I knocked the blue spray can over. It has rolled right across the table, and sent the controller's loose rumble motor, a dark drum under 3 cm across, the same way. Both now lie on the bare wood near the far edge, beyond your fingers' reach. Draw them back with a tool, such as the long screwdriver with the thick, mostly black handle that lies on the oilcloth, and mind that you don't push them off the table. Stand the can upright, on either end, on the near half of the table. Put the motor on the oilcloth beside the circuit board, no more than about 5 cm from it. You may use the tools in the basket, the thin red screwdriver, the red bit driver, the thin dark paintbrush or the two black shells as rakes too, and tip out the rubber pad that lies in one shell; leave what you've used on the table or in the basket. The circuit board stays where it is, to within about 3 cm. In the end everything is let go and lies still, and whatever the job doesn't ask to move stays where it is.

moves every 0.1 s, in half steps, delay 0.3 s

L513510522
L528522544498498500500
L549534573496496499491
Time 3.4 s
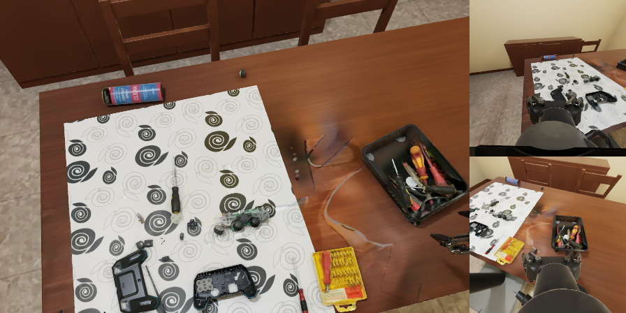C562 R618718326469582548583500555090e654627202 L424716279506557582600496496089e456676139

L560538591498496500491e451560562
L571538600500498498487e398534567
L572548595496498499491
L572552593494498501489
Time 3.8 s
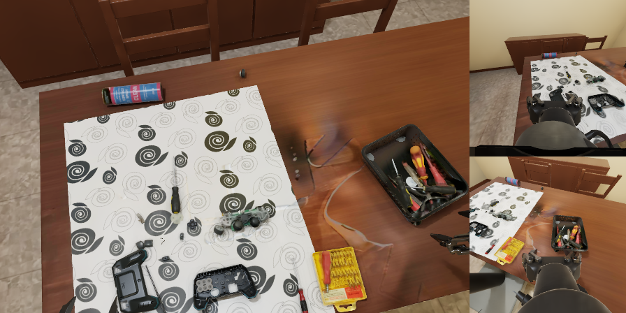C562 R618718326469582548583500555090e654627202 L429722290502559581600497500085e451683146

L570550594494498499492e400534626
L568550596494498499489e431540634
L563550597496498501492
L564548595496496501489
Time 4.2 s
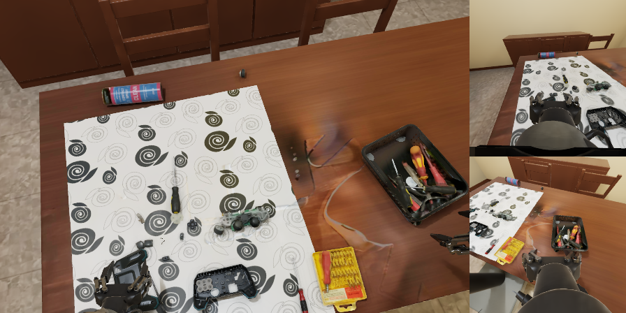C562 R618718326469582548583500555090e654627202 L442731310498560580600497504071e431691164

L562550593496496499493e513546625
L552540578496498499493
L538534562496496501495
L522518533e504508545
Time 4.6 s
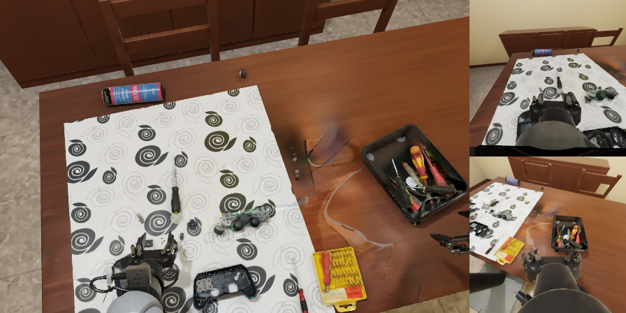C562 R618718326469582548583500555090e654627202 L455740329495563578600498508058e426700190

L507508509e488496516
hold
hold
hold
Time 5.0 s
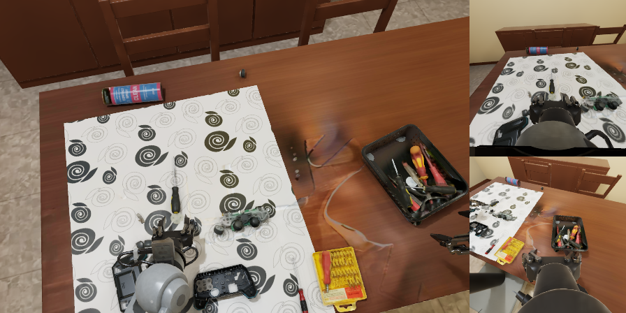C562 R618718326469582548583500555090e654627202 L462745340494564576599498510052e429705204

L498518518
L495532538
L494544548e485494552
L493546550e480490558
L489536537
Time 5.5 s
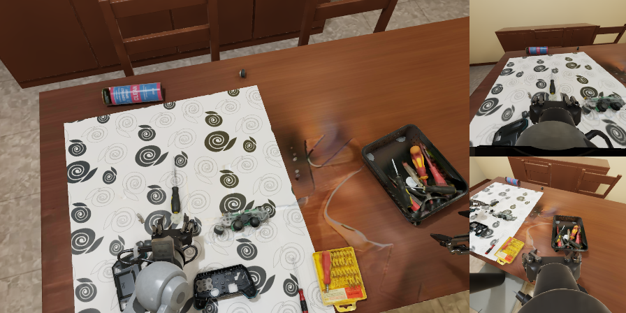C562 R618718326469582548583500555090e654627202 L461747342494564577600498510052e428705206

L495526524
L501512510500498500460
L502504502500498500460e486492510
L502500500500500500460e485490508
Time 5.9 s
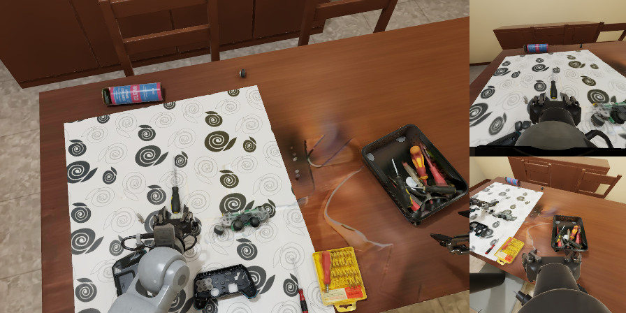C562 R618718326469582548583500555090e654627202 L460755351493564576599498510052e426704215

L500498500500502500476
L500500500500500500476
L500500500500500500476
hold
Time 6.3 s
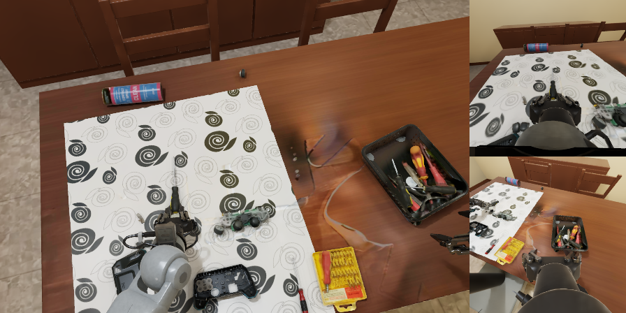C562 R618718326469582548583500555090e654627202 L460756352493564576599498511025e425703217

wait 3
L496482514507512507490
L492462527516524514490
L473440547524538530490
L468430558527546542490e414424537
L444430571527548556490e419418548
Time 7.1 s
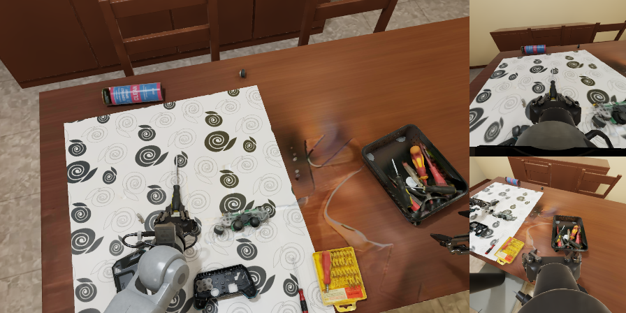C562 R618718326469582548583500555090e654627202 L460754353496561579600501504025e422700218

L435432578526550564490
L424436581525548568490
L418436582525546570490
L418444584518542573490
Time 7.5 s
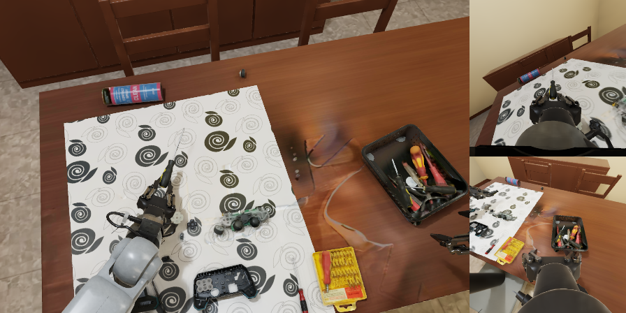C562 R618718326469582548583500555090e654627202 L453739366508545589589536473025e407686224

L417448588514536575490
L423450594506528575490e502456571
L426456597499520579490e513460581
L436452600497516580490
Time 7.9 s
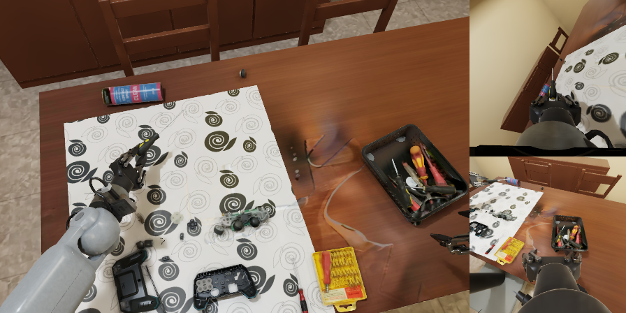C562 R618718326469582548583500555090e654627202 L438726383518538591545579458025e399672236

L434456600495514582490
L434456600495514582490
L432458600495514584490
L431460596495512580490
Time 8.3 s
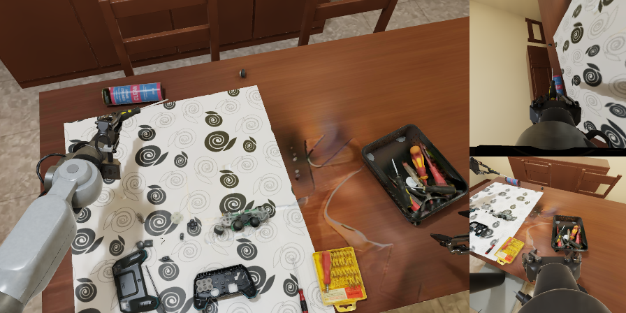C562 R618718326469582548583500555090e654627202 L425717403508547588485588455025e402662253

L431462592495510578490e577468587
L438470572495508564490e573480568
L448478556496506548490
L462486527498500526490
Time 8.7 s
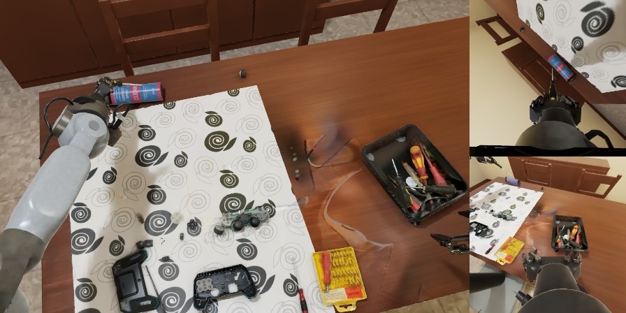C562 R618718326469582548583500555090e654627202 L414709423488549587433560457025e413651272

L479494505501498508490
L492500499
L496500499
hold
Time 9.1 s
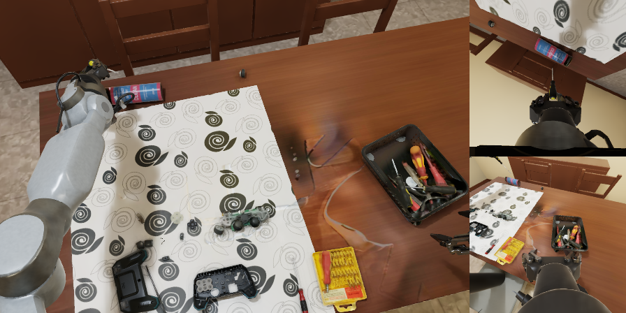C562 R618718326469582548583500555090e654627202 L407705433478546586417538459025e425649282

hold
L498516500
L500534502
L504552501494502501490
L508556501492504501490
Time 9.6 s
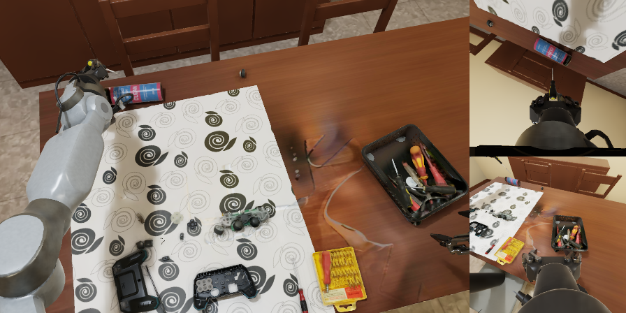C562 R618718326469582548583500555090e654627202 L406705433478545586417538459025e425649283

L512534500492506503490
L519520494487508504490
L531502496486512502490
L538494499486512502490
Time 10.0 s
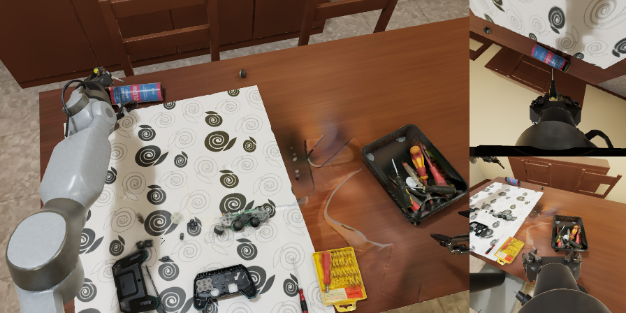C562 R618718326469582548583500555090e654627202 L408715433480548585416536460025e431652285

L535494495484512502490
L532496490482512502490
L526496483482510500490
L519496478480510499490
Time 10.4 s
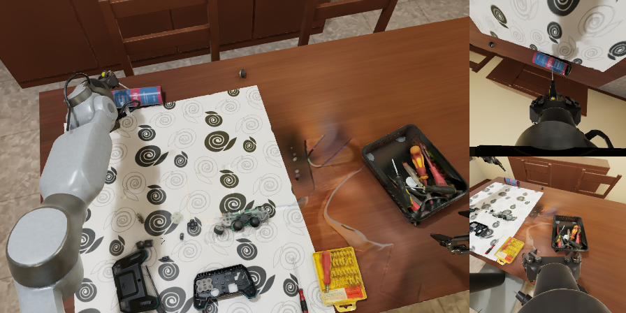C562 R618718326469582548583500555090e654627202 L413717432486557581412530463025e431650286

L508498471478508499490
L497496465478506497490
L496496455482504498490
L497498447488502498490
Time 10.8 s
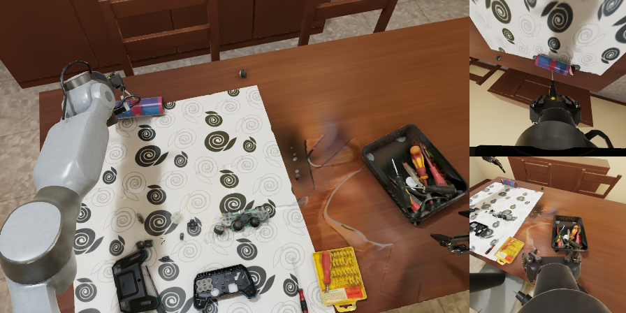C562 R618718326469582548583500555090e654627202 L418717427491569572410525465025e429645286

L513500437490504497490
L521498434490504497490
L526496429494502497490
L526494427496502497490
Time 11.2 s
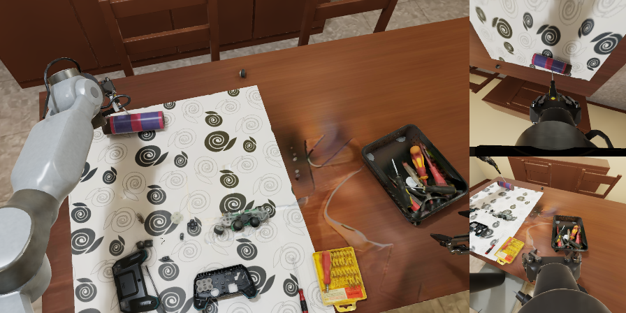C562 R618718326469582548583500555090e654627202 L415717417493577563409521463025e421641281

L529498421
L531496419500502498490
L532496415500500498490
L532498415
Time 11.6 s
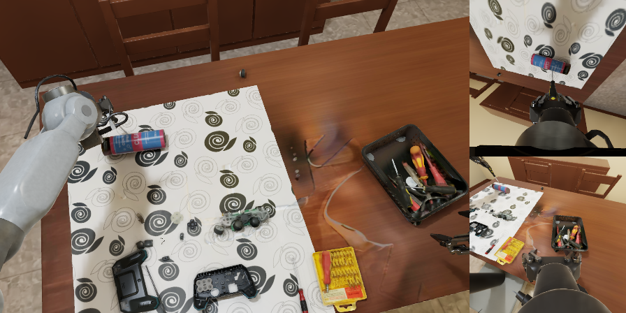C562 R618718326469582548583500555090e654627202 L416717401493580559410520462025e407640270

L531500419498502500490
L527500423498500500490
L525500435e474514450
L520502442e480516455
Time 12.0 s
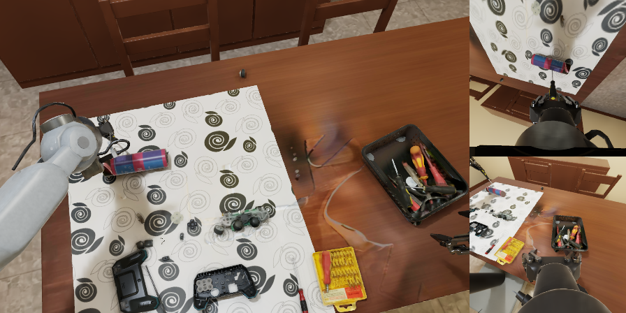C562 R618718326469582548583500555090e654627202 L419717384492580559410520460025e397639257

L516500458500500498490
L514496468
L510496483
L507498495
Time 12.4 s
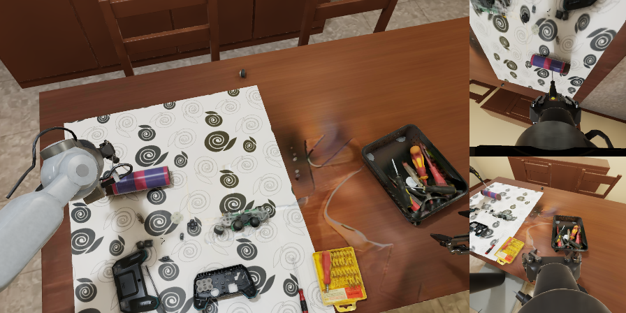C562 R618718326469582548583500555090e654627202 L421717372491581558411520459025e392640247

L504498501
L504498501
L504498501
hold
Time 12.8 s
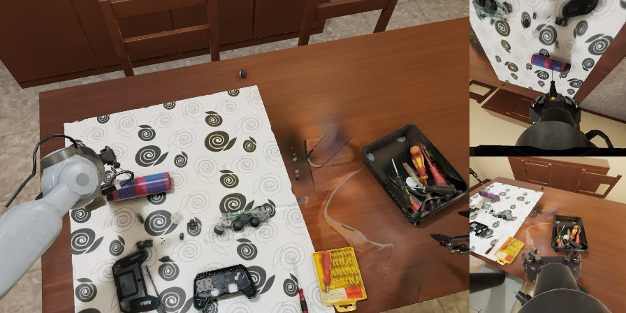C562 R618718326469582548583500555090e654627202 L422717369492581559411520459025e391640245

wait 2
L510502517501488478490
L517504537502476456490
L521508539503464436490
L530516532503456420490
L534524521503454416490
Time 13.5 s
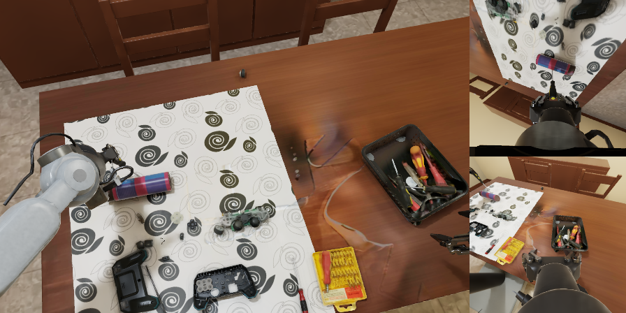C562 R618718326469582548583500555090e654627202 L425717371498581558416531455025e391642245

L535526513503452416490e506572469
L537528509502452413490e511580463
L541528510502454411490
L541530510501452415490
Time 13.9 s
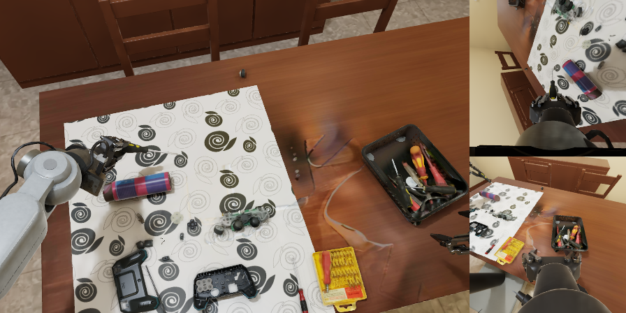C562 R618718326469582548583500555090e654627202 L434719377527572565466570437025e392651243

L545534508501450419490
L562548506493444430490
L576558504486436442490e566606487
L598556503483432449490e597622499
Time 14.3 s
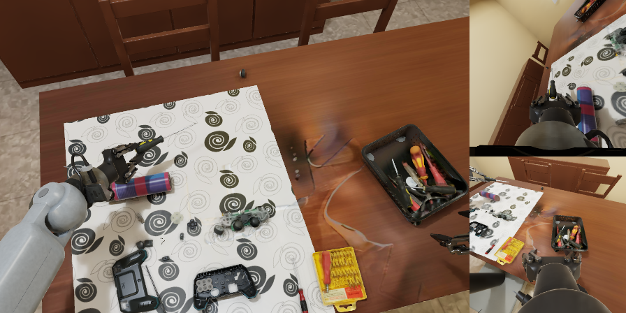C562 R618718326469582548583500555090e654627202 L443724379540547579538570439025e397667237

L601560502478430453490
L598560503476430452490
L594562505476428452490
L576564502479436461490
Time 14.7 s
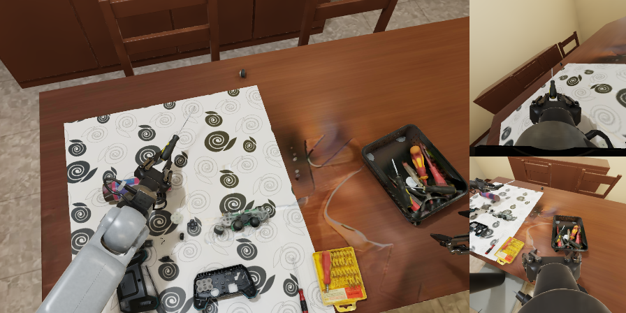C562 R618718326469582548583500555090e654627202 L457737381514544589586538467025e413688236

L563566500480448467490
L526554500486468482490e562504531
L510538499495488493490e499490524
L490516503500496502518
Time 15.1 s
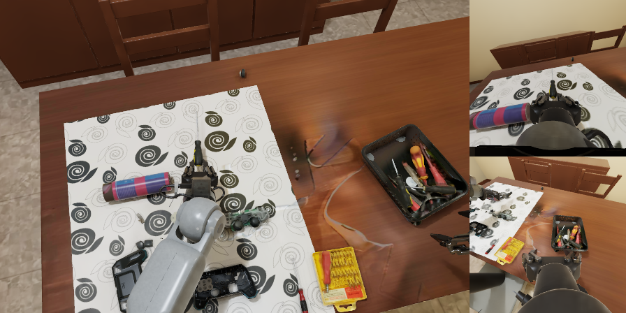C562 R618718326469582548583500555090e654627202 L476748382488557581599506511025e445706241

L498506502500500502518
L500500502500500502515
hold
hold
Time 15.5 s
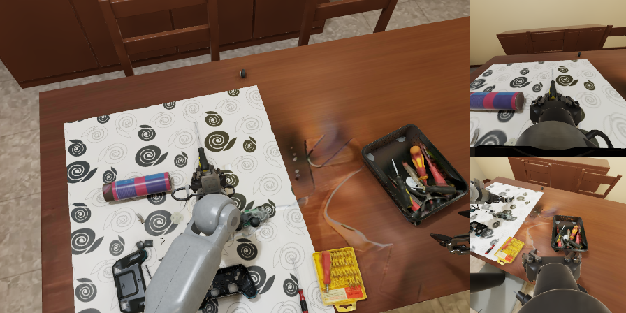C562 R618718326469582548583500555090e654627202 L478755382483561577598501521032e452706245

hold
hold
hold
hold
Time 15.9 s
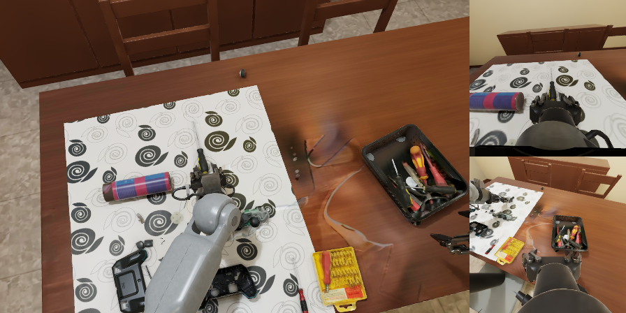C562 R618718326469582548583500555090e654627202 L478755382483561577598501521041e451706245

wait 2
L496478497502504500500
L493454495502508498500
L477434489508522499500
L466424485512534498500e364458476
L443430476516550500513e320424461
L440428478522564503513
L423454469511566508516
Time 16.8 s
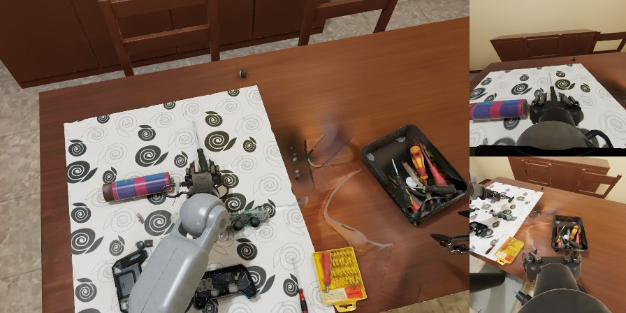C562 R618718326469582548583500555090e654627202 L475746380493559581600500509041e440703242

L424472467504568513510
L413488470493564519511
L408508467482560528507
L409508473482560532510
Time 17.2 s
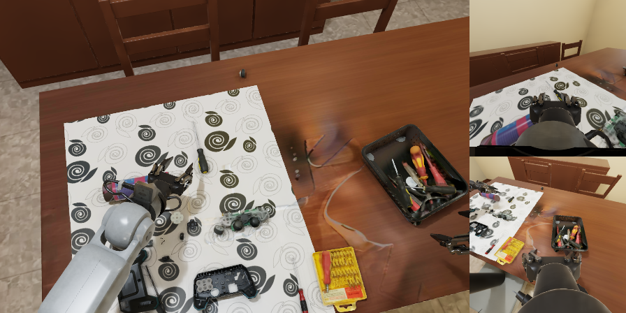C562 R618718326469582548583500555090e654627202 L464734374532550580592503461058e409685235

L407512473480558532508
L407516473478554531511
L414514476480554532507
L430510482485542524507
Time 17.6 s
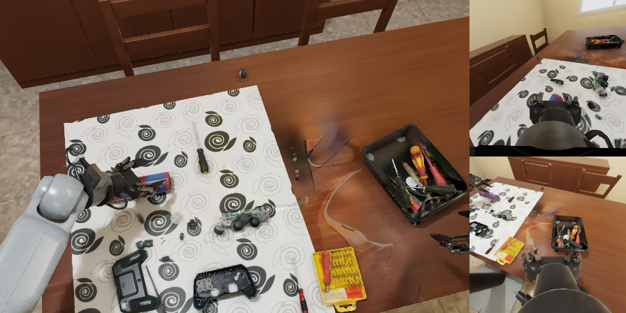C562 R618718326469582548583500555090e654627202 L448735366554567551561511422070e399667242

L441508488487532518500e530480559
L467508491492516511500
L490500503
hold
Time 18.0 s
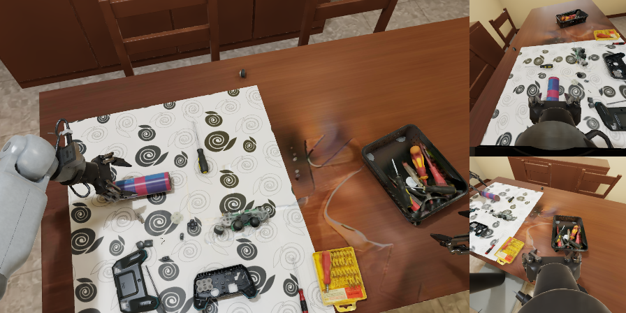C562 R618718326469582548583500555090e654627202 L434738361552583521526508404080e402657257

hold
hold
hold
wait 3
L504516503
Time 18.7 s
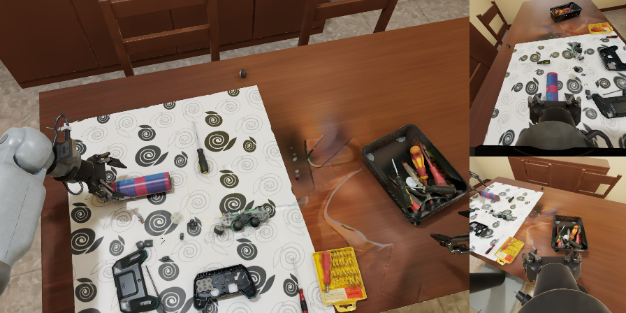C562 R618718326469582548583500555090e654627202 L431738361551584517522507403081e404657260

L509534505
L513552508498502500500
L511560508
L507554507
L504546503
L504530503
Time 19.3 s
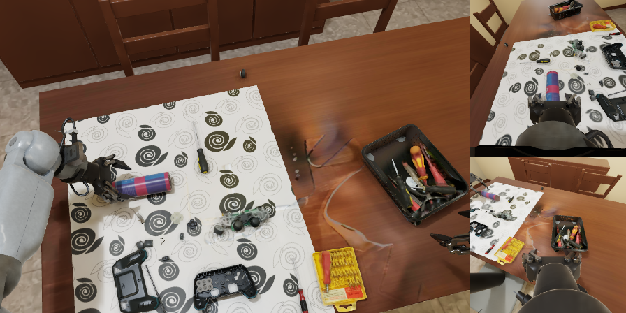C562 R618718326469582548583500555090e654627202 L433745362551584517521507402081e407659263

L502522500
L500512500500502500460
L500506500500502500460
L500502500500500500460
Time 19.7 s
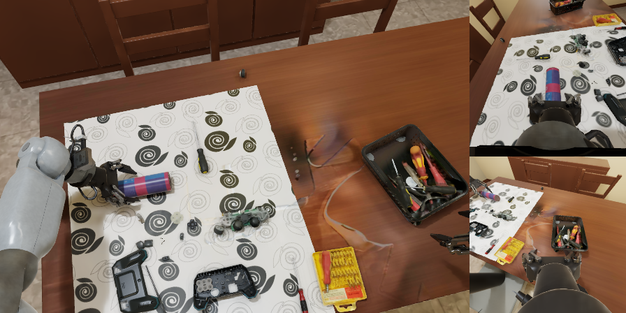C562 R618718326469582548583500555090e654627202 L434753363551584517521506402081e412662266

L500502498500500500460
L502502498500500500460
L502502500500500500460
hold
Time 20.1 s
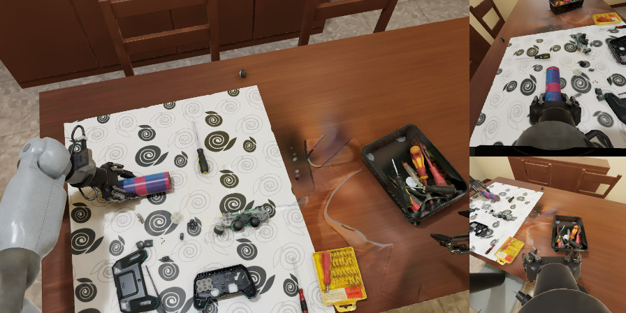C562 R618718326469582548583500555090e654627202 L434753363551584517521507402051e412662267

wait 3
L497478495503506506490
L493456491506510513490
L488430486513518522490
L490416485520526529490
L489424474527534538490
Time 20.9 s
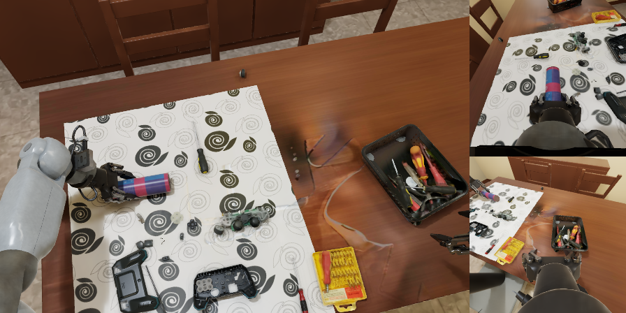C562 R618718326469582548583500555090e654627202 L433752362548586516518508402051e410661264

L487440464530540546490
L486454454529544550490
L486458454531548553490
L484462451531548555490
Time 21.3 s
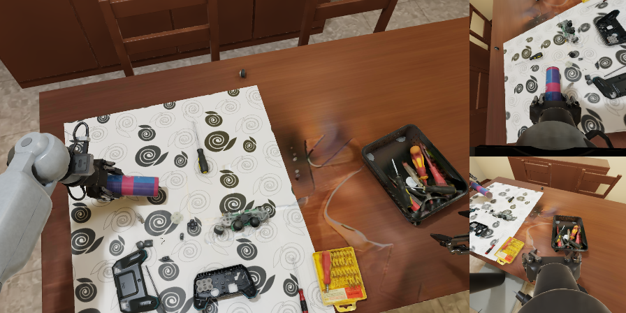C562 R618718326469582548583500555090e654627202 L427739357528593523496525403051e398652253

L484464451531546553490e469484417
L484464451531546553490e474490412
L483466449531544553490
L485468447531544553490
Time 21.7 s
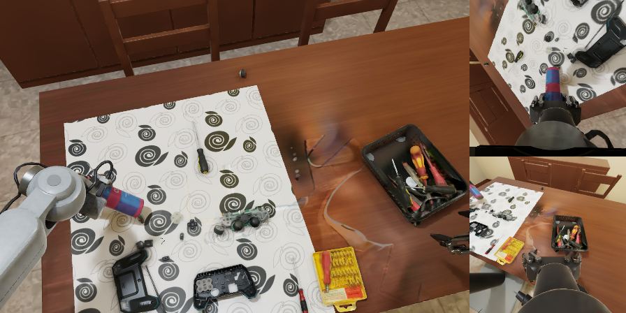C562 R618718326469582548583500555090e654627202 L420732348498592540453534419051e389645237

L483472445529544552490
L485492449524536544490
L484508455521530537490
L485530464514524528490
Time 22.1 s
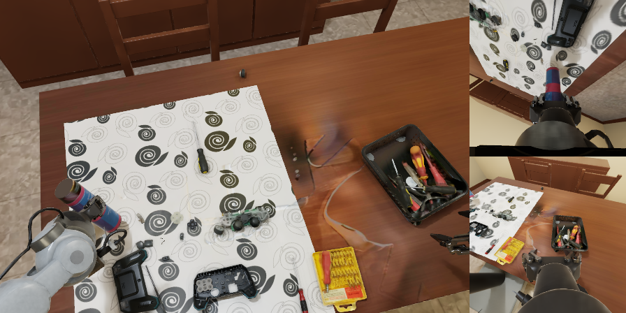C562 R618718326469582548583500555090e654627202 L413725339479574564418522448051e384642219

L482548469509516519490
L484544482508510515490
L484540484507506511490
L493518495503504505490
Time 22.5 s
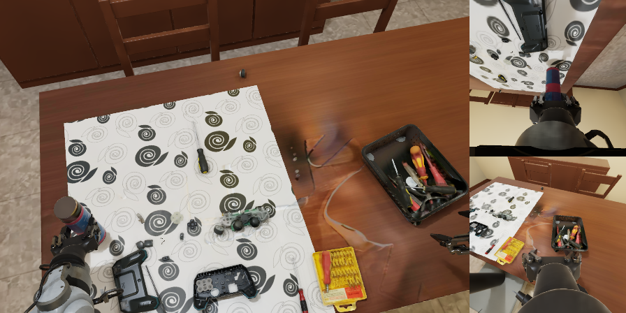C562 R618718326469582548583500555090e654627202 L410728331478558579405505469051e384640208

L494504499
L497492506
L497490506
L497492506
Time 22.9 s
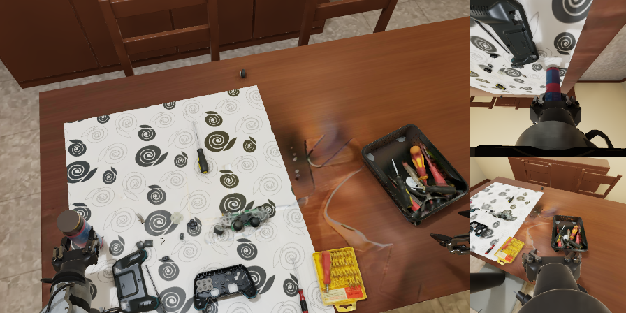C562 R618718326469582548583500555090e654627202 L408735328478554581403500474051e384642208

L497492504
L500496502
hold
hold
hold
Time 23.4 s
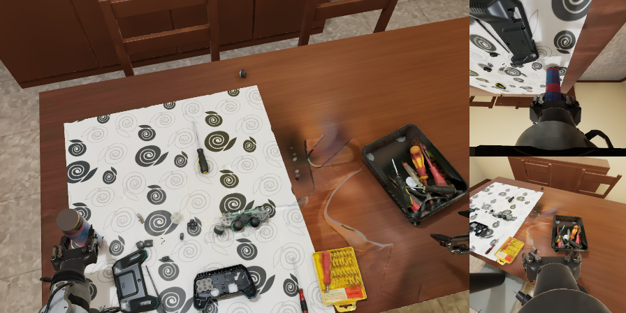C562 R618718326469582548583500555090e654627202 L408734328478554581403500474051e384642208

L502504502
L500510500
L500514500
L498512498
L500512498
L499516496
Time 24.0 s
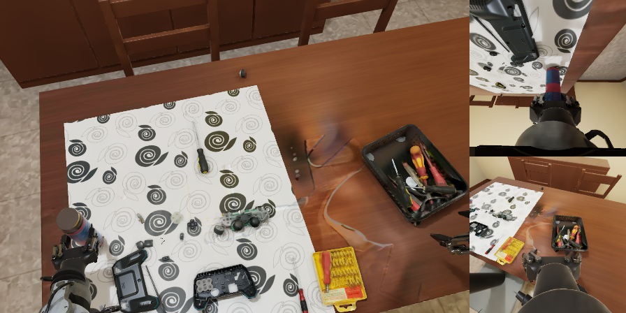C562 R618718326469582548583500555090e654627202 L408735329478553582404501474051e384642209

L499520496
L500500500500500500490
L500500500
hold
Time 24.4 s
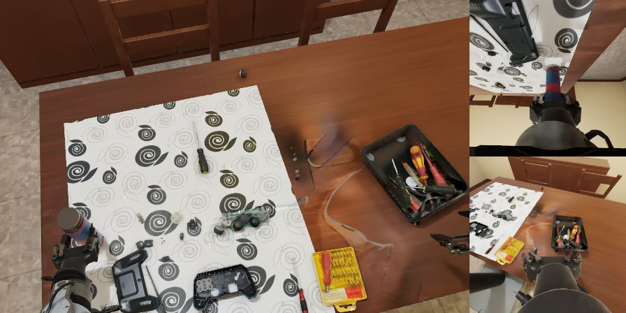C562 R618718326469582548583500555090e654627202 L408735329478552582404501474051e384643209

hold
L500504498500500500515
L500504498500500500515
L500504498500500500512
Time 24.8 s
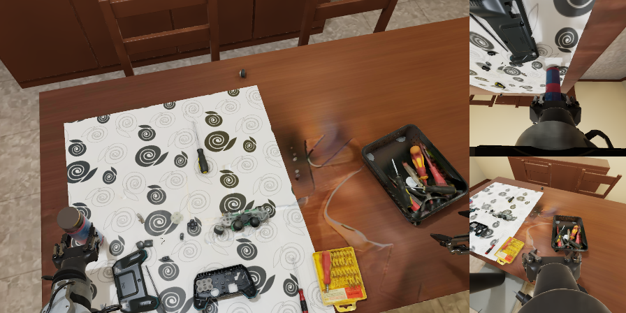C562 R618718326469582548583500555090e654627202 L408735330478552582404501474051e384643210

L500504498
hold
hold
hold
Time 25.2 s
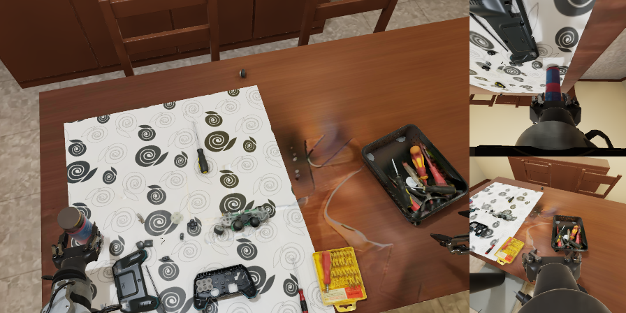C562 R618718326469582548583500555090e654627202 L408735330478552583404501474064e384643209

L506494473500500500516
L513484447500500500516
L520466424498500500511
L527446419
L526420431
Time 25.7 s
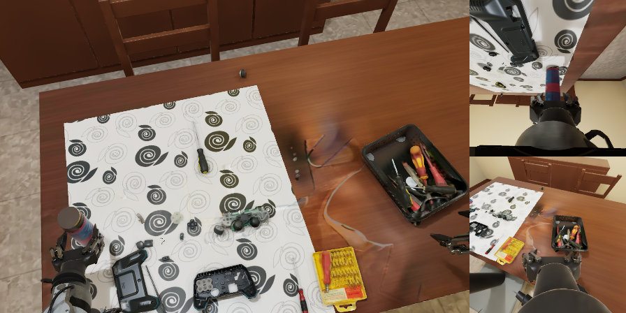C562 R618718326469582548583500555090e654627202 L408734326478552583404501474073e384641207

L524402445
L515430478
L512474498
L504498501
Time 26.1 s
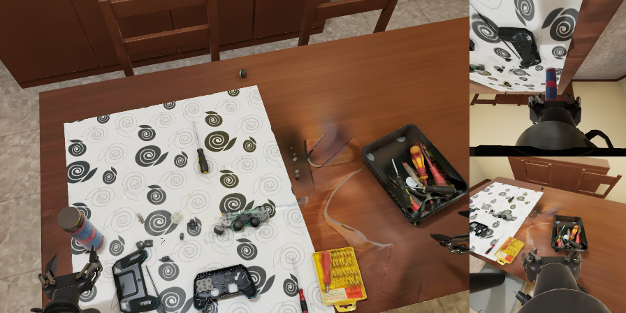C562 R618718326469582548583500555090e654627202 L411722311477553582404500473080e385633193

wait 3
R473504508502502500500
R445506519502504502500
R399508529503504505494e521500555
R380510538507504505494e527496580
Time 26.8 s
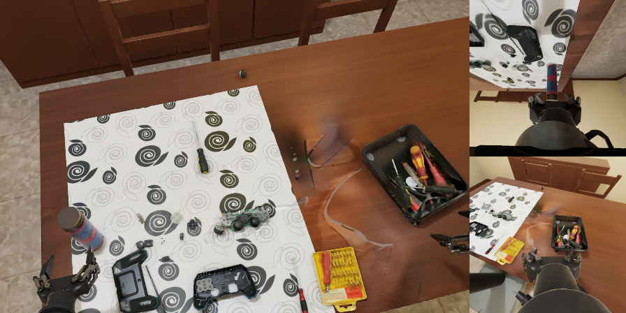C562 R617718326469582549584499554090e654627203 L412716309478552582404501474080e386629187

R361520530503502505492
R359522531503504505494
R350512538505502505493
R350512538505502505495e505498686
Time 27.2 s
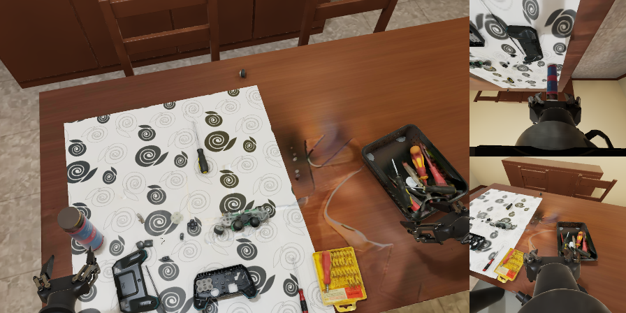C562 R600720333471579554588499548085e658629214 L413716309478552582404501474080e386629187

R348512538507500505493e484488710
R349522528504498503495
R349528524502500502493
R349524530504500503495
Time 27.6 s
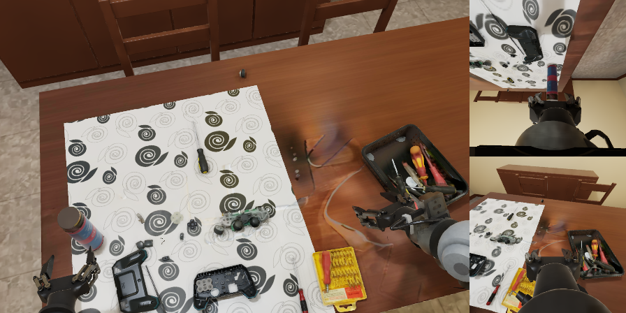C562 R574722343473575561591500541077e659631245 L413716309478552582404501474080e386629187

R351528528504500503493e377512689
R355528531504502503495e365520663
R359532531506500501494
R359536531506502503500
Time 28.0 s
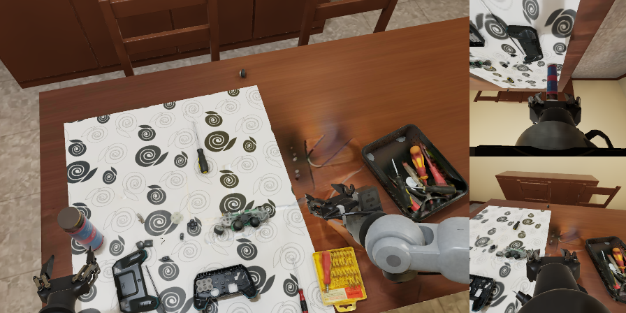C562 R548726351475572565594501535070e645632284 L413716309478552582404501474080e386629187

R368546524504504503494
R367546526503504505500
R369548525503504505494
R371546527506504503500
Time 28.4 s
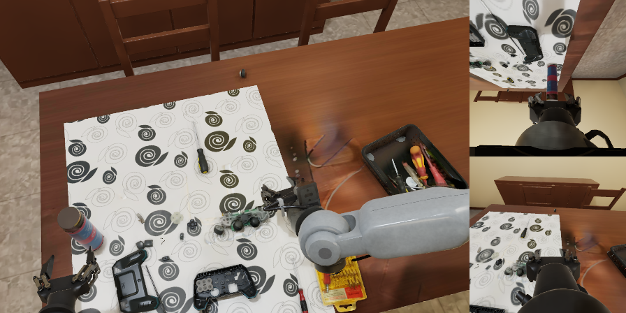C562 R523732359478569569595501530063e619639310 L413716309478552582404501474080e386629187

R376544524504504503494
R380542522504506503500
R403534519504506503500
R420530511502504502500
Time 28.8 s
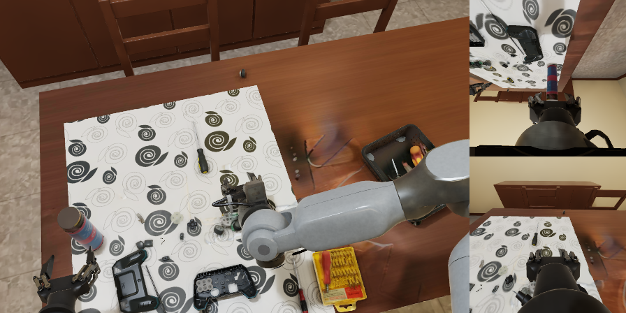C562 R499740367479565573597502526057e593649319 L413716309478552582404501474080e386629187

R457518504
R482508496
R497504495
R500504498
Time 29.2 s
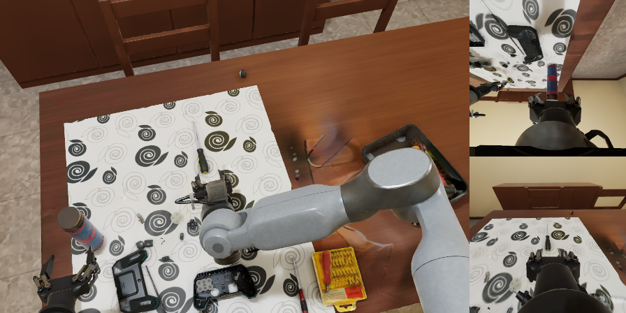C562 R482746372481563575597502522054e575656319 L413716309478552582404501474080e386629187

R500504498
R499504496
R498504498
R500502498
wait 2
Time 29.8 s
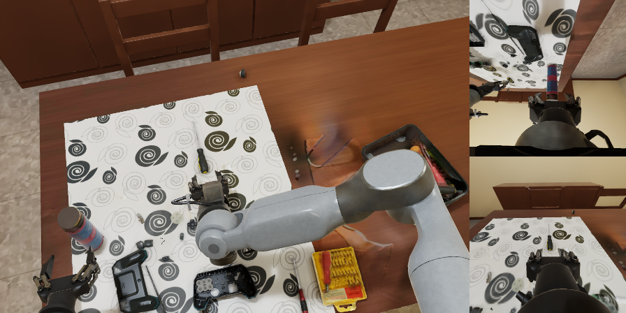C562 R481746371481563575597503522054e573657319 L413716309478552582404501474080e386629187

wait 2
R496516518
R491530537
R490540547
R488542547
R491532533
R495520522e493524489
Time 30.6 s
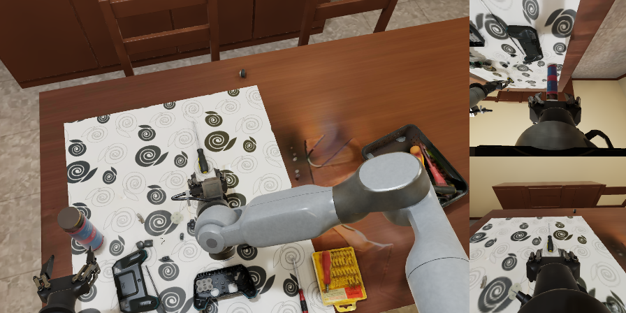C562 R479750376481563575597503522054e572659319 L413716309478552582404501474080e386629187

R495510509500500500460e501518492
R498506502500500502460
R498502498500500500460
R500498500500500500476
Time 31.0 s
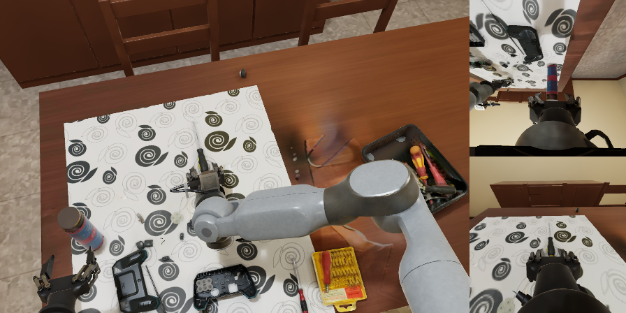C562 R478756382481563575597503522048e569662317 L413716309478552582404501474080e386629187

R500498500500500500476
R498498500500500500476
hold
hold
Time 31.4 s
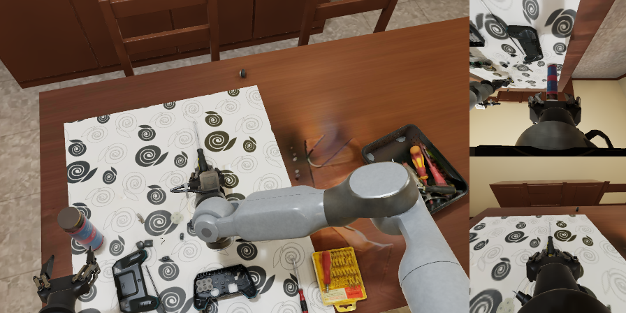C562 R478756382481563575597503522025e569663317 L413716309478552582404501474080e386629187

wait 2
R508484513503496496490
R519468523503494492490
R538450550508490487490
R551442570513486482490
R569452588516480474490
R576462597518476468490
R588470607521476464490e541460508
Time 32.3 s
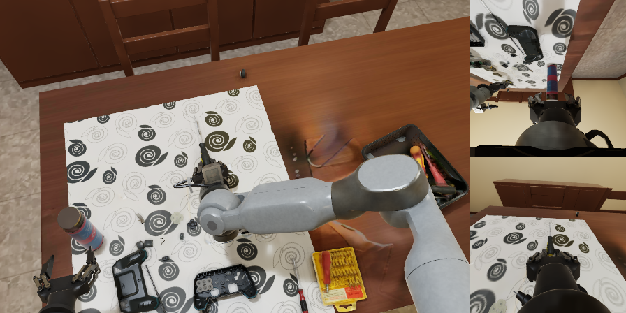C562 R481751387480563575596495529025e573658319 L413716309478552582404501474080e386629187

R590476611521474463490e538464505
R594482612521474463490
R596480612521474463490
R596478612521474461490
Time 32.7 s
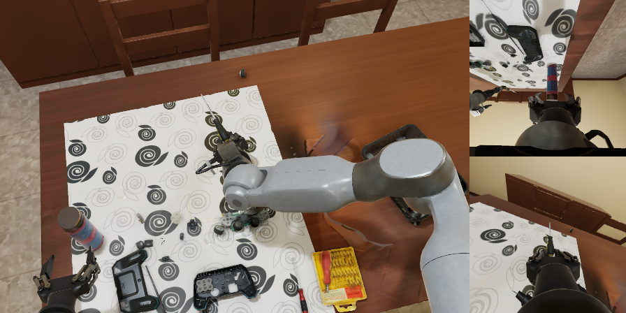C562 R494745404479558579584470545025e580650321 L413716309478552582404501474080e386629187

R596476612521472461490
R592476609521472461490
R594476610521474463490
R588478607521474463490
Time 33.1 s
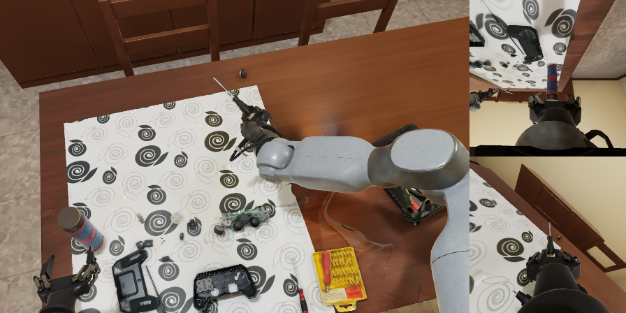C562 R510743425476553581561443555025e583644322 L413716309478552582404501474080e386629187

R583478602521474464490
R566488578516480470490
R557498558511486475490
R523502527506492487490
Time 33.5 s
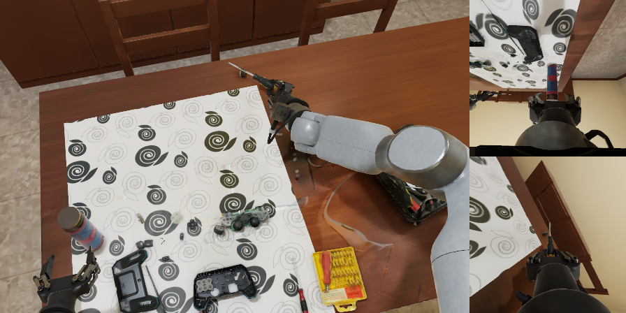C562 R527739446471547583531422555025e583643322 L413716309478552582404501474080e386629187

R509502509
R496504497
hold
hold
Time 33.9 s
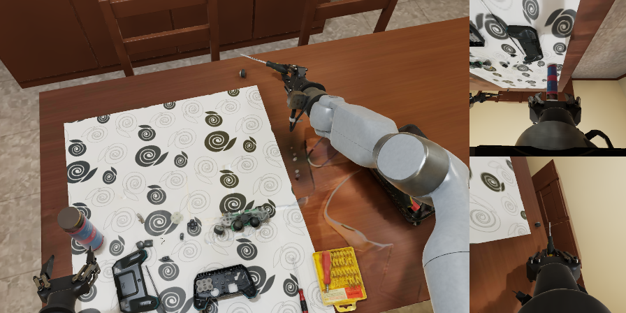C562 R536737456471546584515415551025e580647322 L413716309478552582404501474080e386629187

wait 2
R502516500
R500532500498502498490
R497552495496504497490
R491556495
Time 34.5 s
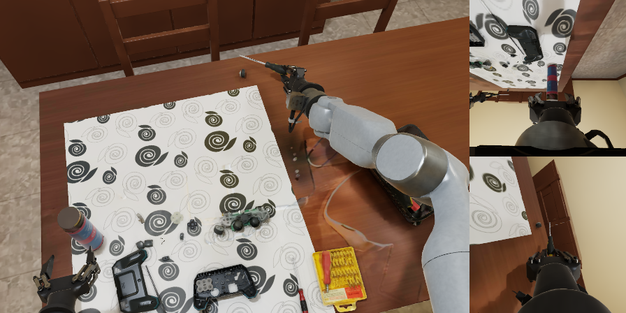C562 R536738456471545584515415551025e579648321 L413716309478552582404501474080e386629187

R491548491
R492538487498502502490
R487524480497500506490
R484514472497496510490
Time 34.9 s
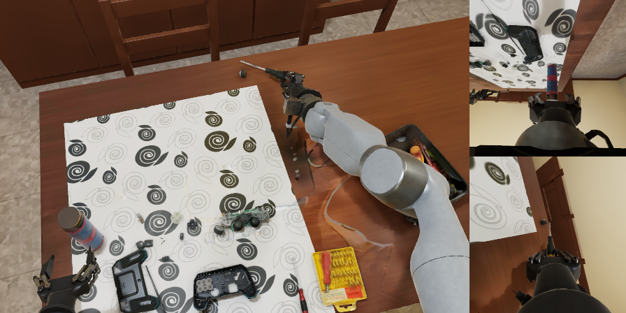C562 R536746456473547584514415552025e575656320 L413716309478552582404501474080e386629187

R484510468499482508490
R490504472503468505490
R496500469504462501490
R500506458502460498490
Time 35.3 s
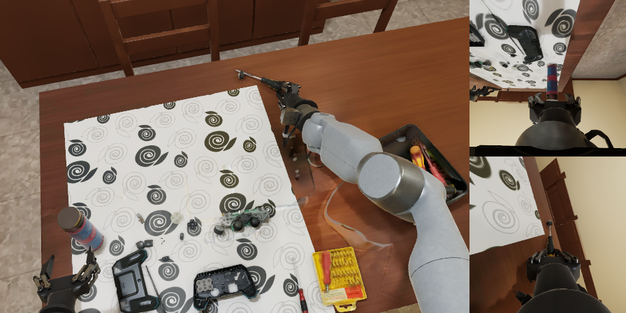C562 R532752451468547582516417553025e575658319 L413716309478552582404501474080e386629187

R501506450500464498490
R505506446500468498490
R504502442498472500490
R505496446498478500490
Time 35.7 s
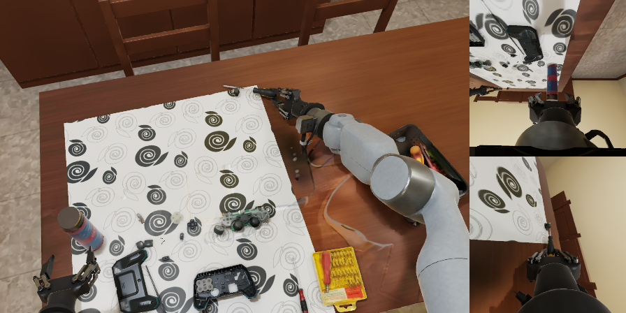C562 R527751442444544570502416554025e580659318 L413716309478552582404501474080e386629187

R504494452498488500490e548460504
R504494456496498499490e550454505
R503492462
R502492470
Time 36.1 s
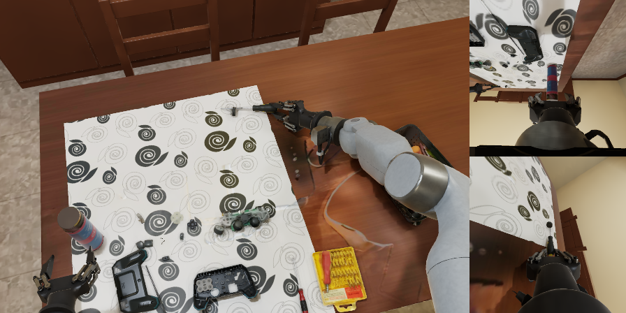C562 R526753430432545558491416554025e586656319 L413716309478552582404501474080e386629187

R502492488
R502492500
R503492506
R503492506
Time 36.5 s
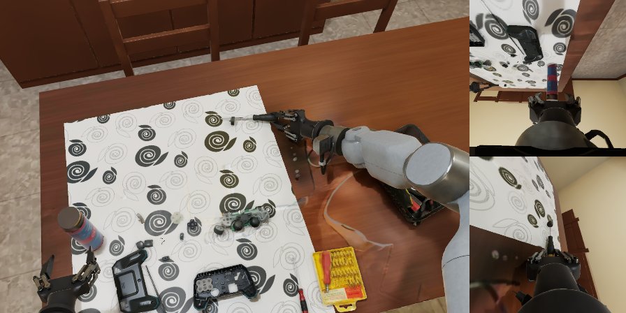C562 R526753422432546557490418556026e593649319 L413716309478552582404501474080e386629187

R503492506
R501492504
R500496502
hold
hold
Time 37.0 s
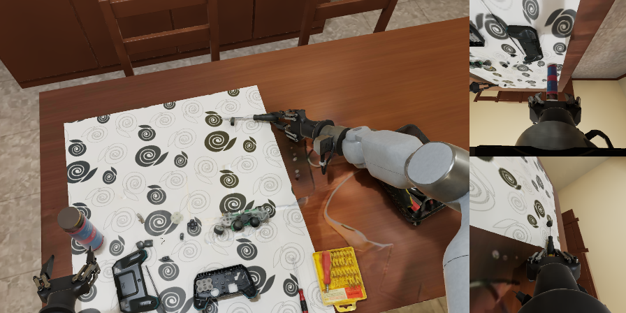C562 R527752422432546557491418556026e593649319 L413716309478552582404501474080e386629187

hold
R503496508498504502490
R504492519495508503490
R513486510480530515490
R521482495466550528490
R520480472459558537490
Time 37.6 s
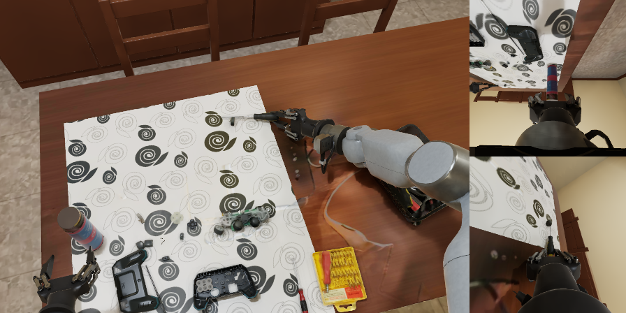C562 R527752423433547557492418557025e594648319 L413716309478552582404501474080e386629187

R522478469456564538490
R519488464456566538490
R515496464458566541490e551504479
R513510463461560537490e539518479
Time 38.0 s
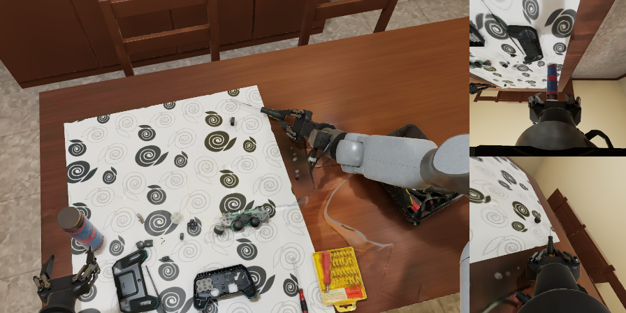C562 R533751422448551568531437571025e602642318 L413716309478552582404501474080e386629187

R517524464461556535490
R510532473475534521490
R502528486491512509490
R503522490496504501518
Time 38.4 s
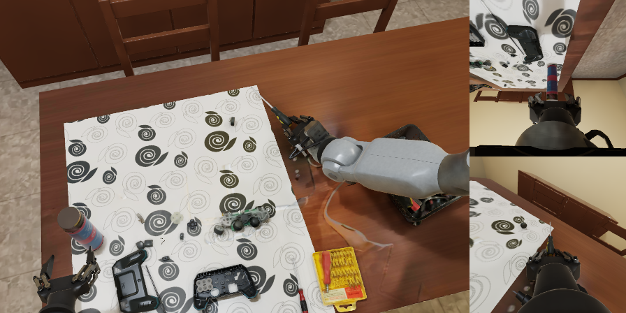C562 R538751416467561572576473559025e610641315 L413716309478552582404501474080e386629187

R499514494498502500518
R495506495498500502514
R495508495
R499508496
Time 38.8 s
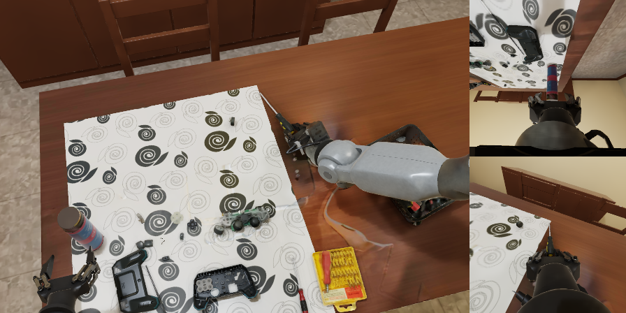C562 R540754414471565570584482552032e611644314 L413716309478552582404501474080e386629187

R501508496
R499506494
R499504496
hold
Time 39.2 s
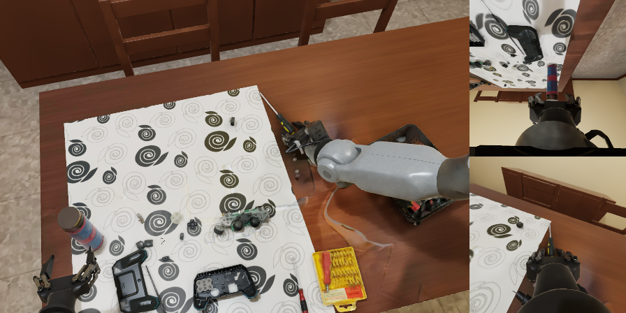C562 R539755414470565570584483552041e611644314 L413716309478552582404501474080e386629187

hold
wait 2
R501478496498496500500
R503458494498494502500
R486438502495488503500
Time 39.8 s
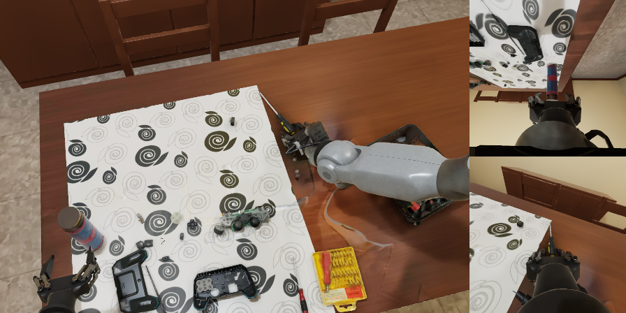C562 R539755413470565570584483552041e612644314 L413716309478552582404501474080e386629187

R471434508494480503500
R433444517491472505509
R410464522487468504509
R394476524487466504511
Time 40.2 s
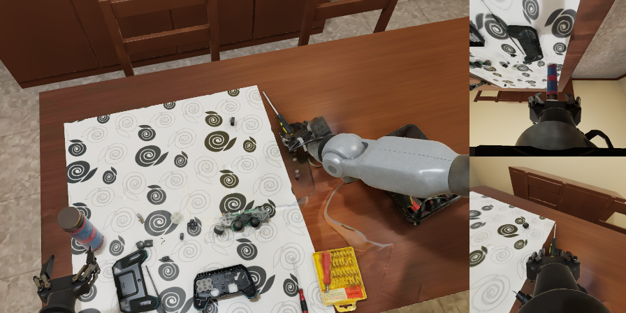C562 R536750410464568563579487559041e613640313 L413716309478552582404501474080e386629187

R388478525489464507507
R406482524491472505507
R429490519494478501505
R461500507496488499500
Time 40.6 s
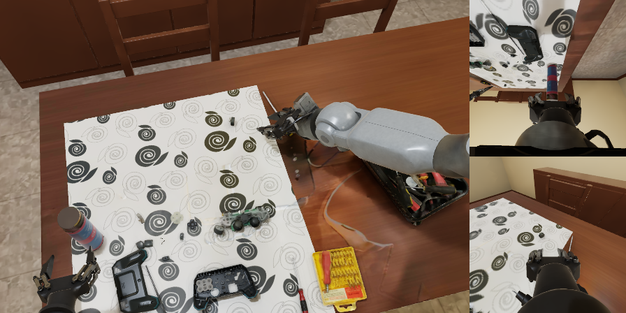C562 R517745411447573544563498578052e605637317 L413716309478552582404501474080e386629187

R489504507
R502504502
hold
hold
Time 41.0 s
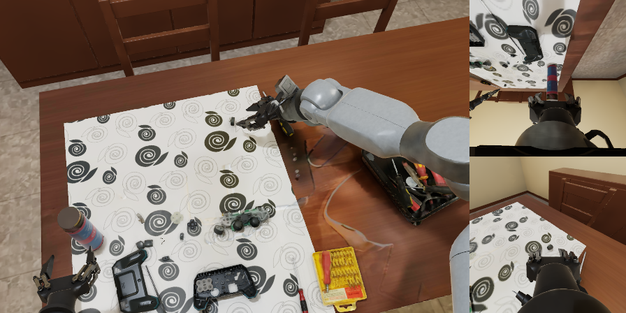C562 R505742414441573534552503585057e593638321 L413716309478552582404501474080e386629187

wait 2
R491514505
R483528510
R472544510
R466552514
R468546512
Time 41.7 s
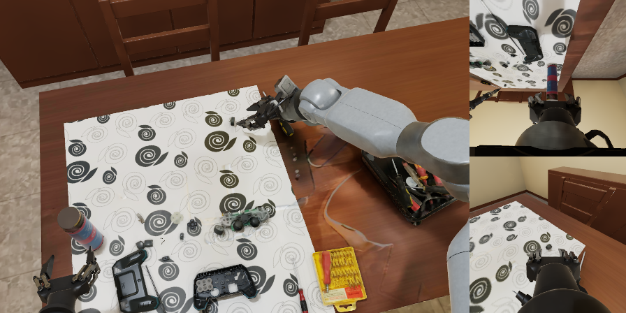C562 R505744415442574534553502585057e590640321 L413716309478552582404501474080e386629187

R471538508
R479524507
R485516506
R492506503500500502460
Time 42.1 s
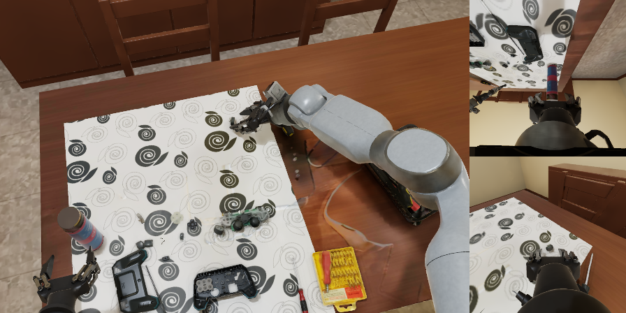C562 R500753418442574534553503585057e580648321 L413716309478552582404501474080e386629187

R496502501500500502460
R498498502500500500460
R498498502500500500472
R498498500502498500472
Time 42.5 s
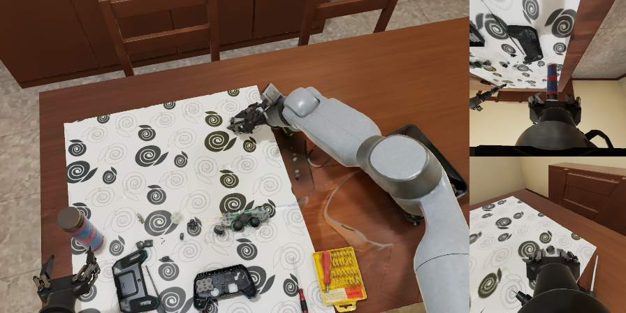C562 R497756419441574534553503585038e575652321 L413716309478552582404501474080e386629187

R498498500502500500472
hold
R504498503
R504498503
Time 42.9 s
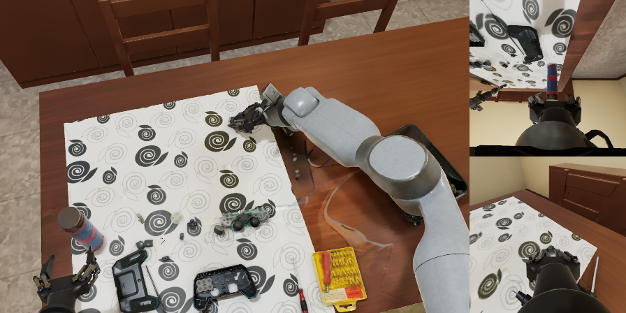C562 R497756419441573534552503585029e575652321 L413716309478552582404501474080e386629187

hold
hold
hold
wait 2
R499472492500492500490
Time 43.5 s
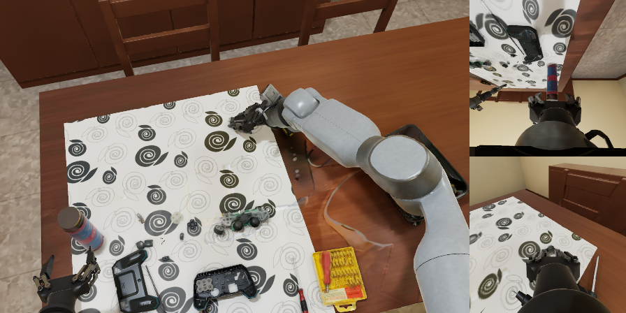C562 R497756419441573534552503585029e576651321 L413716309478552582404501474080e386629187

R500446482500486500490
R503414474502480502490
R507402465502474502490
R511424437502472500490
R512450413502472500490
R512478385498470502490
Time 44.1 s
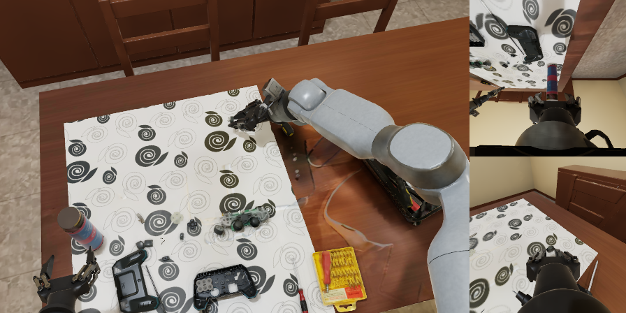C562 R497746413438574526542503591029e583643322 L413716309478552582404501474080e386629187

R515488377498470502490
R515492375500470500490
R513492373500470500490e566480477
R511504388500476502490e553496479
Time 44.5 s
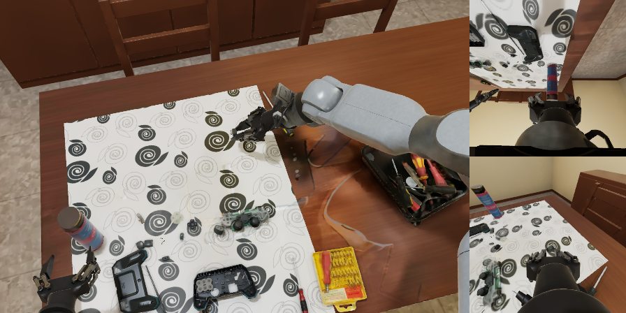C562 R499738393433574512521503598029e596631321 L413716309478552582404501474080e386629187

R507516402497482504490
R506544426498490502490
R503566446
R506574458
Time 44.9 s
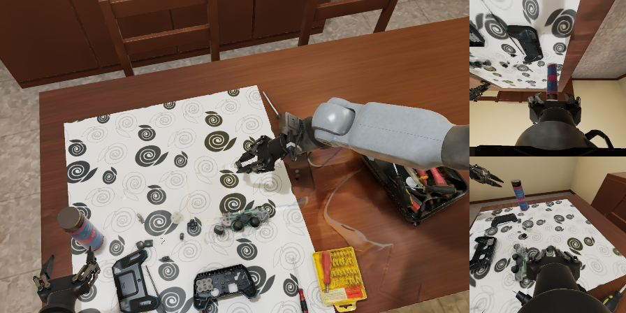C562 R501739369432574499502503600029e607628317 L413716309478552582404501474080e386629187

R505570462
R499548480
R495532489
R497518495500498500514
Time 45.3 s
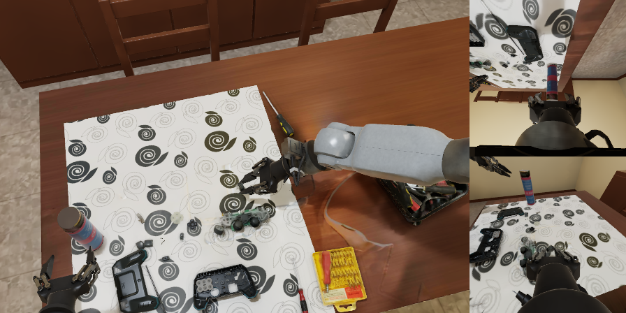C562 R503750360432573498499503600029e609632316 L413716309478552582404501474080e386629187

R497508495500498500514
R495504493500498500511
R495504493
R495504493
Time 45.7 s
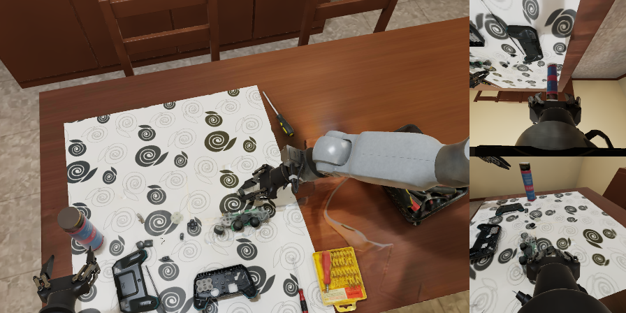C562 R503755359432573497499503600033e607635317 L413716309478552582404501474080e386629187

R497504494
R497502495
hold
hold
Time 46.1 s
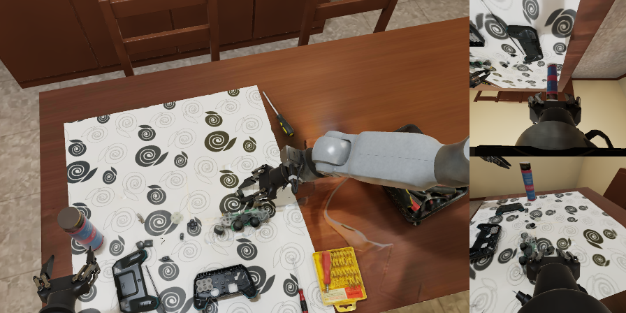C562 R503755358432574497498503600040e607635317 L413716309478552582404501474080e386629187

hold
hold
R508480503
R513460506
R530430518
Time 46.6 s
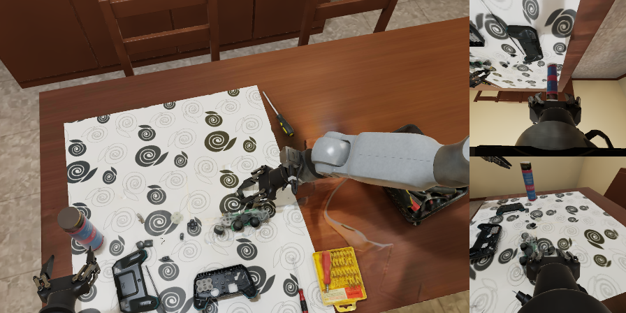C562 R502755358432573497498503600040e607635317 L413716309478552582404501474080e386629187

R543410526
R560402530502502500514
R571402530502502500514
R565418529504502501515
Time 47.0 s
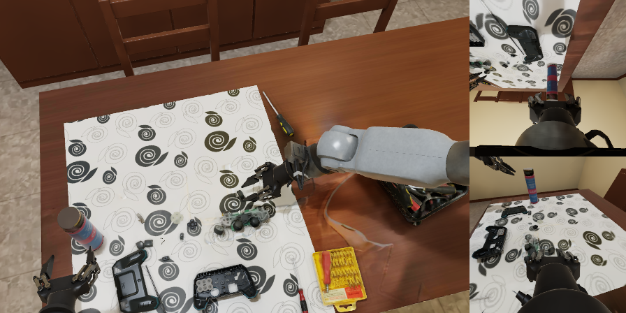C562 R506747357432574495497504600040e612631315 L413716309478552582404501474080e386629187

R555434526504502503508
R530462514502502502505
R513482512
R501492504
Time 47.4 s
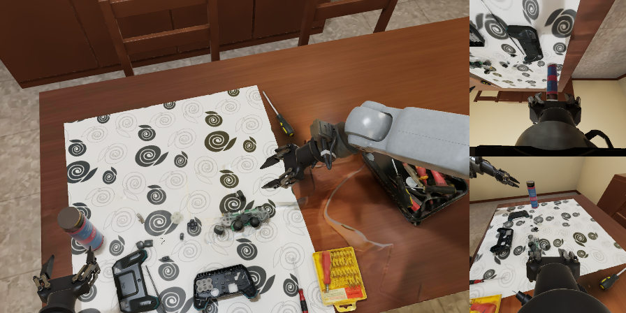C562 R518731361432574495497504600057e622622309 L413716309478552582404501474080e386629187

R501494504
R501494504
R501494504
R501494504
R502496502
hold
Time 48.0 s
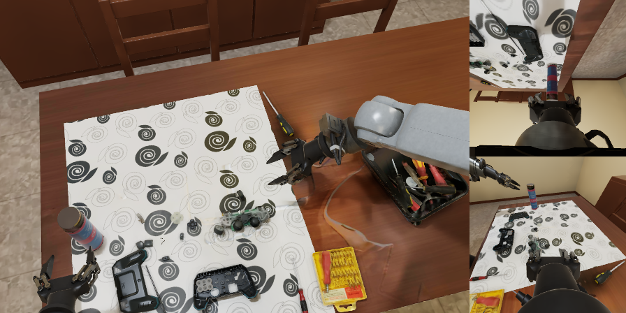C562 R520729362432573496497503600059e624621307 L413716309478552582404501474080e386629187

hold
hold
hold
hold
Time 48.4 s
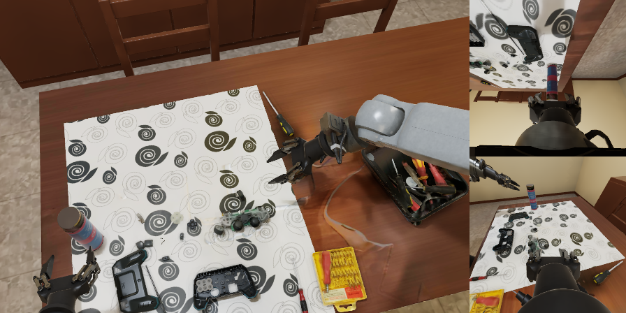C562 R520728362432573496498503600059e624621307 L413716309478552582404501474080e386629187

hold
hold
hold
hold
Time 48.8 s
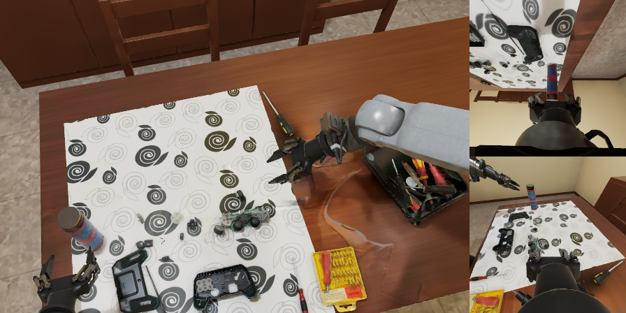C562 R521728362432573496498503600059e625620307 L413716309478552582404501474080e386629187

hold
hold
hold
hold
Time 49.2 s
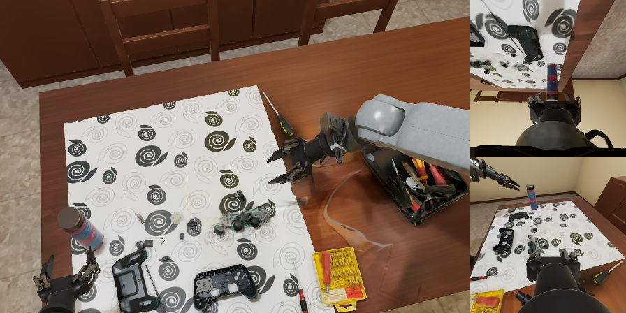C562 R521728362432573496498503600059e625620307 L413716309478552582404501474080e386629187

done
